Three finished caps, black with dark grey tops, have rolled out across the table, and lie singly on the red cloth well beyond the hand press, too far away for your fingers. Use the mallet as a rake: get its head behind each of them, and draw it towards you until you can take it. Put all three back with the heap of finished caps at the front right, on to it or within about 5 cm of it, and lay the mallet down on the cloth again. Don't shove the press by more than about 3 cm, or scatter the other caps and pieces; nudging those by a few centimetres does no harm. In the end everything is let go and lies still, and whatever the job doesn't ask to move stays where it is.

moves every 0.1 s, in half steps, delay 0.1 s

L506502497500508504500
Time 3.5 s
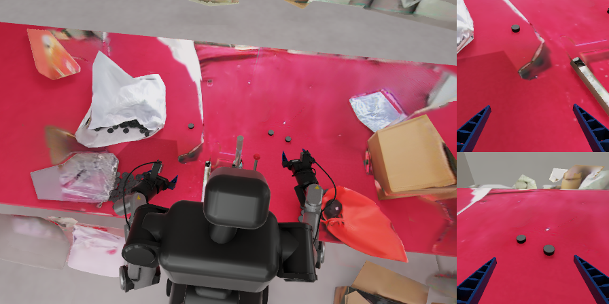C561 R588798417484525595599502516101e579759290 L432798383532556576593498463101e426758268

L511504493503518510500
L519508488503528514500e442476497
L521512486501532516500e432472500
L521516482502534520500
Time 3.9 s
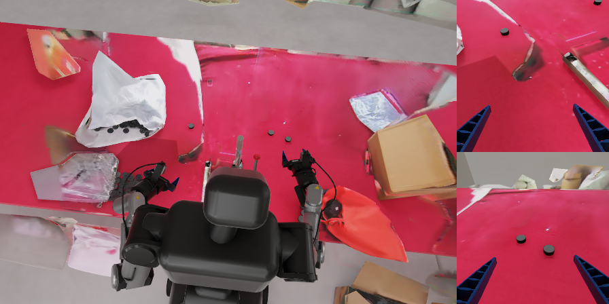C561 R588798417484525595599502516101e579759290 L435798382539557572586506449101e420756268

L523512484504534518500
L525512484503534516494
L523510486504534518494
L523510486504534518493
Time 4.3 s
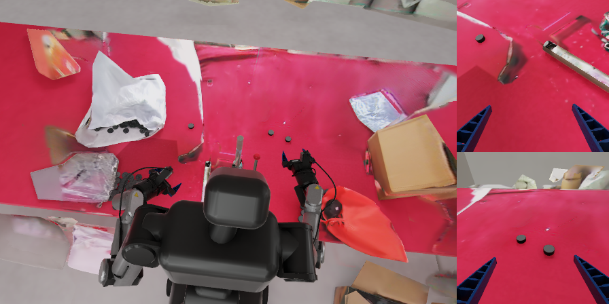C561 R588798417484525595599502516101e579759290 L440801379548561563569518430098e411753270

L523510488504536518495
L523510488504536518494
L523508488504534518500
L523510486504534518495
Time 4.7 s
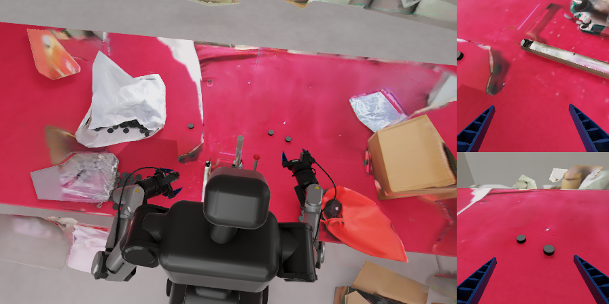C561 R588798417484525595599502516101e579759290 L445803376555567550542529414090e404750276

L523510486504534518500
L523510486504534518495
L523510488504536518500
L523510488504536518495
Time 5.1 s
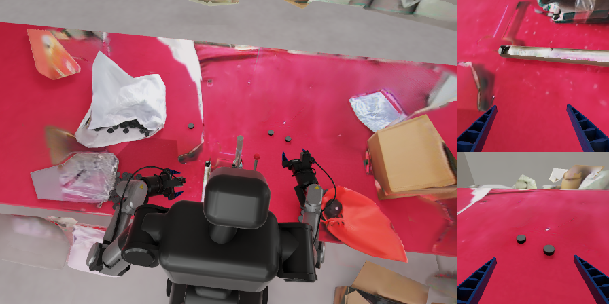C561 R588798417484525595599502516101e579759290 L449805373557572539519535408085e401749281

L521510488504534518500
L523508486504534518494
L523508486504536518500
L523508488506536518495
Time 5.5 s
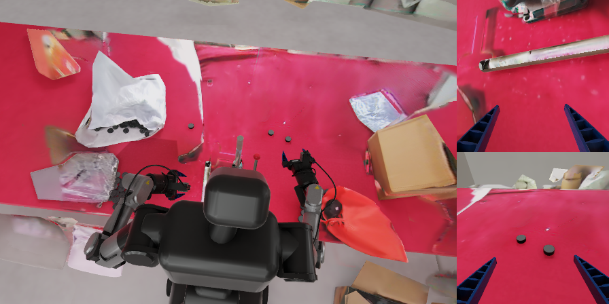C561 R588798417484525595599502516101e579759290 L454807370556579527490538408079e398747288

L523508488506534520500
L523506488504536520495
L525506488506536518500e484482550
L523508490506536518494e484480552
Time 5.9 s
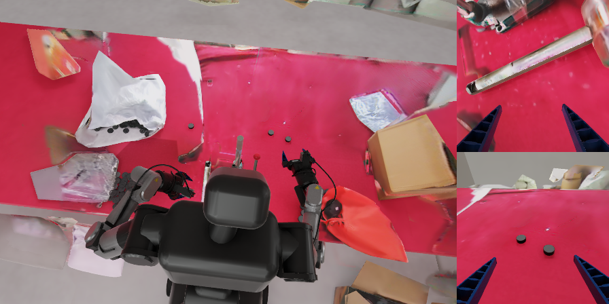C561 R588798417484525595599502516101e579759290 L458809367550585516462538416073e396746296

L521508486504536518500
L521506488504536518495
L523508488506536518500
L523508488506536518500e499478558
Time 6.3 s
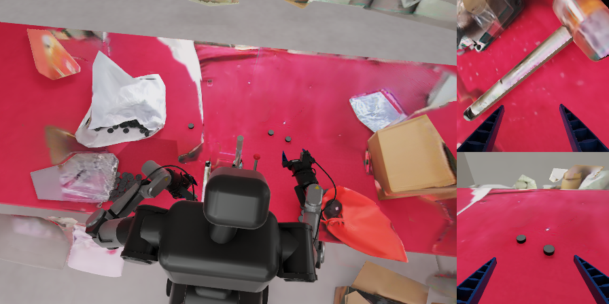C561 R588798417484525595599502516101e579759290 L462811364541591507437533430067e396744307

L525508488504534518500e498474564
L521506490506536520500
L521506488506536518500
L525506488505536516500
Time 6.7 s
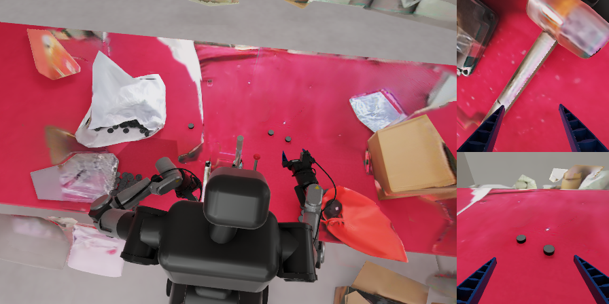C561 R588798417484525595599502516101e579759290 L466813361529596501417526450067e397741318

L525508488504536518500e522480564
L525508488504536518500e524474570
L517508492506536520500
L517508490506532518500
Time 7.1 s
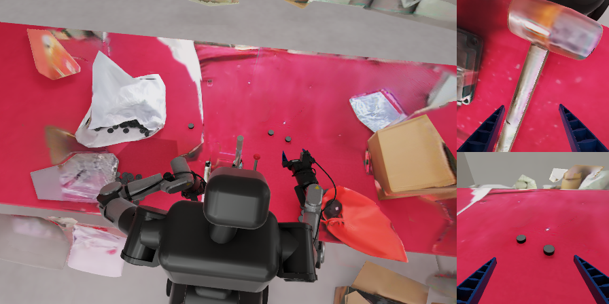C561 R588798417484525595599502516101e579759290 L471815359516599497405515474067e402739329

L519506490503526514500e530484546
L513504493503522512500e524476546
L506502501503512506500
L506502499503510506500
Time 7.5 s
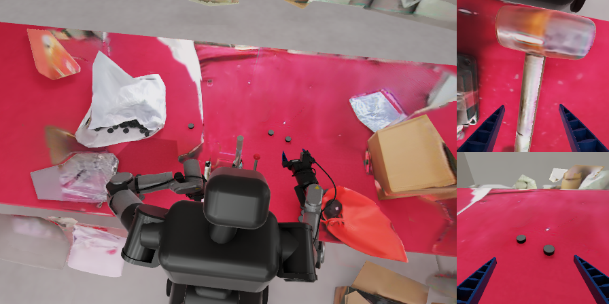C561 R588798417484525595599502516101e579759290 L474816357507600498401507491067e409736338

L506504497503512506500e517478531
L510502495501514506500e517472537
L502502500503514508500
L508502497503512508500
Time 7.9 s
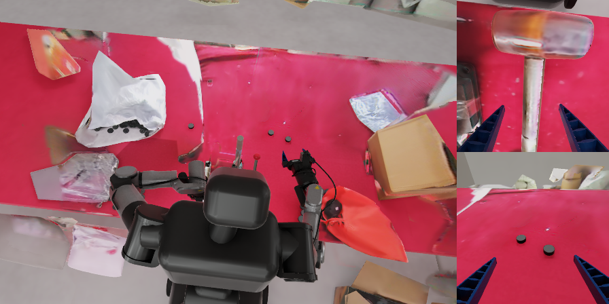C561 R588798417484525595599502516101e579759290 L475816356503600498400503499067e411733342

L506502497501510506500e521478528
L504502502e510476523
L497500506
hold
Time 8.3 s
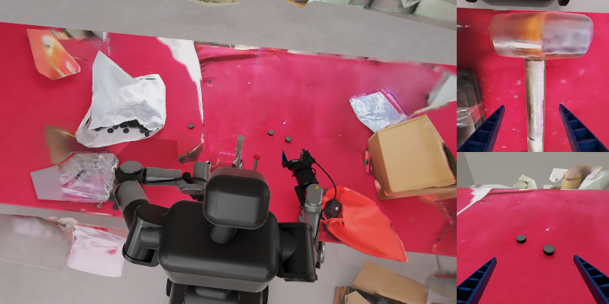C561 R588798417484525595599502516101e579759290 L476817355500600499400500505067e414731346

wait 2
L496512502
L494526501
L494540499
L496546496e509496507
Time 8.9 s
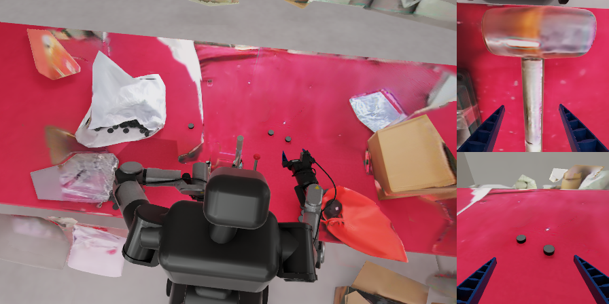C561 R588798417484525595599502516101e579759290 L476821356500600499400500505067e415731345

L496546496500502500500e511494511
L494540501
L500524498500502500460
L500508496498500500460
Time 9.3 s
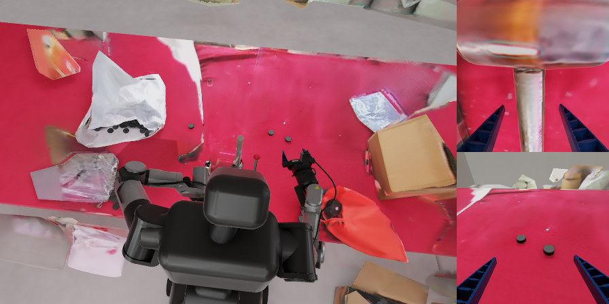C561 R588798417484525595599502516101e579759290 L475828356500600500400500506060e416732346

L500502498500500500460
L502500498500500500465
L502500498500500500471
L502500498500500500471
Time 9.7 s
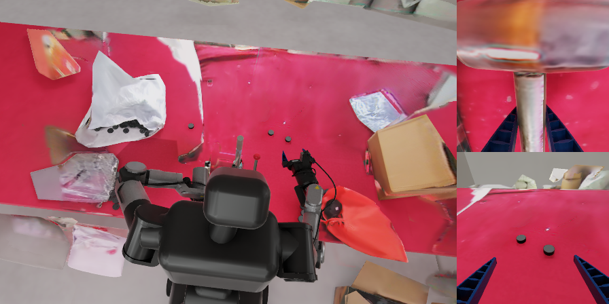C561 R588798417484525595599502516101e579759290 L475829356500600499400500506029e416732346

L500500498500500500471
L500488500
L500474500
L489460511
L479452518e479452518
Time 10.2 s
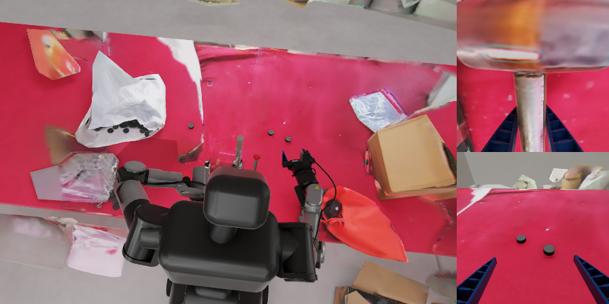C561 R588798417484525595599502516101e579759290 L474825355500600499400500506029e415730346

L485470515e489462515
L497488508
L502498500
hold
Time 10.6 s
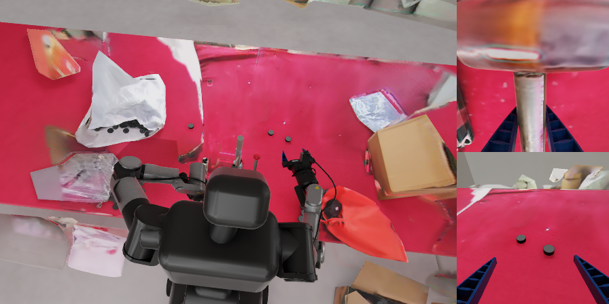C561 R588798417484525595599502516101e579759290 L472821357500600499400500506029e413725348

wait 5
L497500506500492500490
L493498513500482500490
L488498521500470500490
L484500522500464500490
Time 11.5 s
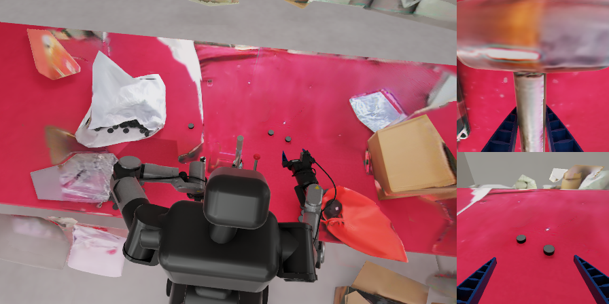C561 R588798417484525595599502516101e579759290 L472821359500600499400500496029e413725348

L484500523500462502490e498490504
L484498523500462502490e501488506
L486496527500464500490
L484498525500464500490
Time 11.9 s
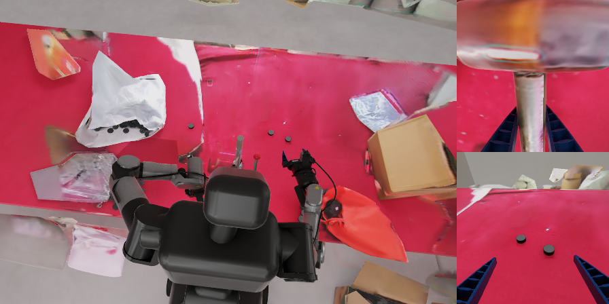C561 R588798417484525595599502516101e579759290 L469820363500600499405500469029e412724348

L486500525500462500490
L486500523500462500490
L484500523500462502490
L484500523500462502490e501492506
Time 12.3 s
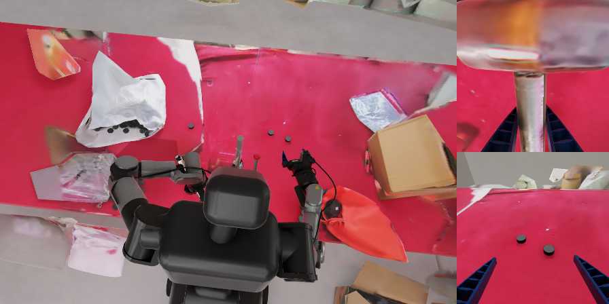C561 R588798417484525595599502516101e579759290 L467820368501600499417500444029e411724348

L488500523500464500490e503490506
L488500527500464500490
L486500525500462502490
L490500525500462500490
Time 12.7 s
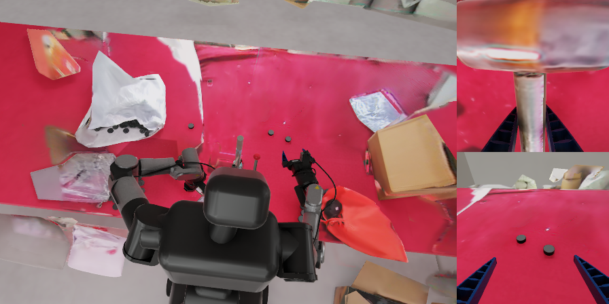C561 R588798417484525595599502516101e579759290 L465820373500600499436500423029e412723348

L490502521500464500490
L488502523500464500490
L490502521500464500490
L490502523500462502490
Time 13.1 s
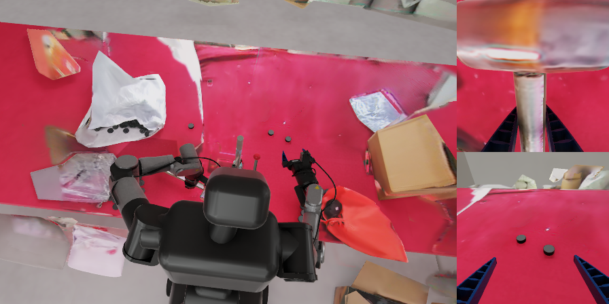C561 R588798417484525595599502516101e579759290 L463820377501600499459500409029e412724348

L490502521500462500490e509494507
L490502521500462500490e507492507
L488500525500464502490
L492500525500464500490
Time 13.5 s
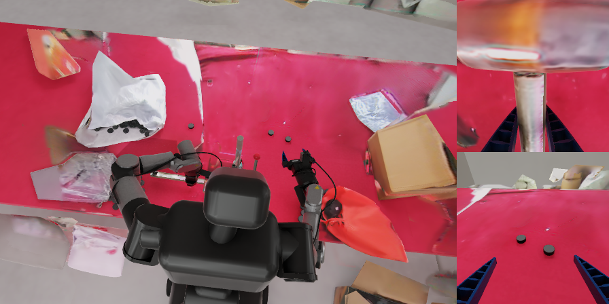C561 R588798417484525595599502516101e579759290 L461821382501600499490499401029e414724349

L494500525500464500490
L492502525500462500490
L492502523500462500490
L492502521500462500490
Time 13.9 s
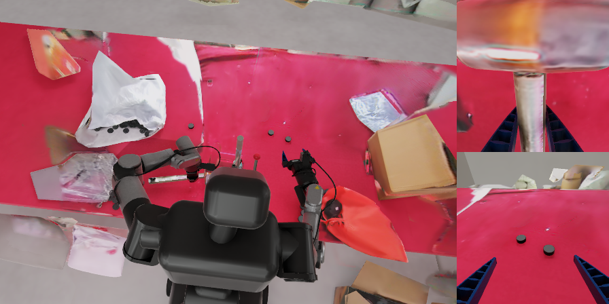C561 R588798417484525595599502516101e579759290 L460821386501600500514500401029e415724350

L494504521498464500490
L494504521498464502490
L494504523500462502490
L494502525502464500490
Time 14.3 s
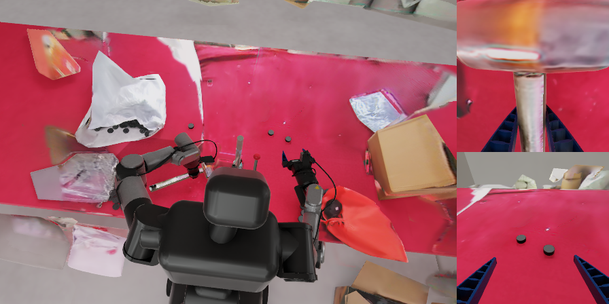C561 R588798417484525595599502516101e579759290 L459822391501600499541499409029e418726351

L494502525500464500490e513494509
L496504522500462500490e515494509
L496502524502464500490
L496504522500464500490
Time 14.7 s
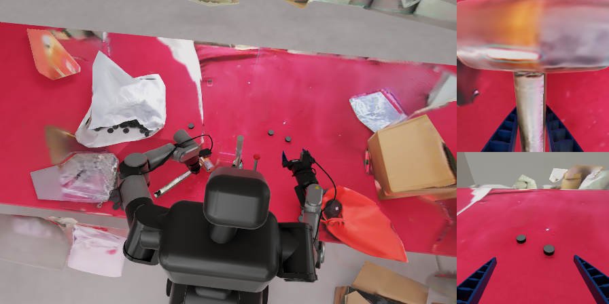C561 R588798417484525595599502516101e579759290 L458823395501600500567499426029e422726352

L498516520500470500490
L497528514500478500490
L497530506500490500490
L496528500
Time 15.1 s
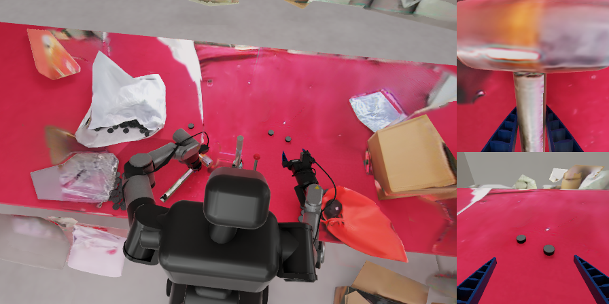C561 R588798417484525595599502516101e579759290 L458826399501600500577499437029e425728352

L498516500500500500537
L496506498500500502537
L496502500500500502530
L498502498500500500511
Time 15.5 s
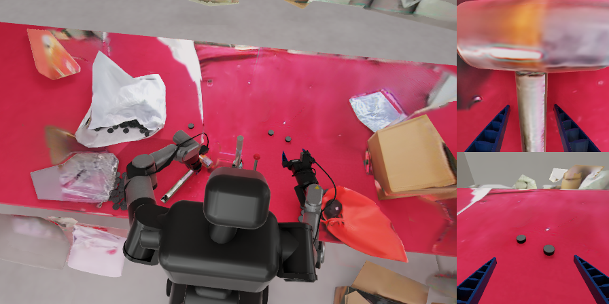C561 R588798417484525595599502516101e579759290 L458829399501600501578500437063e426729352

L496502498
L496502498
hold
hold
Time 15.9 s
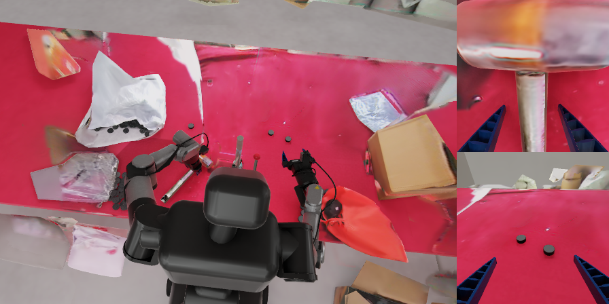C561 R588798417484525595599502516101e579759290 L458829399501600501578500437064e425729351

L491498491506500495500
L484494481513500489500
L473492470522500482500
L471490464526500478500
L466492457526500478500
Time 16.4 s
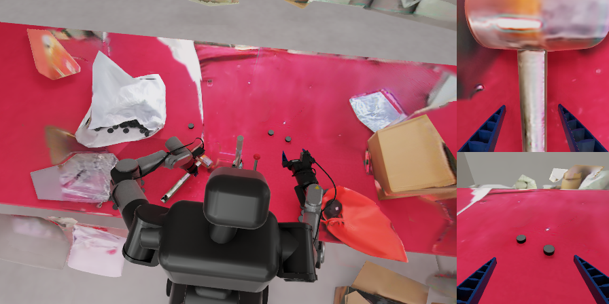C561 R588798417484525595599502516101e579759290 L455827395511598514578500437064e410727345

L468492459526500478500
L468494455526500478500
L468494457526500478500
L468498455526500478500
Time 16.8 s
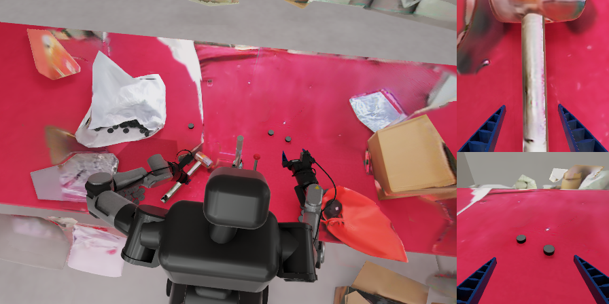C561 R588798417484525595599502516101e579759290 L449825388528590534578500437064e392724329

L468498457526500478500
L479502470513500487500
L480504474511498489500
L484496481519498484500
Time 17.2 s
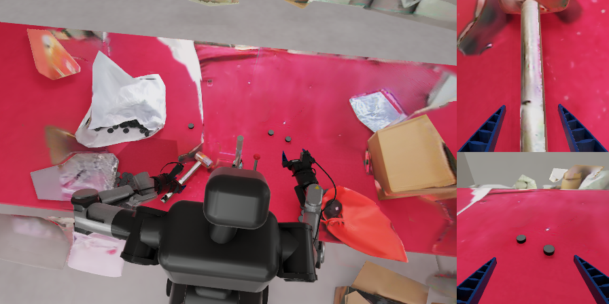C561 R588798417484525595599502516101e579759290 L444824382539579547577500436064e384723314

L475508468513498487500
L486504483507498493500
L489502489508498495500
L491498491509500491500
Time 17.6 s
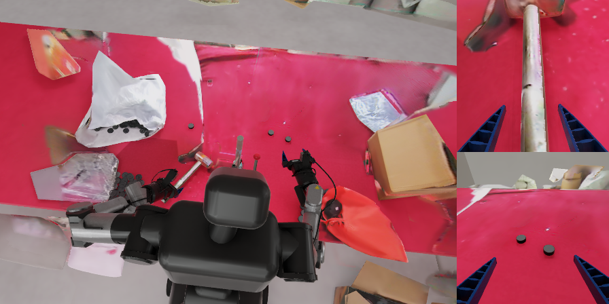C561 R588798417484525595599502516101e579759290 L442824378546570555577500437064e383726303

L487504487507500493500
L489502491506500495500
L493500491506498495500
L493500493506498495500
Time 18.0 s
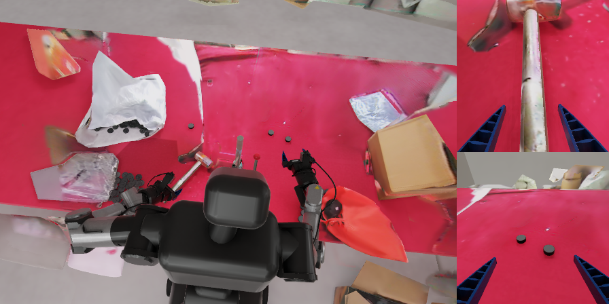C561 R588798417484525595599502516101e579759290 L440824376548565559577500437064e383728298

L493502491506500495500
L491502493506500495500
L495502494
hold
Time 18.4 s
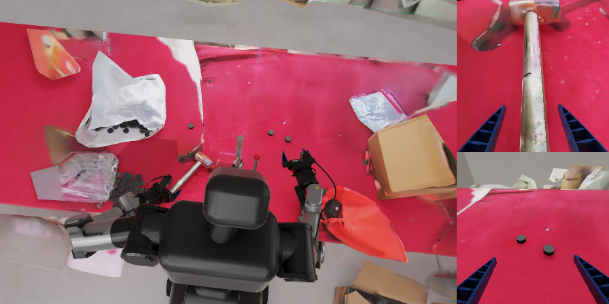C561 R588798417484525595599502516101e579759290 L438824375550561561578499437064e383729295

hold
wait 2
L500506500
L500512498
L502518496
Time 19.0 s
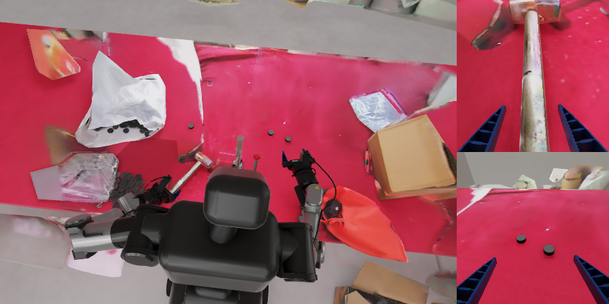C561 R588798417484525595599502516101e579759290 L438825375550561561578499437064e384729295

L502520496
L502514498500500500460
L500504500500500500460
L500500502500500500460
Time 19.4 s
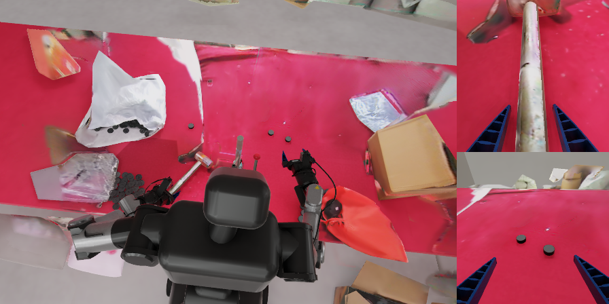C561 R588798417484525595599502516101e579759290 L438828374550561561578499437042e385731295

L500500502500500500467
L500500502500500500468
L500500502500500500468
L500500500500500500468
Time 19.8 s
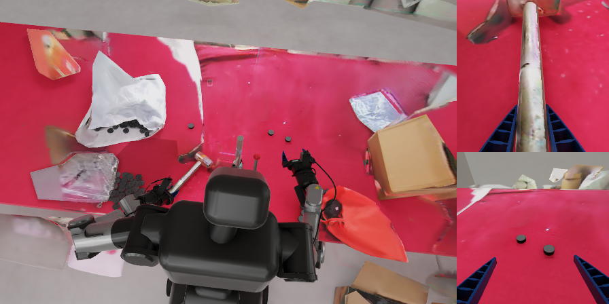C561 R588798417484525595599502516101e579759290 L439828374550561561578499437032e384731295

L500484502
L502468504
L503450506
L505438506
L497430514
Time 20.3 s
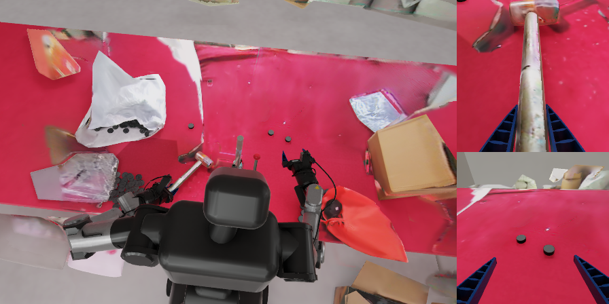C561 R588798417484525595599502516101e579759290 L439819375550561561578499437032e382725295

L492426523
L485426529
L485422535
L492452523
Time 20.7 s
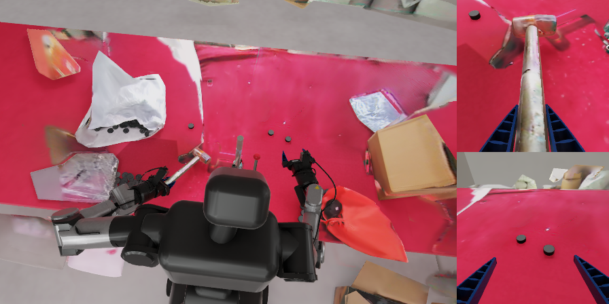C561 R588798417484525595599502516101e579759290 L436807379550562561578499438032e378716296

L503480512
L508494501
L506494501
L506494503
L506494503
L506494503
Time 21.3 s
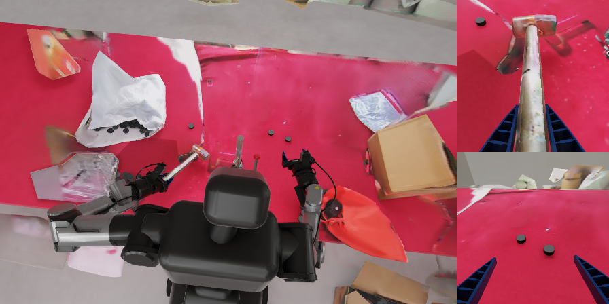C561 R588798417484525595599502516101e579759290 L435803381550562561578499437032e377711298

L504496502
hold
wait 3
L499498512504498502490e502508496
L494490545510494505490e506526497
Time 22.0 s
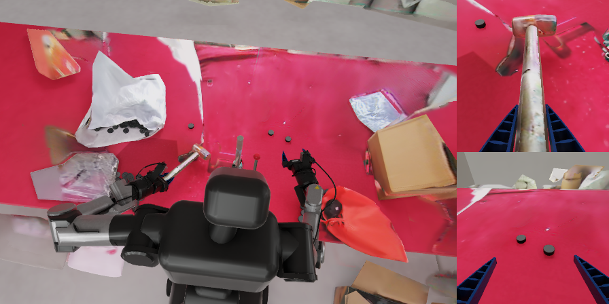C561 R588798417484525595599502516101e579759290 L436802382550561562578499437032e377712298

L483482586519490510490e512546503
L475470625525484514490e523568510
L468460643527478514490e535586515
L463454646523472512490e548594522
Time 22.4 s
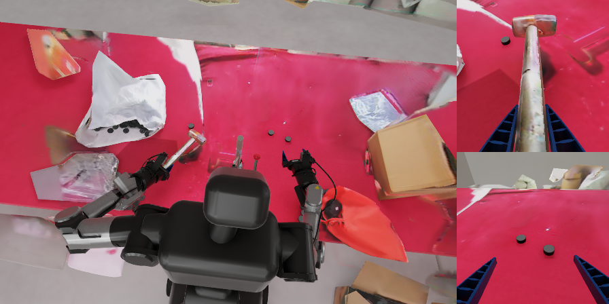C561 R588798417484525595599502516101e579759290 L432799401539555574582515445032e381723299

L460458634517470509490e561598529
L466470613508470503490e575596535
L478490588498472496490e586588541
L499508562489480489490e590576544
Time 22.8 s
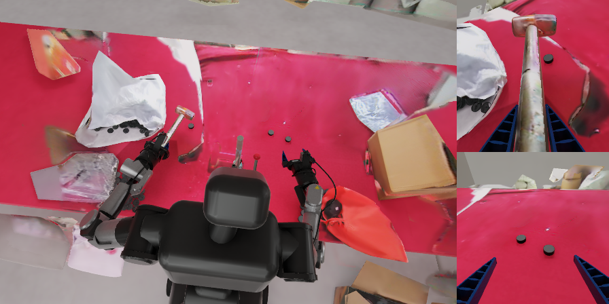C561 R588798417484525595599502516101e579759290 L424793426519550584590524465032e395743305

L524522540484486483490e592562542
L544530522482494481490e588548538
L555532509482500481490e577534533
L552524501486502483490e558522525
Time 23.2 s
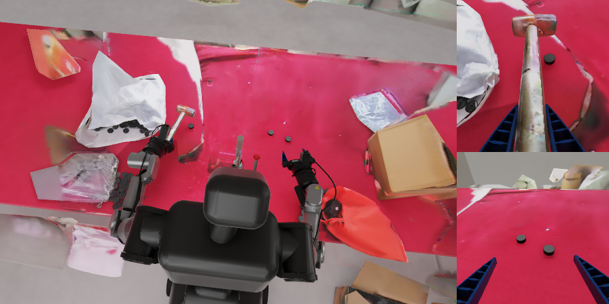C561 R588798417484525595599502516101e579759290 L430799432519558579595511470032e412755312

L536514501491502491490e533510515
L516504501e513504507
hold
hold
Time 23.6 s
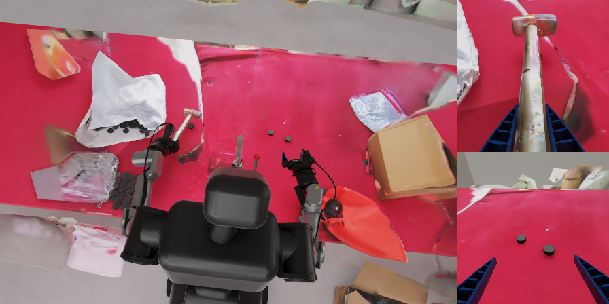C561 R588798417484525595599502516101e579759290 L436801432523561576595503469032e419757315

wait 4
L503512510
L506526518502502500490
L508544519
L508556517
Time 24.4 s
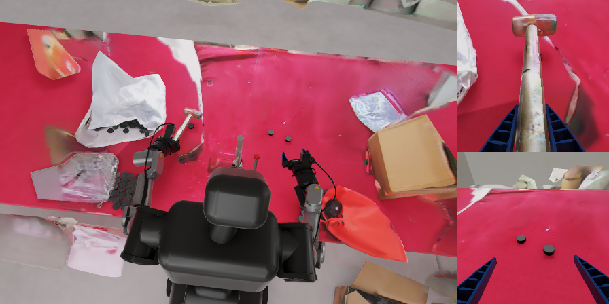C561 R588798417484525595599502516101e579759290 L436805435523561576595504468032e420757317

L505558510
L502556502
L494534474
L485512449
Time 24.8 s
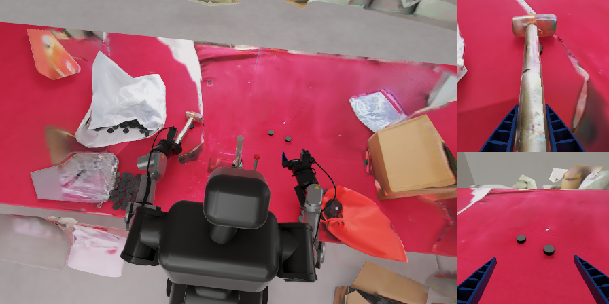C561 R588798417484525595599502516101e579759290 L437815436524560576594504468032e422757319

L478506434
L472506430
L472506428
L472506428
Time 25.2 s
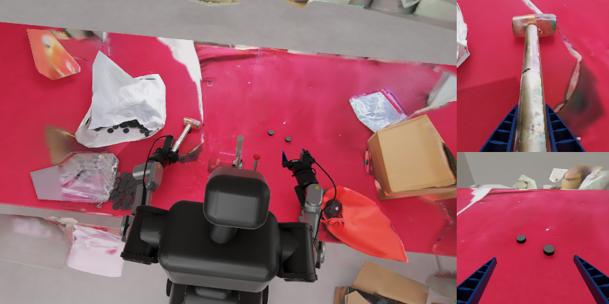C561 R588798417484525595599502516101e579759290 L432815422524560576594504467032e418759305

L473506426
L474504428
L474504428
L474506428
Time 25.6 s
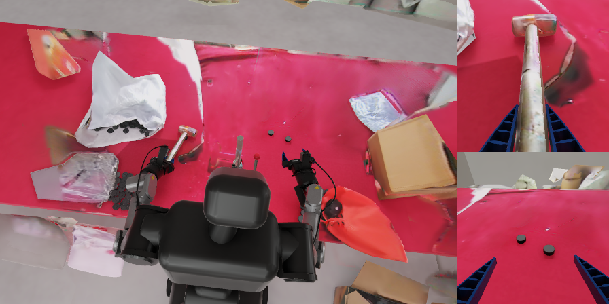C561 R588798417484525595599502516101e579759290 L428815408524560576594503467032e415759291

L472504428
L472504428
L474504430
L476504432
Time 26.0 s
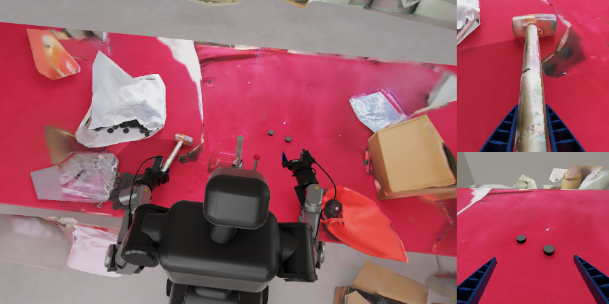C561 R588798417484525595599502516101e579759290 L424816396524560576594504467032e412757280

L485484463
L495466492
L521446514
L540440517
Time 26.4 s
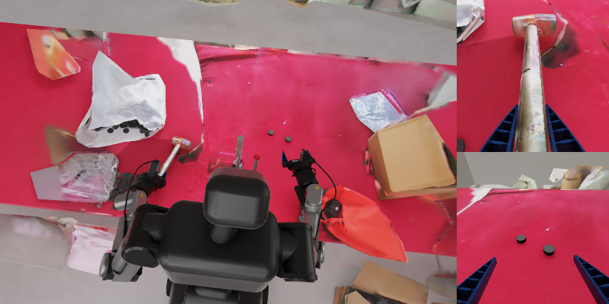C561 R588798417484525595599502516101e579759290 L423811390523561576595503468032e411754274

L554436523
L557438527
L536464517
L515488507
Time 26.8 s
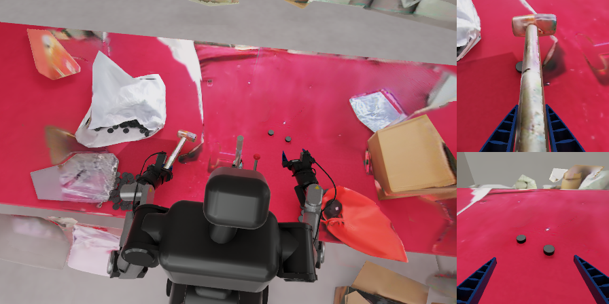C561 R588798417484525595599502516101e579759290 L432799395523561576595504468032e415757277

L500504498
L500504498
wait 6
R490498505497502508495 L515498507495498492490
R483494508493502515495 L529494513493496485490
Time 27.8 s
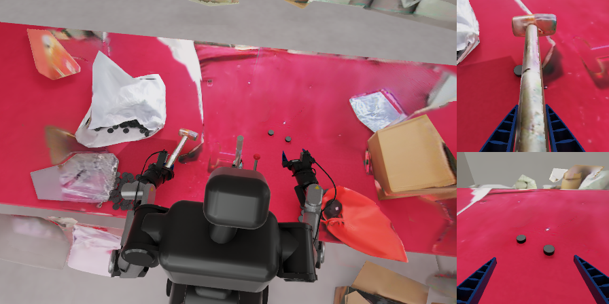C561 R588798417484526595599504516100e579759290 L434799395524561575595502468032e416758278

R471490513492502519492 L548486524492494477490
R467488515490502523494 L557486529490492473490
R461486517490502525491 L561484533488494473490e507510552
R463484517490504525494 L561484533488494473490e500504550
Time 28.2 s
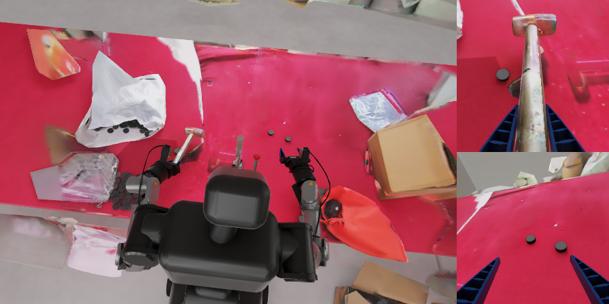C561 R583796419482530594597522512090e582758290 L444797399531562572595483474032e420761285

R459484518490502525492 L559484531490494475490
R459484518490502527494 L561486531490494473490
R462484519490504527492 L563486531487492471490
R464482519490504527494 L561484531488492473490e506500548
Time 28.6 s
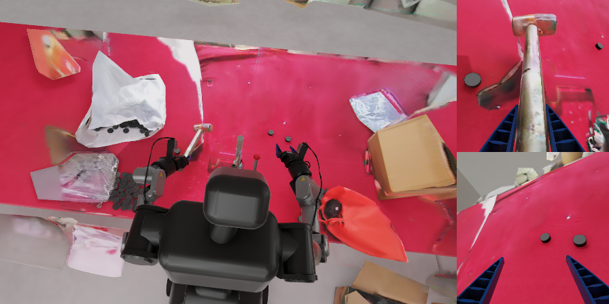C561 R575794422478534592590542506080e582757293 L456795405540562568591462482032e422762295

R464482519491504529492 L561484533488494473490e498496546
R464482519491504529494 L559486531490494473490
R464482519490504527500 L561484531490492473490
R464482519490504527500 L563484531488492473490e512496541
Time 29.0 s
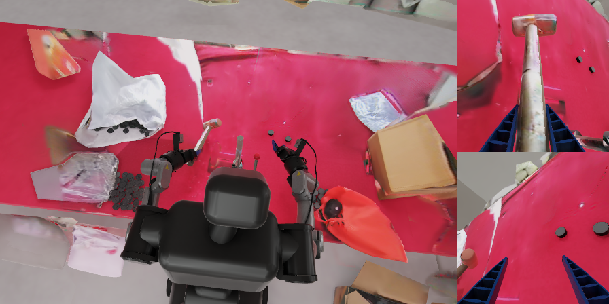C561 R567792425474536589579561499071e578758298 L468792411548559565581443492032e425762304

R464482519491504529494 L561484531488494473490e504492542
R464484519489504529494 L559484531490494473490
R464486519489504529494 L561484531490492473490
R464484519489504529500 L561482531488492473490e513492537
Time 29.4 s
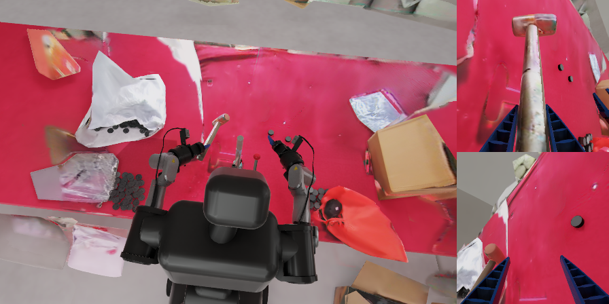C561 R560789429469538587564576490064e574758303 L481790417556554562568427502032e429762312

R465486517489506529500e498492522 L559482533487492471490e504488540
R466486519490506527500e500492522 L559486531490494473490
R463488517488502525500 L561486529490494473490
R459486518489502529500 L561484531488494473490
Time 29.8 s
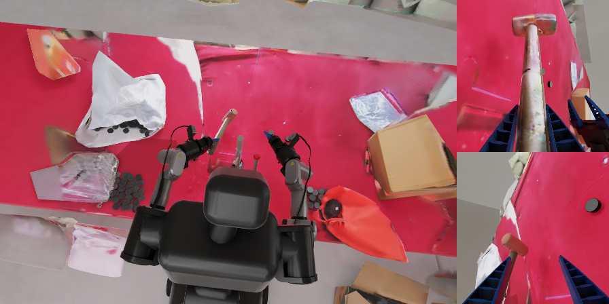C561 R553787432464538585546586481062e572757307 L494787423563548561551415513032e433760319

R462484519491504529500 L559482533487492471490e509484537
R463488517489506529500 L561480533487492471490e505484536
R463486517489504529500e500490522 L559488527488494475490
R463486517489504529500e504488522 L561484529490492473490
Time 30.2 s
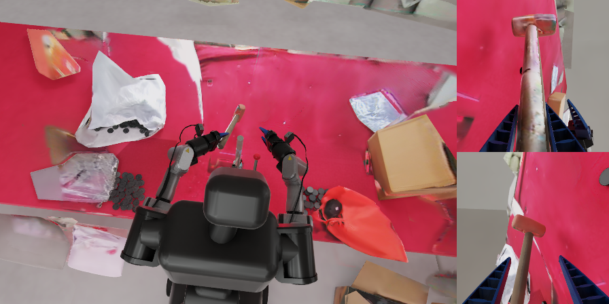C561 R545784435458537583525593472062e569756312 L506784429569540561531408525032e437758325

R465488517488504527500 L561482531489492471490e525482534
R461486517488504527500 L559482531487492471490e519478538
R452490524490504523500 L559486529488494475490
R447496533494502519500 L563484529488494473490
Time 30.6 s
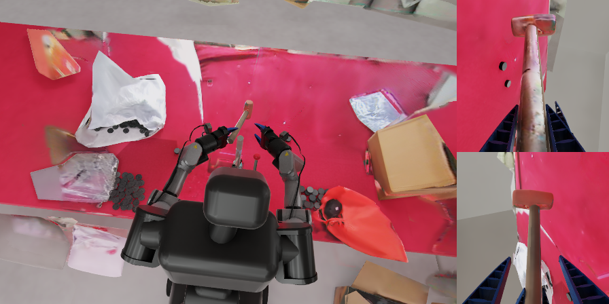C561 R537782439454535581506593463062e568753317 L518782435572530562509407535032e443755331

R466498521497500510500e498486524 L538486519493496485490
R472502521e502484522 L511492507e489490515
R470512523 L498498502e473492512
R462508523
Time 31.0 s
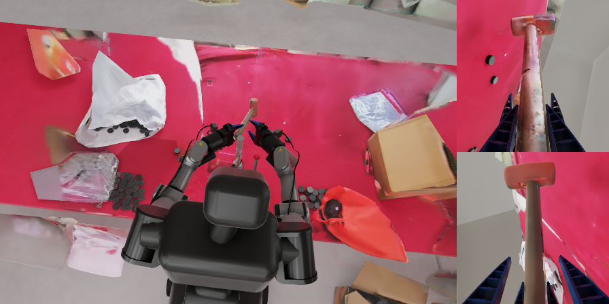C561 R530783444453534581500592461062e565751322 L524780439573527563499408540032e447752335

R477502514 L504496500
R483502512 L502492502
R483504512e503486516 L500496500
R481502512e505486516 Le479490512
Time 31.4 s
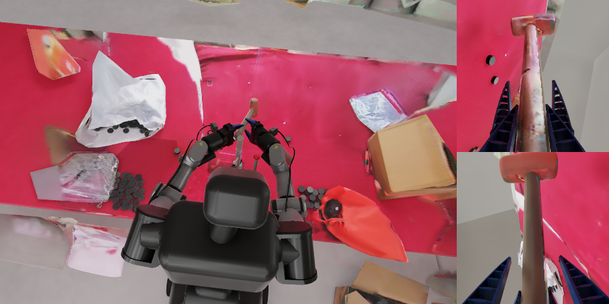C561 R525784447452534581499592461062e563748326 L524780438573527563500408539032e446751336

R487504509 Le477490514
R489502509
R489500507
R489502507
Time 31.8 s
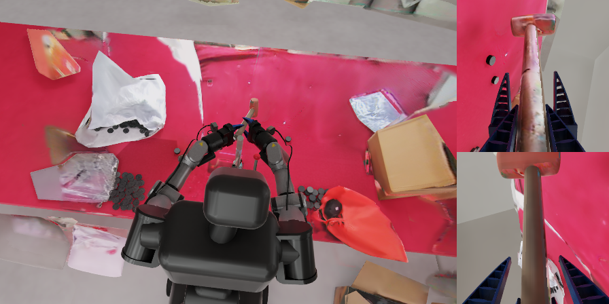C561 R523784449452534581500592461062e562746328 L524780438573527562501408539032e443751337

R491502507
R491500507e505490510 Le483490512
R495498507e509490507 Le483490512
R498502502500500500460
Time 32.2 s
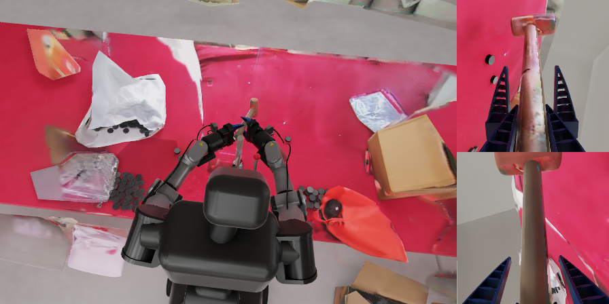C561 R521785450452534581499592461062e562745330 L524780438573526563500408539032e442750338

R500500500500500500460
R500500500500500500460
R500500500500500500470
R500500500500500500470
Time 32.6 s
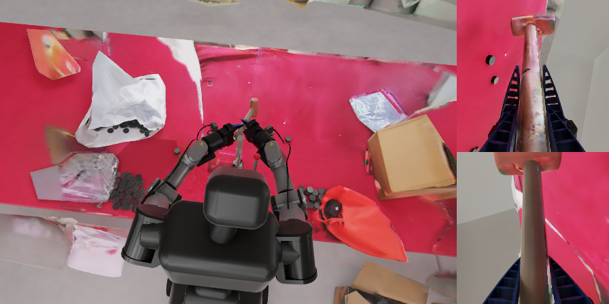C561 R521785450452534581499592461031e562744330 L524780438573527563500408539032e441750338

R500500500500500500470
hold
hold
hold
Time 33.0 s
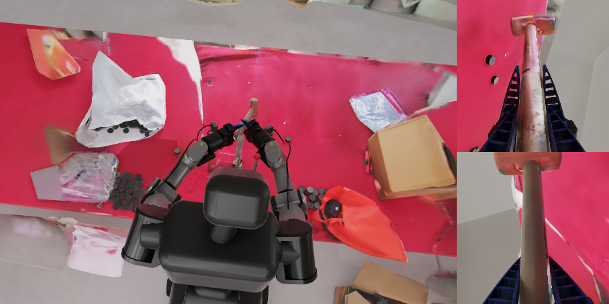C561 R521785450452534581499592461031e562744330 L524780438573527563500408539032e441749338

hold
L500500500500500500531
L500500500500500500531
L500502500500500500526
L498506500500500500508
L498506500
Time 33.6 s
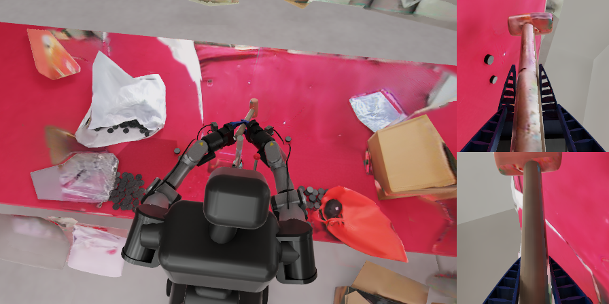C561 R521785450452534581499592461031e562744330 L524779439574526563500408538062e441749338

L500504498
hold
hold
L482502500
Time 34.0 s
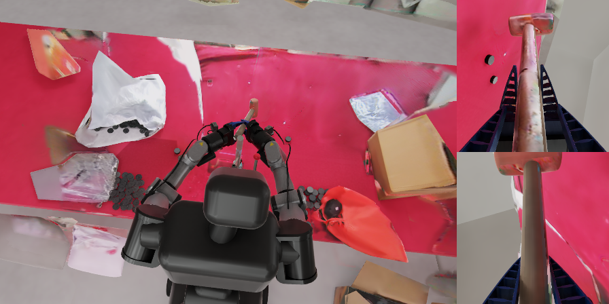C561 R521785450452534581499592461031e562744330 L524780438573526563500408539062e440749338

L464502501
R510496495 L442502503500500502500
R519494488 L432502500502502504500
R532500481501498490490 L427512496507506515500
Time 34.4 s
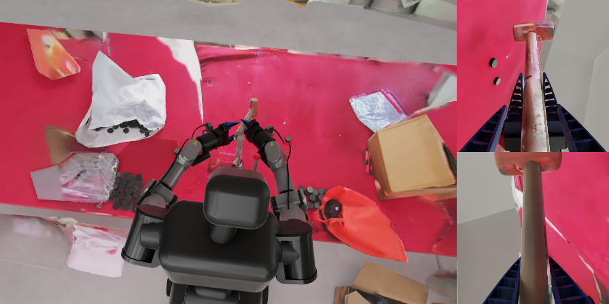C561 R522784450452534581499592461031e564745329 L516780438574527562501408538062e436750337

R538504479502494480490 L431520492510510523500
R535504485504492476490e543496490 L433522488515512529500
R531506489504492476490e536492497 L435526488515514531500
R529506491504492474490 L434528486515516533500
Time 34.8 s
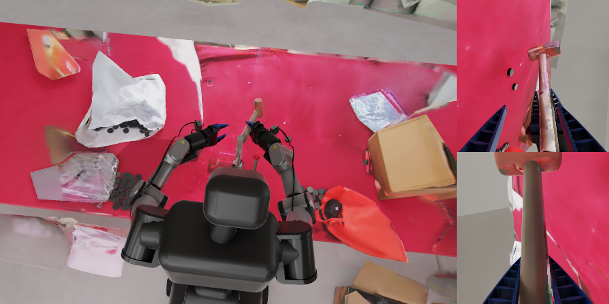C561 R529785446454540579515592463031e571745326 L500785436573536558524407528062e426748336

R529504491504492474490 L435526488513514533500
R529506489502490474490 L435528488513514533500
R529506491502492474490 L436526486515516533500
R530502493504492474490 L434528486515514533500
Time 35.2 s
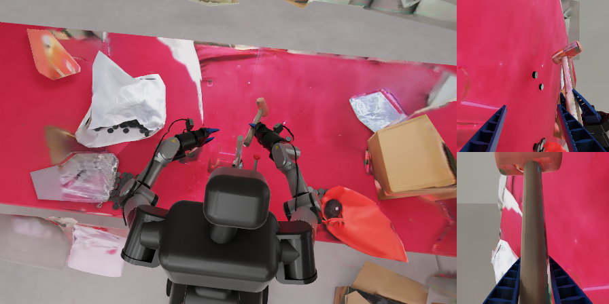C561 R534786444456546577532588466031e576744326 L489790434570546555545412516062e418745335

R528500494506492475490e508500495 L434528486515514533500
R530502493504492474490e505502493 L434528486515516533500
R530504493504492476490 L434526486515514533500
R530502493504492476490 L434526486515514533500
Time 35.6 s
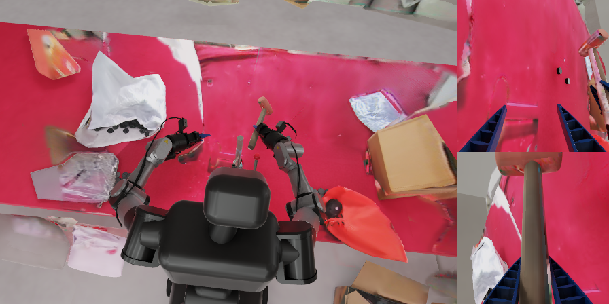C561 R539786442460552576551581471031e578743325 L475795431563556554566425500062e411742334

R531506491504492476490 L436528486515516533500
R529504491504492476490 L434528486513514533500
R531506491504492474490 L434528486513514533500
R531504491504492474490 L434528486515516533500
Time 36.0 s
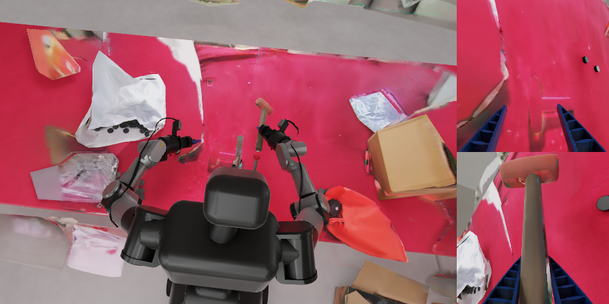C561 R545787441466557575566571477031e582742324 L461801428555564554581444485062e405740331

R531506491502492474490 L437526488515514533500
R529506491504492474490 L434526486515514533500
R530504493504492474490 L436526486515516533500
R518502494503494486490 L461518491508508519500
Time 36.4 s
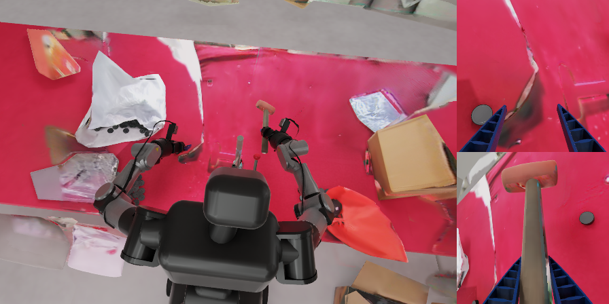C561 R551788439473561574581556484031e585740324 L446807426543571556590471468062e400737327

R518502496501496488490 L469514493507506515500
R520502496503496484490 L463514493510510519500
R520502496503494484490 L459518490508508519500
R510500497501496492490 L477508494505504512500e497506488
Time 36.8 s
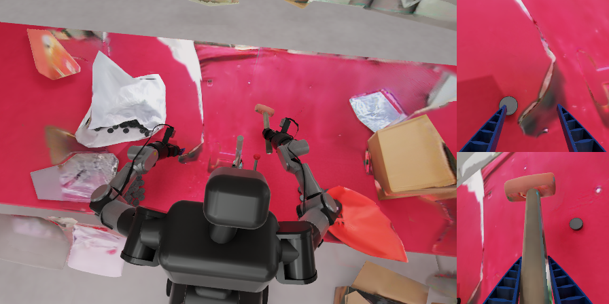C561 R554789438476563574586549487031e587740323 L440809424538572558591482463062e397736325

R508500499e496506496 L482508496505504510500
R504498502 L482506498505504510500
L480508496505504510500
R504502500 L484506497505504508500
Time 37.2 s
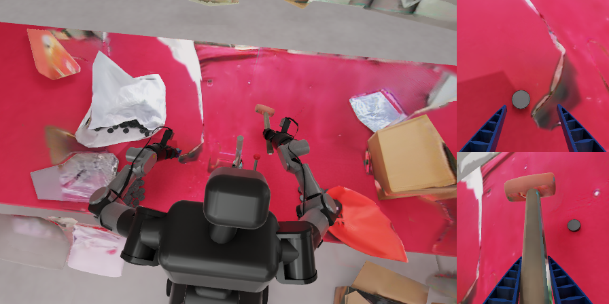C561 R554789438476563574588547488031e586740323 L435811423534573559591491459062e397737323

R504502502 L488506497503504506500
R504500502 L490504497503504506500
L488504497
L490504497503502506500
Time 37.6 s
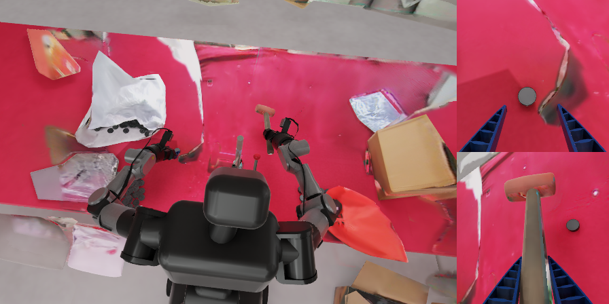C561 R555789438477563574588546488031e586740323 L433812423532573560590496456062e396737322

L490504499503502506500
L494504499
L494502501
L496500500
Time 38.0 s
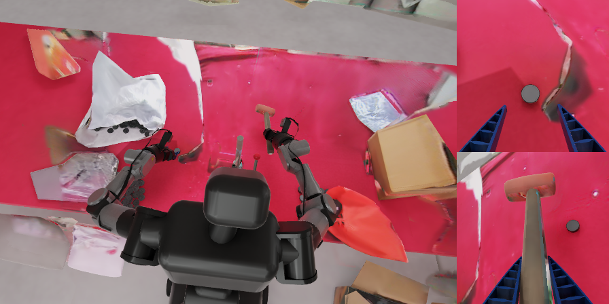C561 R555789438477563574588546488031e586740323 L431813423531573560590498455062e395736322

hold
hold
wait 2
R504500500502500498490e498504498
R516504499501498494490e497510492
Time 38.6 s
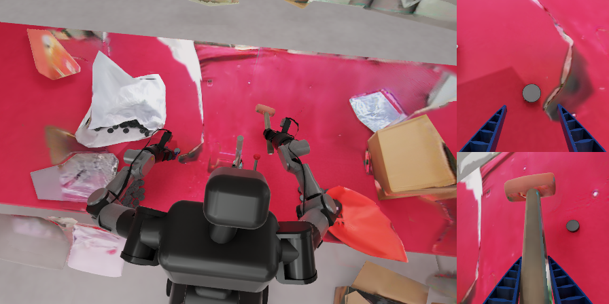C561 R555789438477563574588546488031e586741322 L431813423531573560590499456062e395736322

R534508495503498490490e495516486
R553516489503498486490e494522478
R570524480502498482490e494526472
R582530475500500482490e491530467
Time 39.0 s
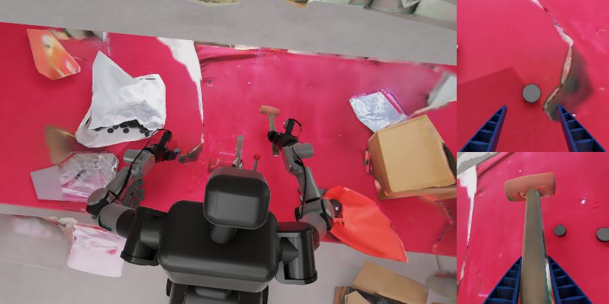C561 R563791436481563575592538492031e585744319 L431813423531573560590499456062e395736322

R589540466498500480490e489530465
R593546458496500480490e489528465
R590548450494502482490e491526465
R578544451493502487490e491522469
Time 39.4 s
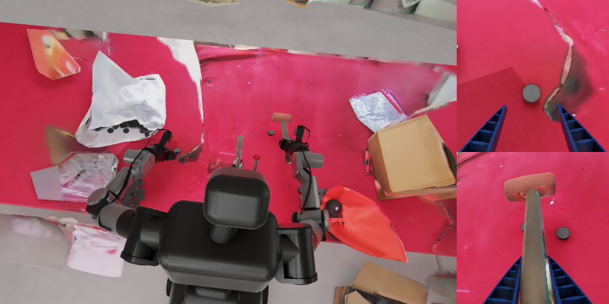C561 R584800428492566574598521493031e583750312 L431813423531573560590499456062e395736322

R559536459495502488490e492516477
R536522473497502494490e497510484
R513508489e499504494
hold
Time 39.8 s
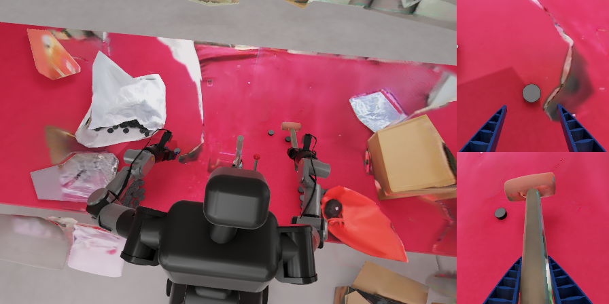C561 R593805422496569573598515491031e582753308 L431813423531573560590499456062e395736322

R496498500
R496498500
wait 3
R497512510 L503512508
R498524520 L507522515
R496544524 L516532527
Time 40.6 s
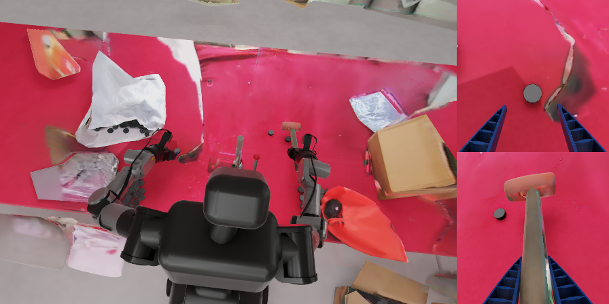C561 R593807423496569573598515491031e581752309 L431814423531574560590499456062e397737323

R496554526 L519538534
R497560514 L517540531
R497556506 L514540525
R498534476 L509538515
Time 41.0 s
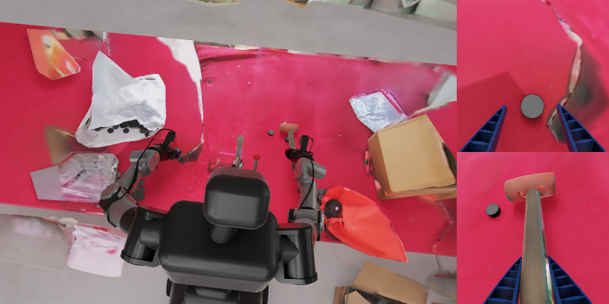C561 R592817427496568573598515492031e579751314 L434823429531574560589499455062e405741329

R496512452 L507536509
R498510432 L503520506500498500460
R497508426 L503504506500498500460
R499508426 L502498504500502500460
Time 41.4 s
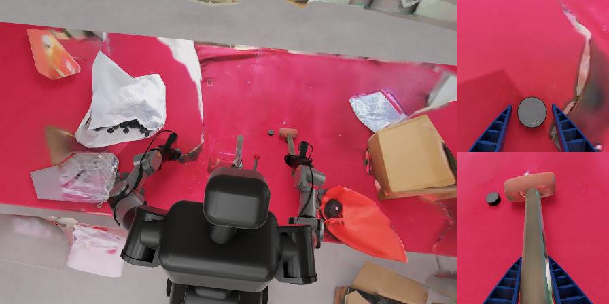C561 R591819419495568573598516492031e579755306 L435829430530574560590499456041e411743332

R499510426 L502498502500502500467
R499510426 L502498502500500500467
R499508424 L502498502500500500467
R499508424 L502484502
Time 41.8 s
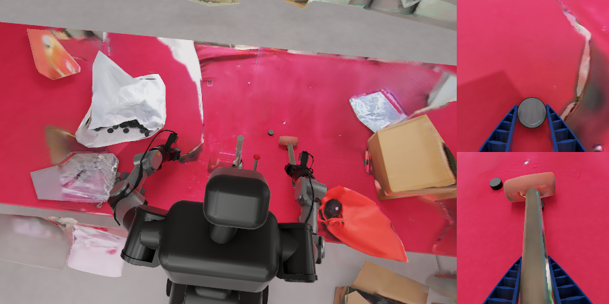C561 R590819403495568573598516492031e579759289 L435828431531574560590499456034e410743332

R499510424 L502470502
R499510424 L508458499
R499508424 L516452495
R499508424 L532450497
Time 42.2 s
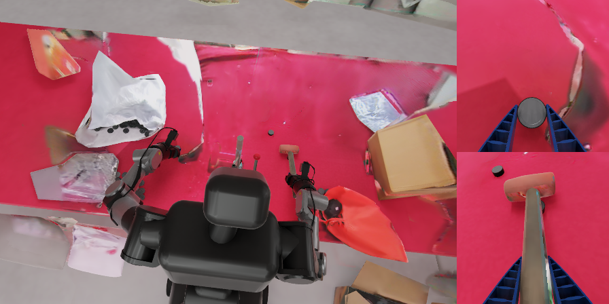C561 R590819391495568573598516492031e578759277 L436821431531574560590499456034e407741331

R497510424 L544456496
R498510428 L550458496
R498508430 L548458498
R500488460 L528474500e504506498
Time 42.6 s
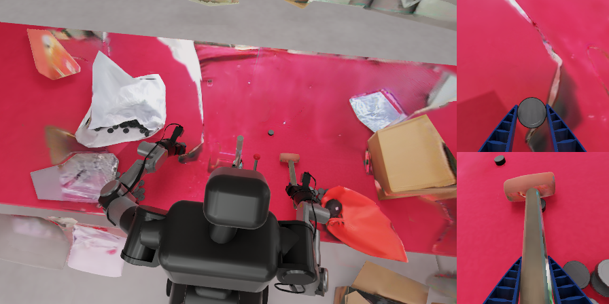C561 R589819378495568573598516492031e577758265 L445812430531574560590499456034e404739331

R503470490 L510490503e504508498
R500454522
R497450534 L498502498
R493454539
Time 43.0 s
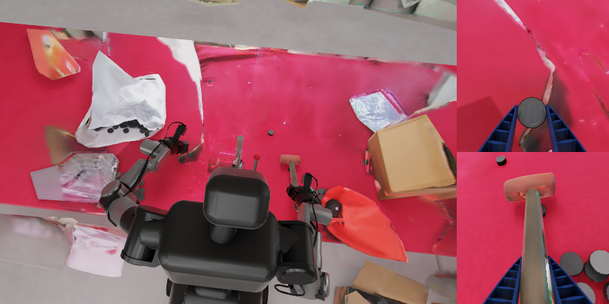C561 R588812377495569572598516491031e577757263 L448809431531574560589499455034e404739331

R498474522
R500482518
R500482518
R498478522
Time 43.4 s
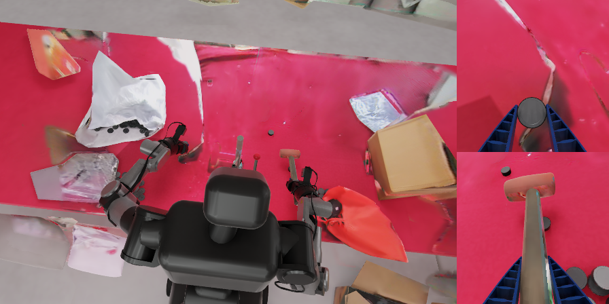C561 R587807382495569572598516491031e578758267 L448810431531574560589499455034e404739330

R500482520
R499486514
R501488512
R501490510
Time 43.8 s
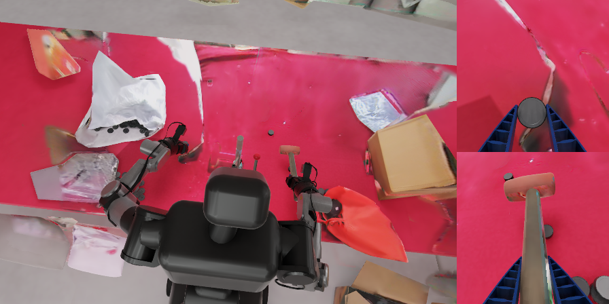C561 R587805384495569573598516492031e578759270 L448810431531574560589499455034e404739330

R501492510
R501492508
R501492508
R501492508
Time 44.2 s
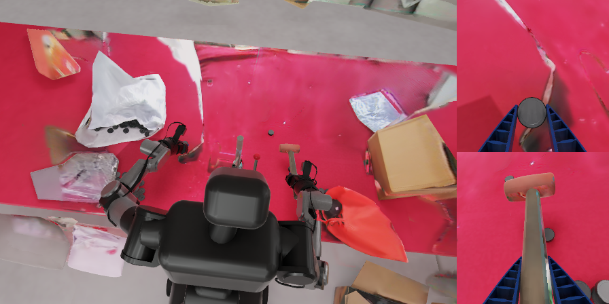C561 R586803386495569573598516492031e579759272 L448810431531574560589499455034e404739330

R502496504
R502498502
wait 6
R495500516
R489502531
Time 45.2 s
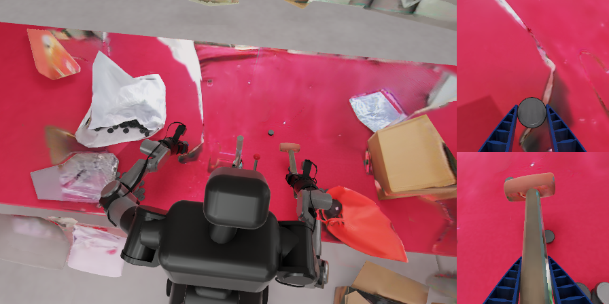C561 R587803387496569573598515491031e579759273 L448810431531574560589499455034e404739330

R476504546498500500490
R471506555
R467502563
R467504563498500500490
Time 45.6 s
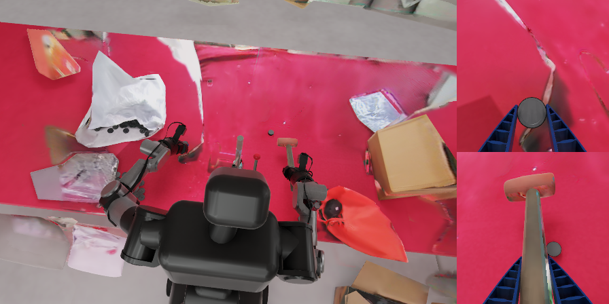C561 R583803397497569572599514491031e577760283 L448810431531574560589499455034e404739330

R467504561
R465502563498500500490
R467504563e499488562
R465502563498500502490e503484562
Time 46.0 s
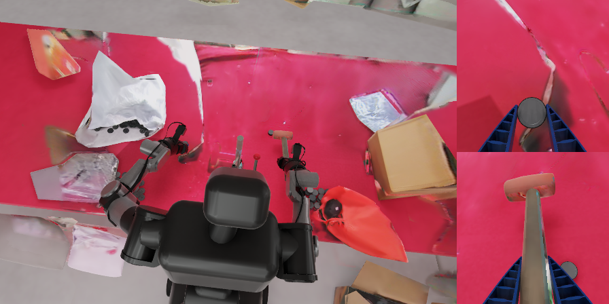C561 R578804409498570571598514489031e574760295 L448810431531574560589499455034e404739330

R471502561
R471502563498500498490
R469502563
R467502563e495472563
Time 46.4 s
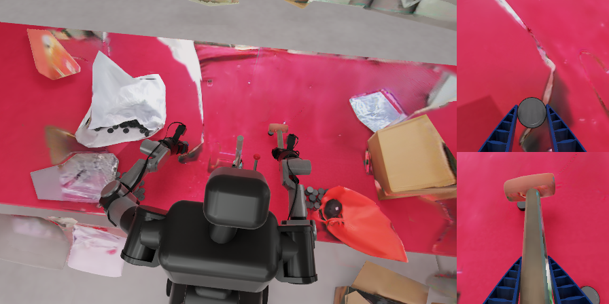C561 R573805422499571570598514488031e572756308 L448810431531574560589499455034e404739330

R469506563e497466562
R473512561498500498490
R478530550
R480542542
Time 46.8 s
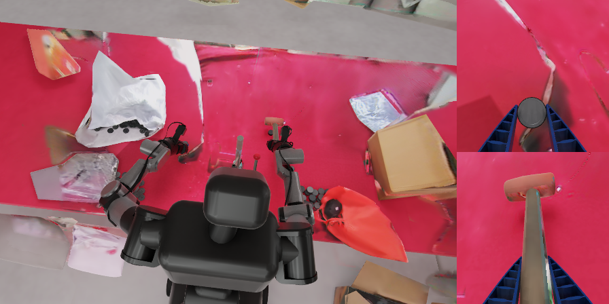C561 R568807434499571570598514487031e570750320 L448810431531574560589499455034e404739330

R488556519e491472537
R491558507e494478529
R502536476
R502514450
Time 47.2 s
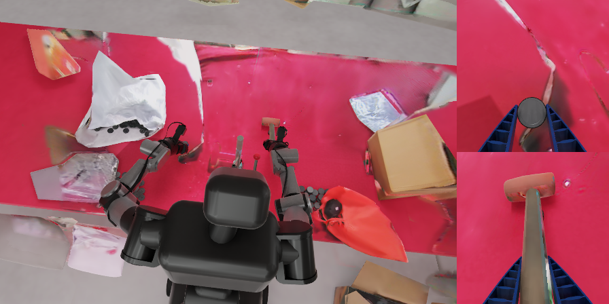C561 R566817438499571570598514487031e568747326 L448810431531574560589499455034e404739330

R502510432
R506510427498496500490
R505508425e540526428
R507508425498496498490e538520430
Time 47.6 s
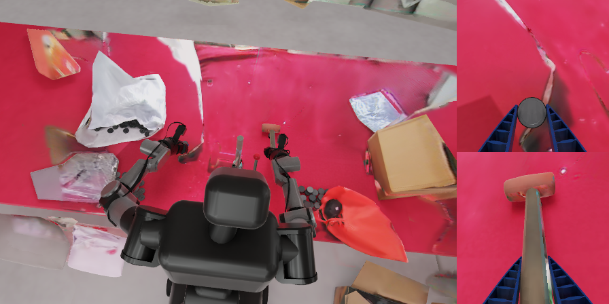C561 R566817426498571570598515489031e573754313 L448810431531574560589499455034e404739330

R505510425498494498490
R505510425
R505510425498496500490
R507510425498496500490
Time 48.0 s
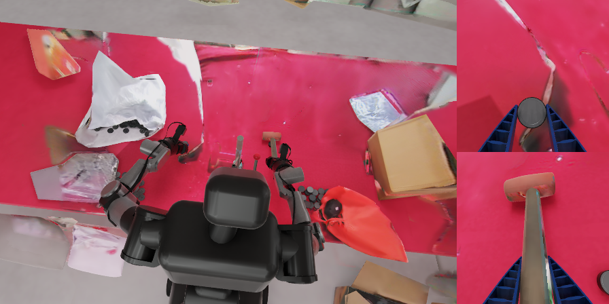C561 R567817412496571570599514492031e579757299 L448810431531574560589499455034e404739330

R509508425498496498490
R507508425498496498490
R507508425
R507508425496496500490
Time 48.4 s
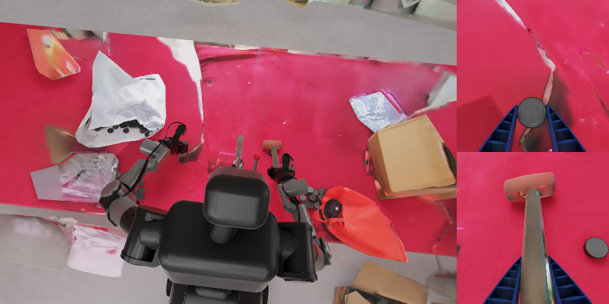C561 R568817398494571570599514495031e583758286 L448810431531574560589499455034e404739330

R506508427
R506508429
R502490460
R503470490
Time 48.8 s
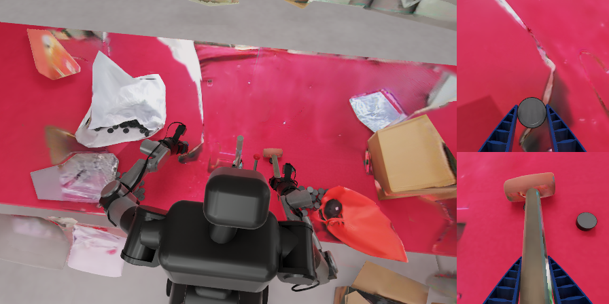C561 R569817386493572569599514496031e585756275 L448810431531574560589499455034e404739330

R500448526
R494436549e500504544
R492432563e495504561
R488436567
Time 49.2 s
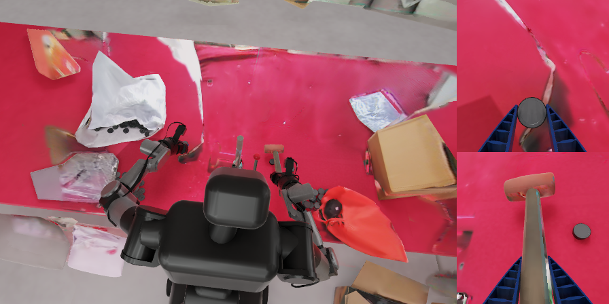C561 R569807391493573568599513496031e587756280 L448810431531574560589499455034e404739330

R494462543
R497486516
R500504498
hold
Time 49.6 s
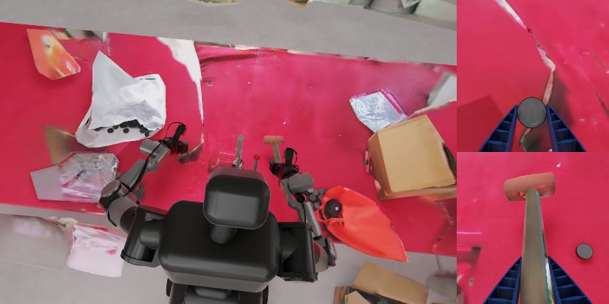C561 R568800398493572569599513496031e587756287 L448810431531574560589499455034e404739330

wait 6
R487508507504492500490
R473516516506482499490
R458524524508472499490
R454528530510468497490
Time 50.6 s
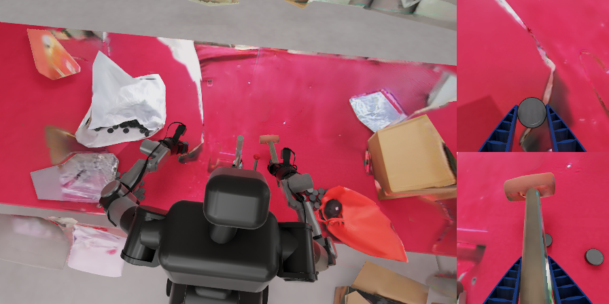C561 R563803400486570570599514506031e587755288 L448810431531574560589499455034e404739330

R450530530510466497490
R450530530510466497490
R453532532510468497490
R454534530510470497490
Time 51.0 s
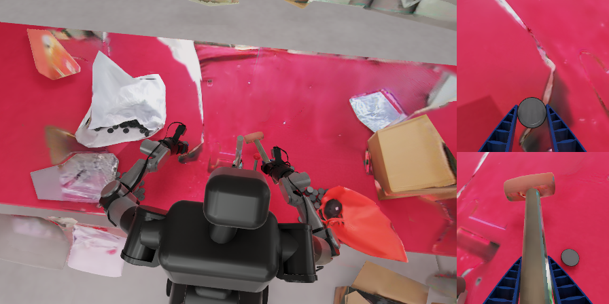C561 R552809406470565570594511531031e589753295 L448810431531574560589499455034e404739330

R470546521506480497490
R485554513504488498490
R494556505500494498490
R496552502
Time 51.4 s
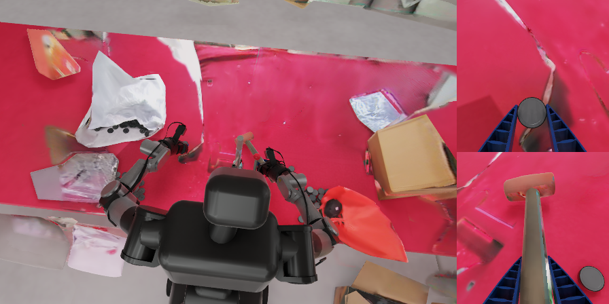C561 R547820410461563567589508544031e588751303 L448810431531574560589499455034e404739330

R498546500
R500546498
R501534492498500500532
R501516494498500500532
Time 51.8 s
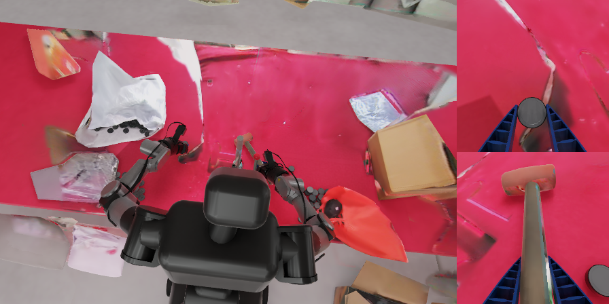C561 R546827411461562568589509544036e586751306 L448810431531574560589499455034e404739330

R501506494498500498526
R499506494498500498507
R497506494
R501508494
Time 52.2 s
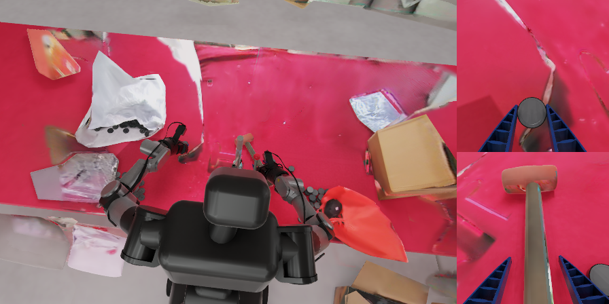C561 R546827411461562568590508544061e586751306 L448810431531574560589499455034e404739330

R501508494
R501488494
R500468496
R502444504
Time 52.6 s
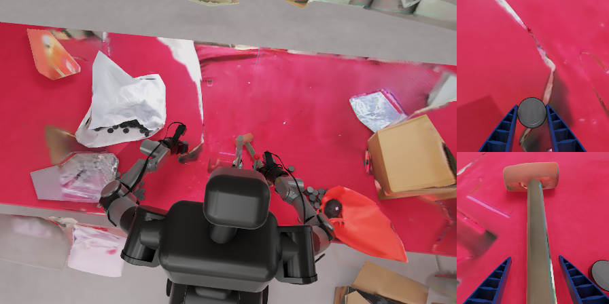C561 R546826410461563567590509544061e586751305 L448810431531574560589499455034e404739330

R504434502
R520438500500500496500
R536448497497502494500
R554468497495504492500
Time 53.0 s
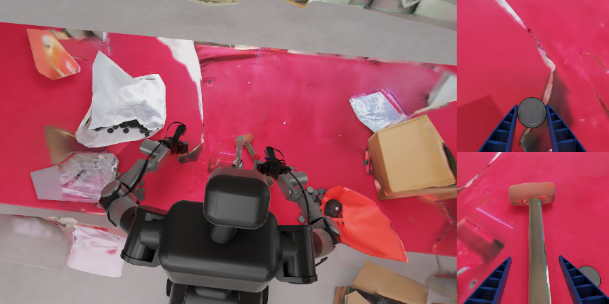C561 R548814410462564567590508543061e591749302 L448810431531574560589499455034e404739330

R562486495493504491500
R562496495493506491500
R550494498495504490500
R540496496495504492500
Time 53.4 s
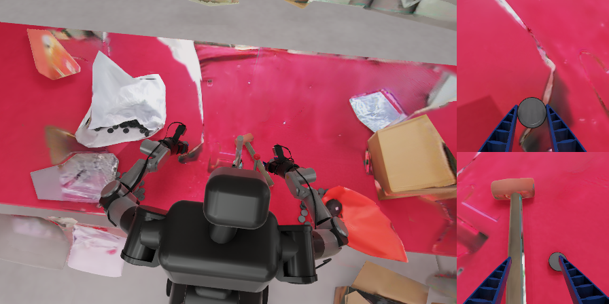C561 R561812408469570564592504540061e596746301 L448810431531574560589499455034e404739330

R524496500
R520496502500502496500
R522496500
R522496500498502496500
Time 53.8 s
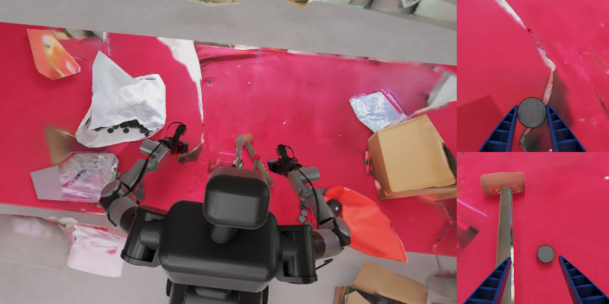C561 R565811408472572564592502539061e598745301 L448810431531574560589499455034e404739330

R520498498
R516496501
R518496502500502498500
R518498500498502496500
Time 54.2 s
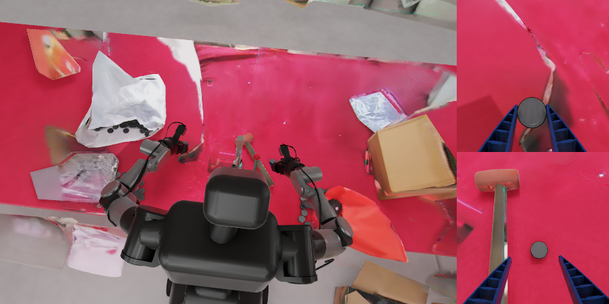C561 R569811407473573563593501538061e599743301 L448810431531574560589499455034e404739330

R516500501
R510496503
R504496504
R502496504
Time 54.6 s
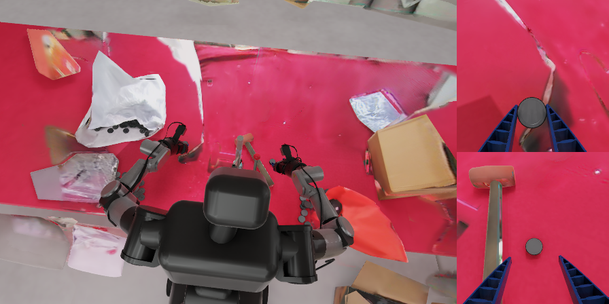C561 R571811407475574562593500537061e599743301 L448810431531574560589499455034e404739330

R500496504
R500496504
R500496504
R502498502
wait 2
R497512508
R491524517500496500500
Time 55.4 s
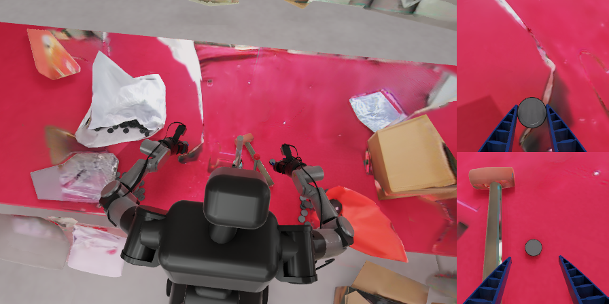C561 R571811408475574562593500537061e599743302 L448810431531574560589499455034e404739330

R480540526500492500500
R481548532500492500500
R480550528498494500500
R484548525498496500500
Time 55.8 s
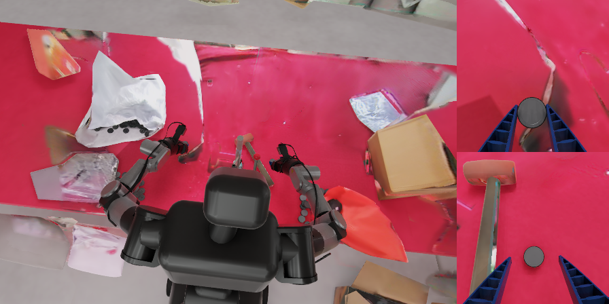C561 R568821414472574561591500542061e593745309 L448810431531574560589499455034e404739330

R485546517
R491544511
R494528503500500500460
R496508500500500500460
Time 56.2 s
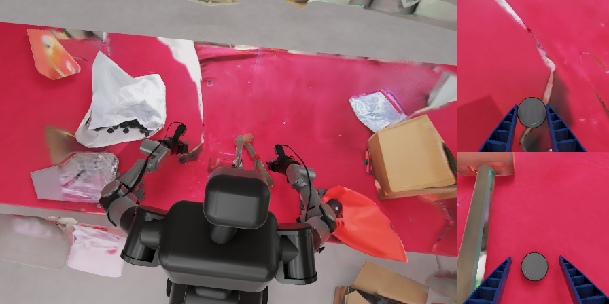C561 R566828416471574561590500543054e587746315 L448810431531574560589499455034e404739330

R498500500500498500460
R498502498500498500467
R498502498500500500467
R498502498500500500467
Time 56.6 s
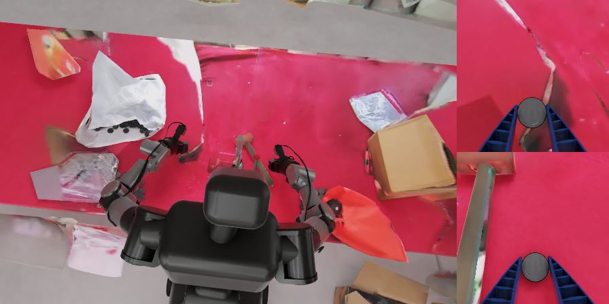C561 R566828416471574561590500544033e587746315 L448810431531574560589499455034e404739330

R498486498
R500470498
R511454489
R520448476
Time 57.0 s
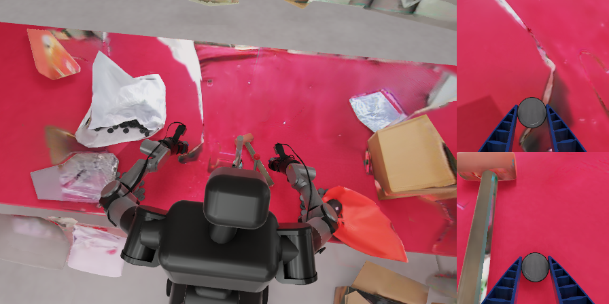C561 R566824416471574561590500544033e589745313 L448810431531574560589499455034e404739330

R529448465
R533450461
R522474474
R509494491
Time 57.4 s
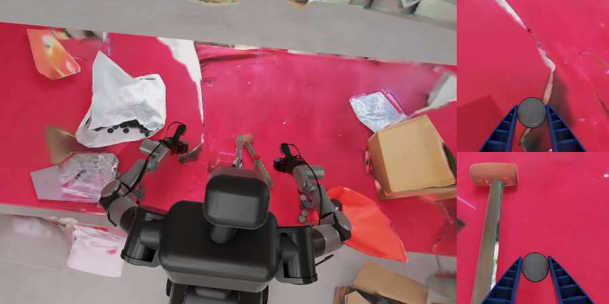C561 R571814410471574561590500544033e598742306 L448810431531574560589499455034e404739330

hold
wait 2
R513500489
R524500480
R537502467500502500490
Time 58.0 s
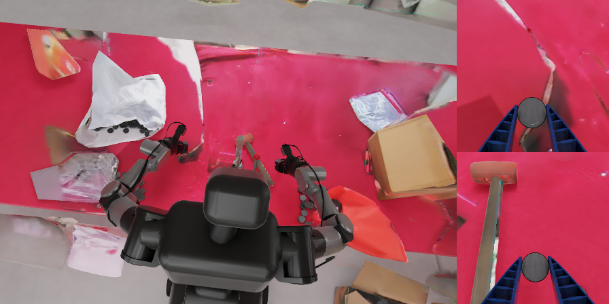C561 R573814408471574560590500544033e600741303 L448810431531574560589499455034e404739330

R543504460
R548506456
R548504456500504500490
R548504456
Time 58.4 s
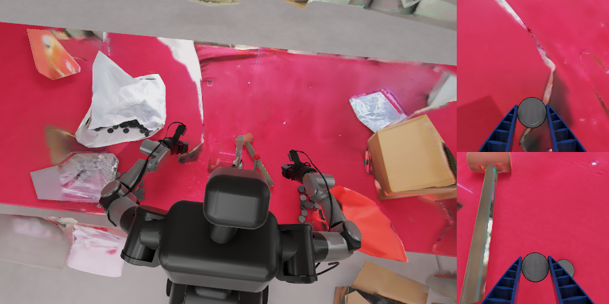C561 R581814400471574561590500543033e604739296 L448810431531574560589499455034e404739330

R546506454
R548506456
R548504456500504500490
R546514458
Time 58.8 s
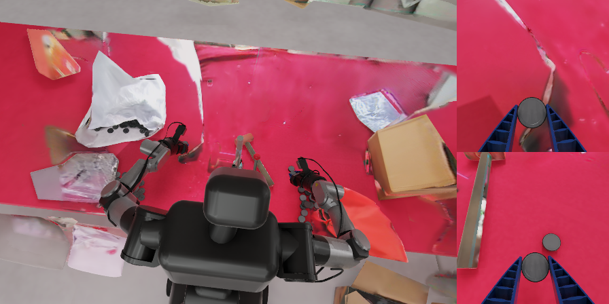C561 R590815391472574561591500542033e608737288 L448810431531574560589499455034e404739330

R543524460
R532542471
R519554484
R507552493
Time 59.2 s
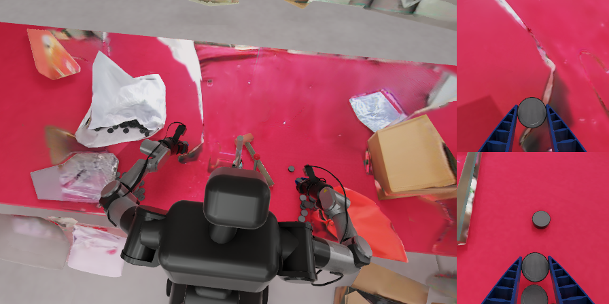C561 R598823384472574561591499542033e607738284 L448810431531574560589499455034e404739330

R502544502
R498522504500502502514
R498506504500502502511
R500498504500500500508
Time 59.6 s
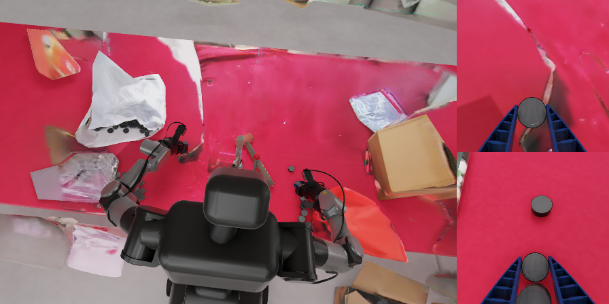C561 R598829384472574562591500541043e604742285 L448810431531574560589499455034e404739330

hold
hold
hold
R500482500
R500464500
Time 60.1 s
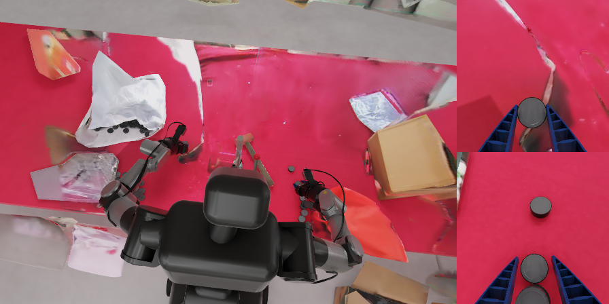C561 R598827384472574562591500541043e605741285 L448810431531574560589499455034e404739330

R500446502
R500434504
R498448522500502498510
R495470535500502498510
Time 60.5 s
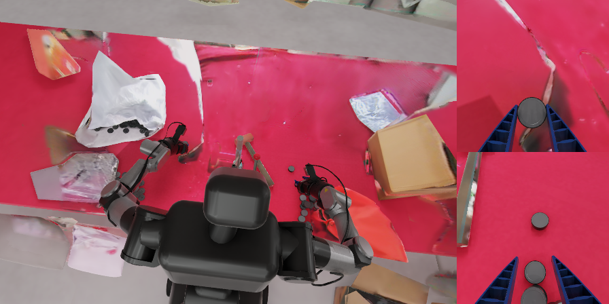C561 R598817385473574562592500540045e609736284 L448810431531574560589499455034e404739330

R489480537502500500505
R494488523
R495498516500502500510
R496502520498502500510
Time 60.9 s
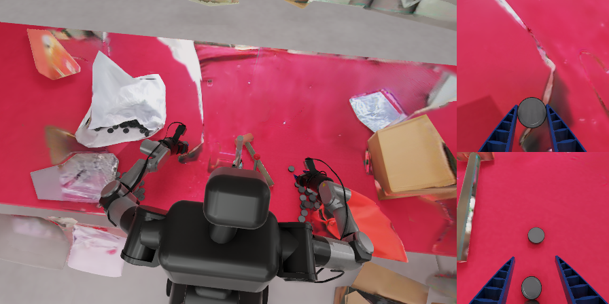C561 R597813391474574562592500539054e609735287 L448810431531574560589499455034e404739330

R494500523500502500505
R496500518
R495500514
R497500514
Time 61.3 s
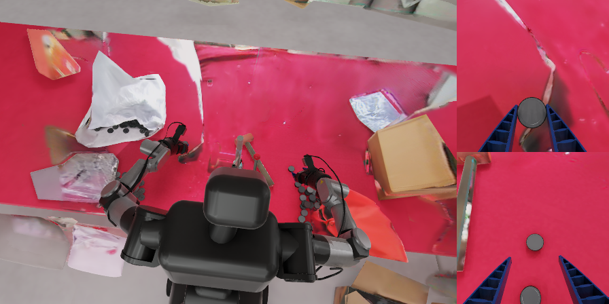C561 R596813395475574563593500538062e608736291 L448810431531574560589499455034e404739330

R497500514
R497502514
R497502508
hold
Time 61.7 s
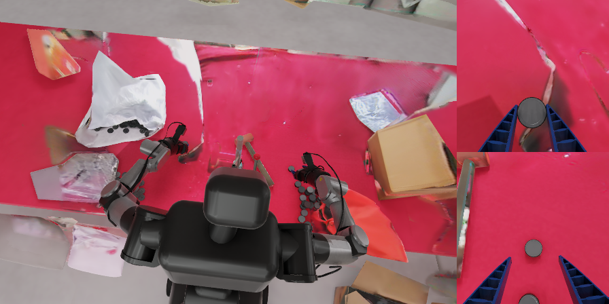C561 R595813398475574563593500538062e607737293 L448810431531574560589499455034e404739330

hold
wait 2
R497512508
R493522517
R486532525
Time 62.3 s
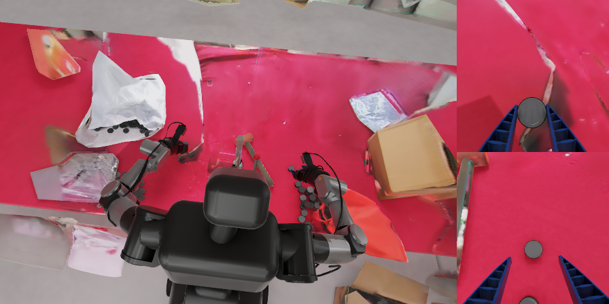C561 R595815399475574562593500538062e606738295 L448810431531574560589499455034e404739330

R483538532
R485542529
R488540525
R493538517
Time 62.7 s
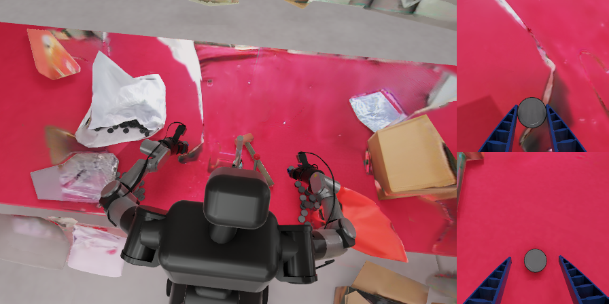C561 R592823404475574562592499538062e600742301 L448810431531574560589499455034e404739330

R495536510
R499520506500502502460
R500504504500504502460
R502496504500502500460
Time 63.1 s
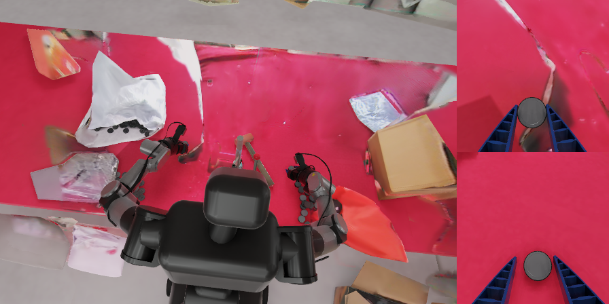C561 R591829405474574562593500538040e595745306 L448810431531574560589499455034e404739330

R502498502500500500467
R502498500500500500467
R502498500500500500467
R502484500
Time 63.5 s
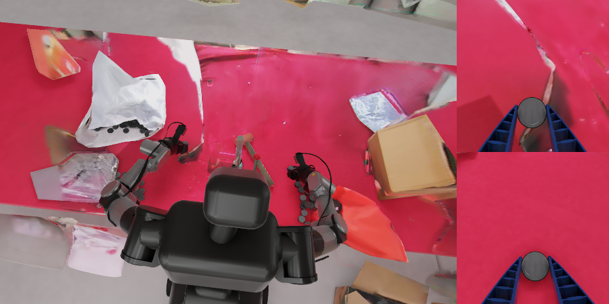C561 R591829406475574562593501537033e596744305 L448810431531574560589499455034e404739330

R502470500
R507454485
R511448471
R518450458
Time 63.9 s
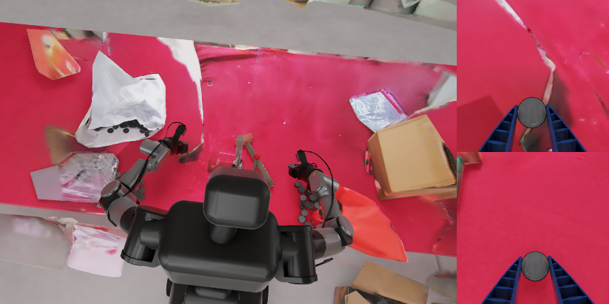C561 R592821405475574562593501537033e600742302 L448810431531574560589499455034e404739330

R520452452
R515474469
R507496487
hold
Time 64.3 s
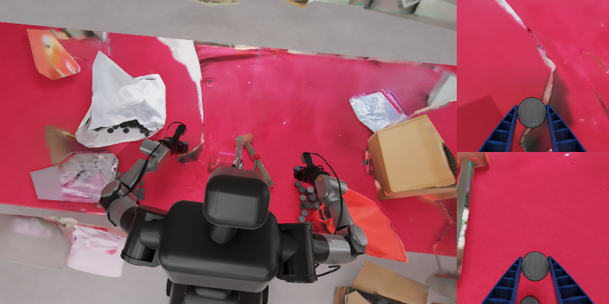C561 R595814398475574562593500537033e607737293 L448810431531574560589499455034e404739330

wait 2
R513500491500504500490
R526502482500508500490
R544504472500514500490
R553506467500516500490
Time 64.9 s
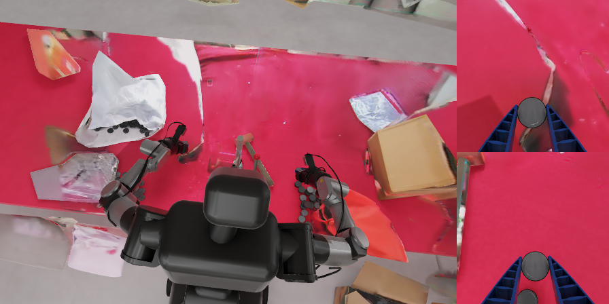C561 R598814396477574563594501534033e607737291 L448810431531574560589499455034e404739330

R557508465500516498490
R557506465500518500490
R553516467500516500490
R550526470500516500490
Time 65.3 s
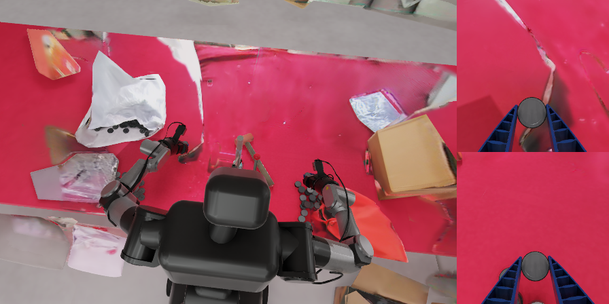C561 R611816388486574566598500521033e608737284 L448810431531574560589499455034e404739330

R534544477500512500490
R519556486498506500490
R507554493
R500546502
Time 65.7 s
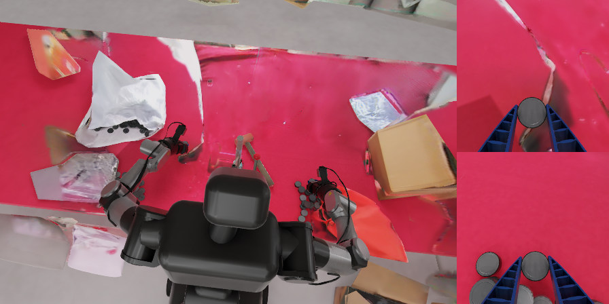C561 R616824385489574566599500516033e606739283 L448810431531574560589499455034e404739330

R498526502500502500514
R498508502500502502511
R500498504502500500508
hold
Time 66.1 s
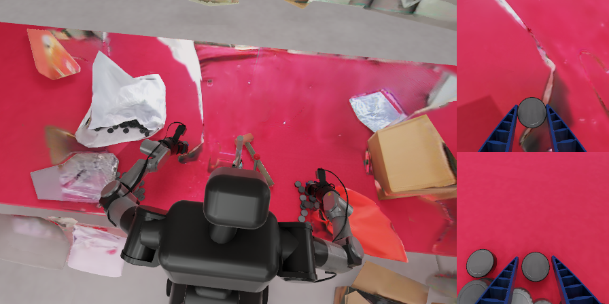C561 R616829385489574566599500516043e604742285 L448810431531574560589499455034e404739330

hold
hold
R498486500
R500472500
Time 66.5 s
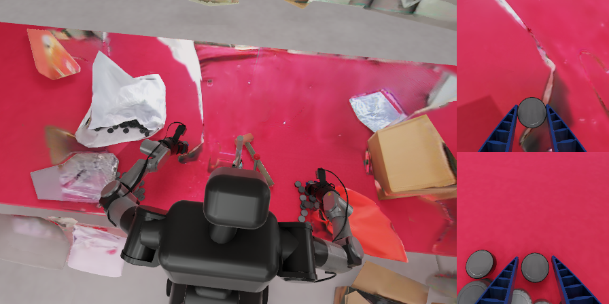C561 R615828385490574567599500515043e604741284 L448810431531574560589499455034e404739330

R502456500
R502446500
R501438506500498498510
R501438510500498498510
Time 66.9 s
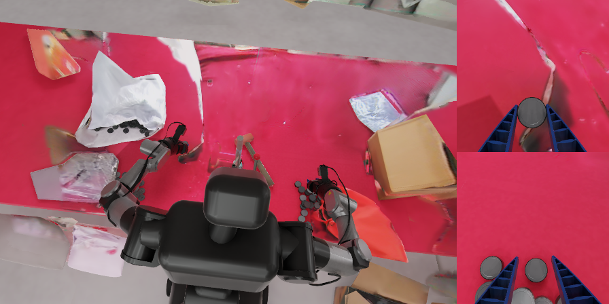C561 R615819386490574567599500515045e608737282 L448810431531574560589499455034e404739330

R499438516500498500515
R500438518500500500510
R501462512500500498505
R501486506
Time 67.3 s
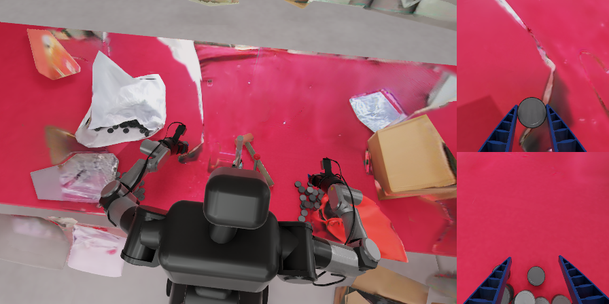C561 R615806389490574567599500515061e612732281 L448810431531574560589499455034e404739330

hold
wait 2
R486496505502496502500 L516496501500502498490
R471492511504492504500 L532492499498504496490
R455488516508488505500 L554484499495506494490
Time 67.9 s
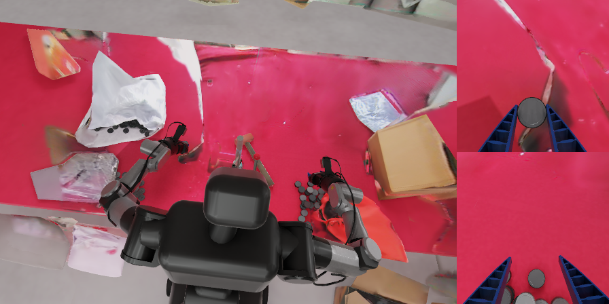C561 R614806389488574567599501517061e612732282 L449809431532574560589498455034e405739331

R445486519509486507500 L566480500495508494490
R442486521509488507500 L572478502495508492490
R442484523509486507500 L570480500493508493490
R440486521509486507500 L568482500493508495490
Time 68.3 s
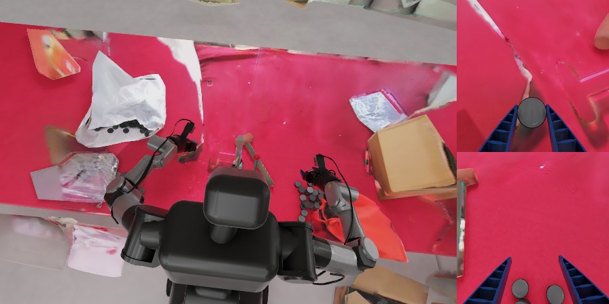C561 R603803393479569569596503527061e610733283 L462806430538575555587493451034e409739335

R442486521509486507500 L566482500495508494490
R440486521509486507500 L568482498495506494490
R442484521509486507500 L568484496493506495490
R442484521509486507500 L568482496495508494490
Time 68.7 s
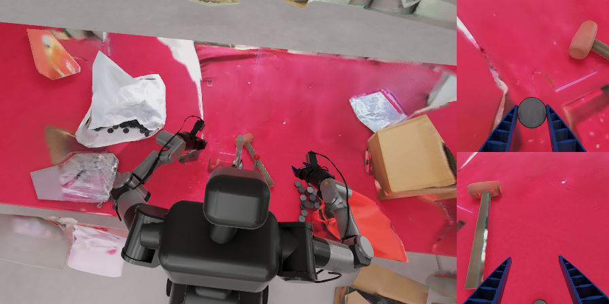C561 R591800398468563571593506537061e608737285 L475802430543575550584487447034e415739339

R442484521509486507500 L566482498495508494490
R442486521509486507500 L568484496493508495490
R442486521509486509500 L570484496495508494490
R442486521509486509500 L568484496495508494490
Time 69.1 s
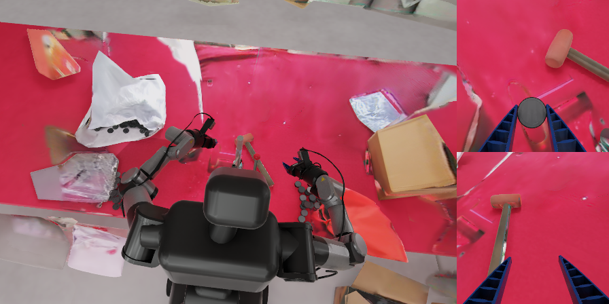C561 R579796402457557571588507547061e605740288 L489799429549575544580481443034e421738344

R444484521509488507500 L568486494493506495490
R444482523509488507500 L568486494495506494490e545502514
R442484521509486507500 L570486494495508494490e547500514
R444486521509486507500 L568486494495506494490
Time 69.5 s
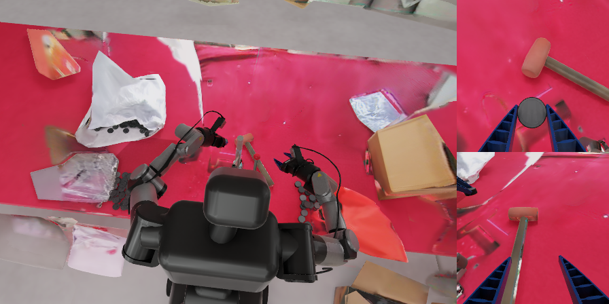C561 R567793406448550569582508556061e601744293 L503797428554575539576476440034e430738347

R444486521509486507500 L568482494495506494490
R442484523509486509500 L568486492493506495490
R442484523509486509500 L568488492495506494490
R442482523509488507500 L567488490495508494490
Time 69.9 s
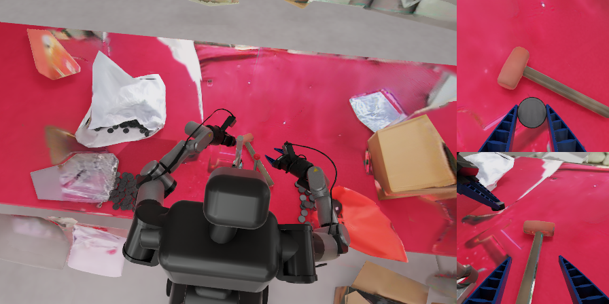C561 R554790410437542565574508566061e595747300 L518794426559574533572470438034e441735351

R444482523509488507500 L569488490495508494490
R440488523509486507500 L570486492496506496490
R440492527507488507500 L570486492495506494490
R462494519502494504500 L542490496
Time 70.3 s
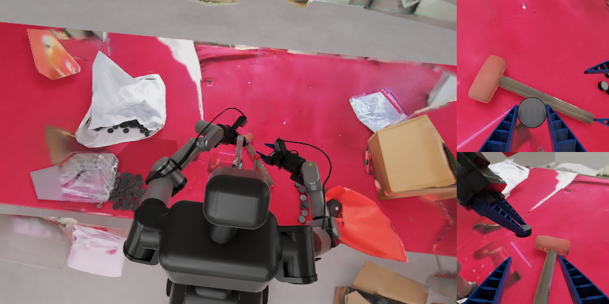C561 R544788414430536562568507573061e590749306 L530792424562573528569466436034e449733352

R470502521502498502500 L512494501
R470510525
R464510523
R479504514
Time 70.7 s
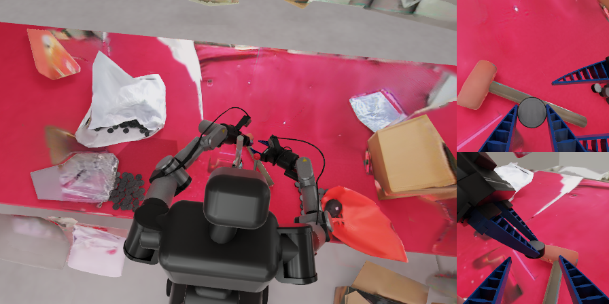C561 R537788419429534561567507574061e585749311 L533791424564572527567465435034e453731353

R485506511
R487508515 Le491490507
R483508514 Le489490507
R487506511 L496504500
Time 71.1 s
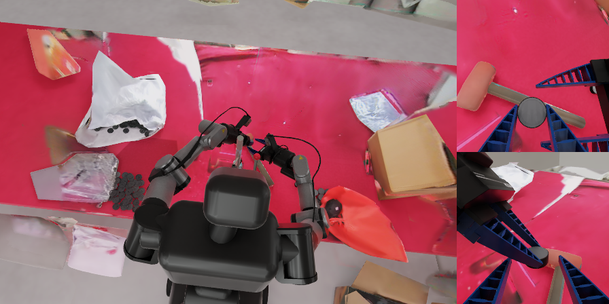C561 R533790422429534561567507574061e582749314 L533791424564572527567465435034e452730354

R489506509
R491504509 L502502496
R491504507
R493504507
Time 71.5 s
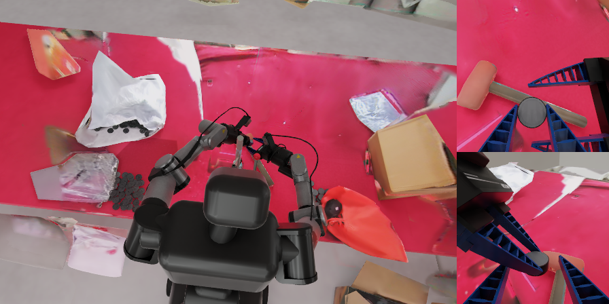C561 R531791423429534561567507574061e580749316 L533791424564572527567465435034e452730354

R493504507
R492504505
R496502502500498500460
R498502500500498500460
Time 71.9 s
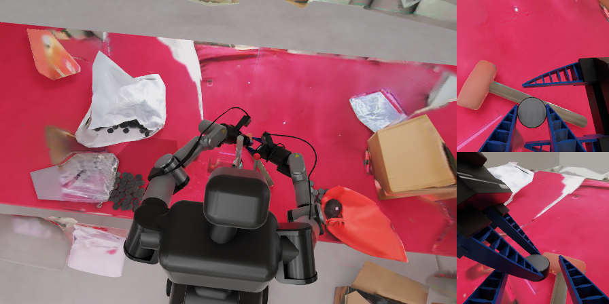C561 R530791424428534561567507574054e579749317 L533791424564572527567465435034e451730354

R500500502500500502460
R498498500500500502467
R498498500500500500467
R498498500500500500467
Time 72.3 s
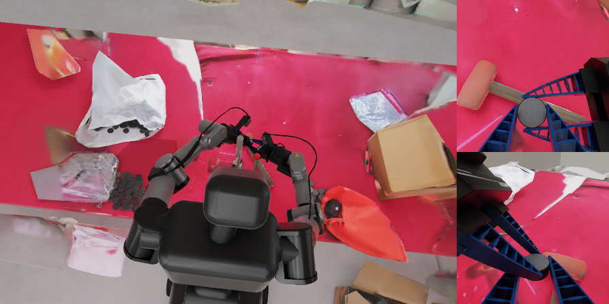C561 R530791424428534561566507575033e579748318 L533791424564572527567465435034e451730354

hold
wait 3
L500502500500500500517
L500500500500500500517
L500500500500500502514
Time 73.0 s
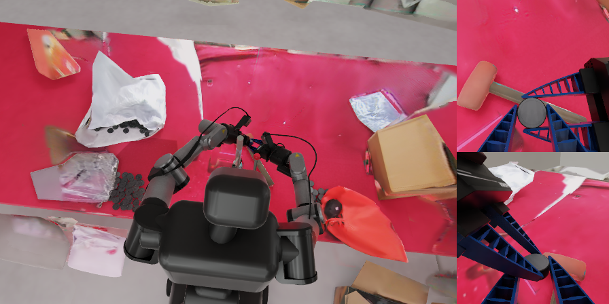C561 R530791424428533561566507575033e579748318 L533791424564572527567465435041e451730354

R502504500
R502504500
hold
hold
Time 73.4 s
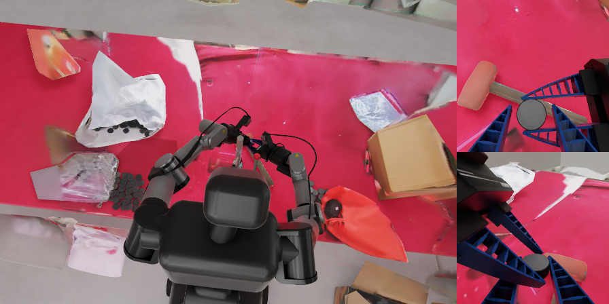C561 R530791424428533561566507575033e579749318 L533791424563572527568465435049e451730354

L492486499
L484472499
R515496491 L466462501
R526492480 L454458498
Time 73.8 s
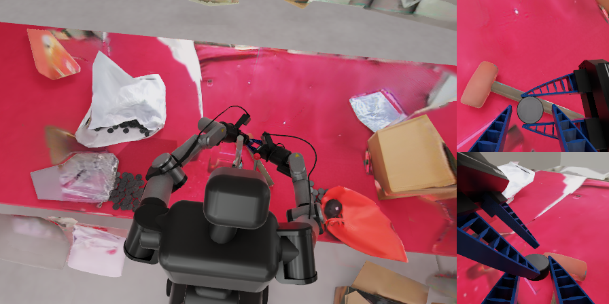C561 R530791424428533561566507575033e579749317 L531787423563573527568465435049e448729354

R543502464498504496490 L442466497
R550510455495504494490 L435478494
R554520451495504492490 L431488494
R552522451495504492490 L431488494
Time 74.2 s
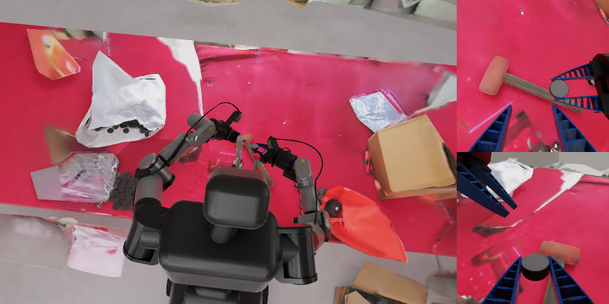C561 R538792417430536561567507574033e585750310 L520780422563573527568465435049e436729354

R552524451495504492490 L433488494
R552524453495504492490 L433486494
R552524453493504493490 L459492496
R550524451493504495490 L486500499
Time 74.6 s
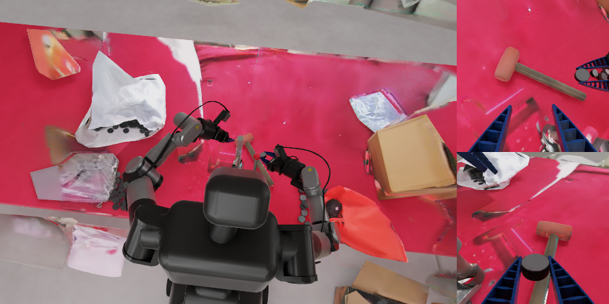C561 R549796407433542562570505572033e591750300 L507778421563573527568465435049e426730352

R550522451495504492490
R550522451495504492490
R552522451495504492490
R552524451495504492490
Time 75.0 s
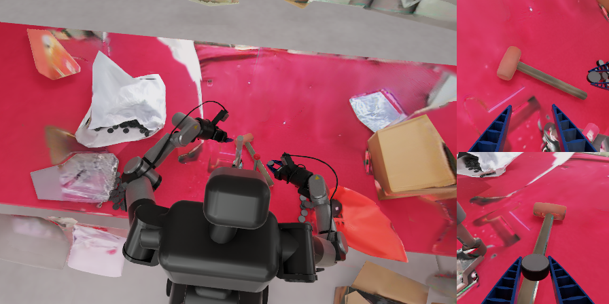C561 R560801396438548562572504569033e596749290 L506778421563573527568465435049e425730351

R550522451493504495490
R550520451493504495490
R550520453495504492490
R550522451495504492490
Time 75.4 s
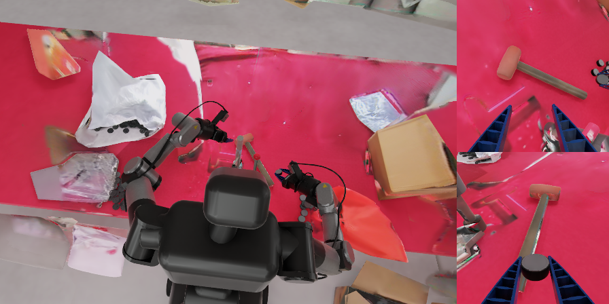C561 R570806387442554561574503567033e598747282 L506778421563573527568465435049e425730351

R548522452495504492490
R550522451493504493490
R550522451493504495490
R550520453495504494490
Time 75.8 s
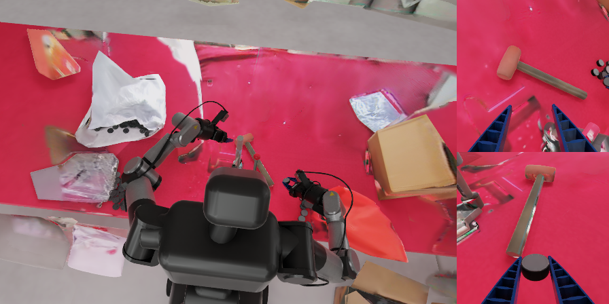C561 R579810378446558561575502566033e600746276 L506778421563573527568465435049e425730351

R550526453495506492490
R548528454495504492490
R539542462495504494490
R530554473496504496490
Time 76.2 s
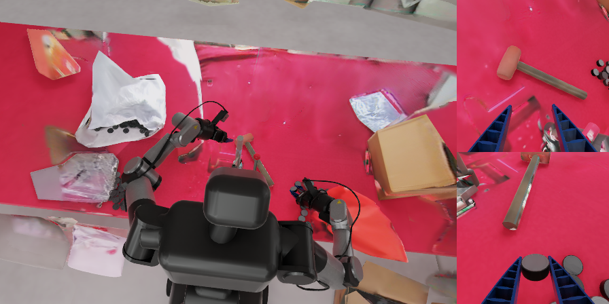C561 R589817369451563560577499564033e600745272 L506778421563573527568465435049e425730351

R513556487
R502550500
R496526502500500502514
R496506502500500502511
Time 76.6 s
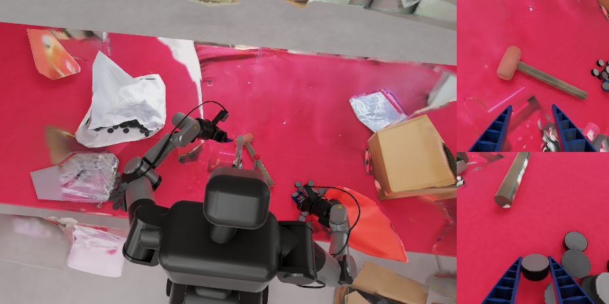C561 R591826366452564560578499563034e597748274 L506778421563573527568465435049e425730351

R500498504500500502508
hold
hold
hold
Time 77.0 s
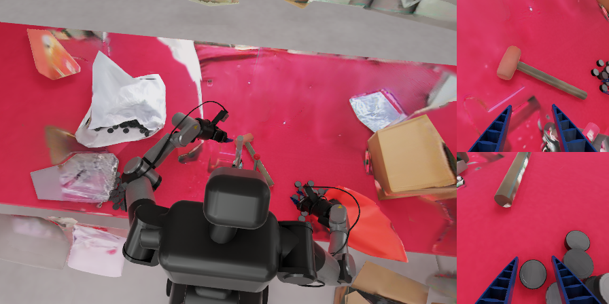C561 R591827367451564560578500563043e597748274 L506778421563573527568465435049e425730351

R500484502
R500470502
R502456500
R502448498
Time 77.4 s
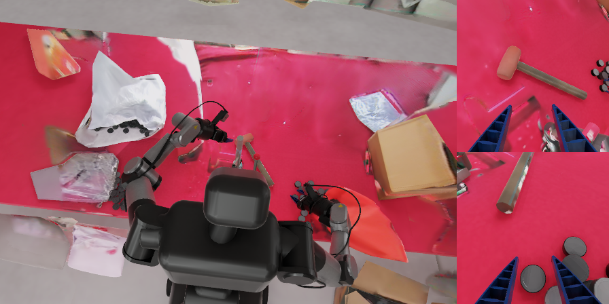C561 R590822367451563560578501563043e598747273 L506778421563573527568465435049e425730351

R500448502500500498510
R498456502500500498510
R496464504500500498505
R500482502
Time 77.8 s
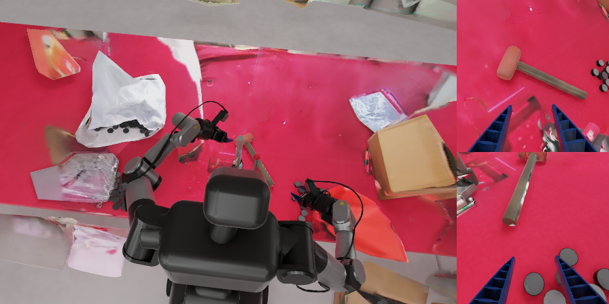C561 R590812368451564560578501563052e602743269 L506778421563573527568465435049e425730351

R500484502500500498510
R498482500500500500510
R498480502500500500505
R500486502
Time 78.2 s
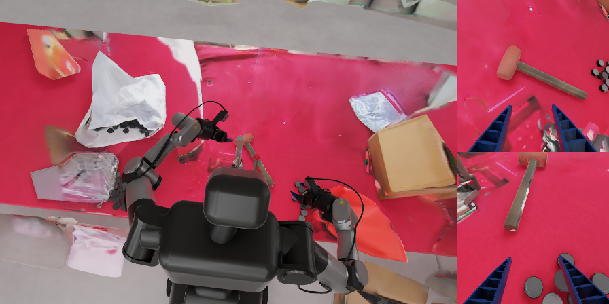C561 R589808369452564560578500563061e603741268 L506778421563573527568465435049e425730351

R500490502
R500492500
R500492500
R502492500
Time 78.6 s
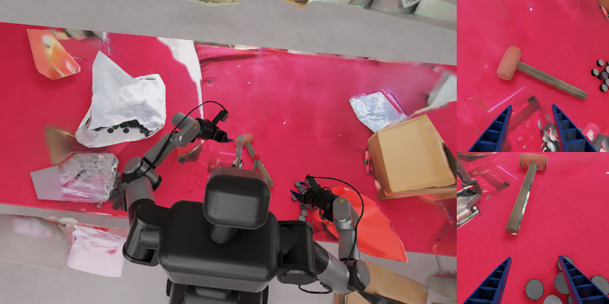C561 R588806370451564560578500563062e604740268 L506778421563573527568465435049e425730351

R502492500
R502494500
hold
hold
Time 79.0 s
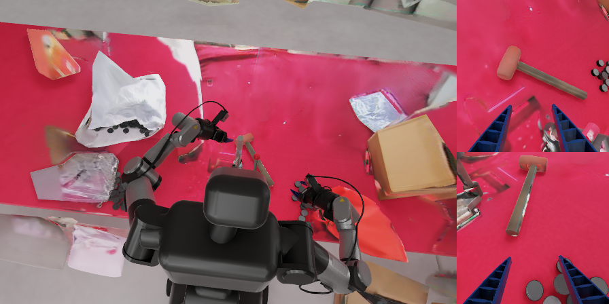C561 R588804370451564560578500563062e604739267 L506778421563573527568465435049e425730351

hold
hold
hold
hold
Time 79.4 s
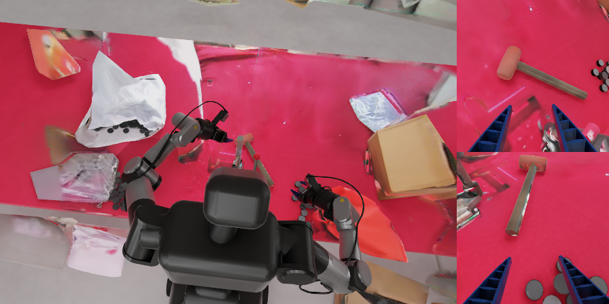C561 R588804370452564560578500563062e604739267 L506778421563573527568465435049e425730351

hold
hold
hold
hold
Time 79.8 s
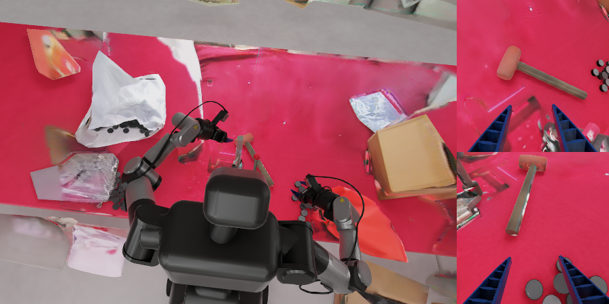C561 R588804370452564560578500563062e604739267 L506778421563573527568465435049e425730351

hold
hold
hold
hold
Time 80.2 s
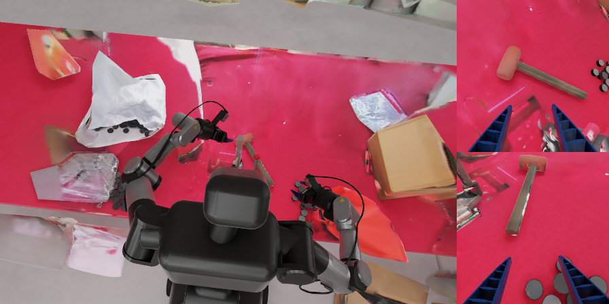C561 R588804370452564560578500563062e604739267 L506778421563573527568465435049e425730351

done
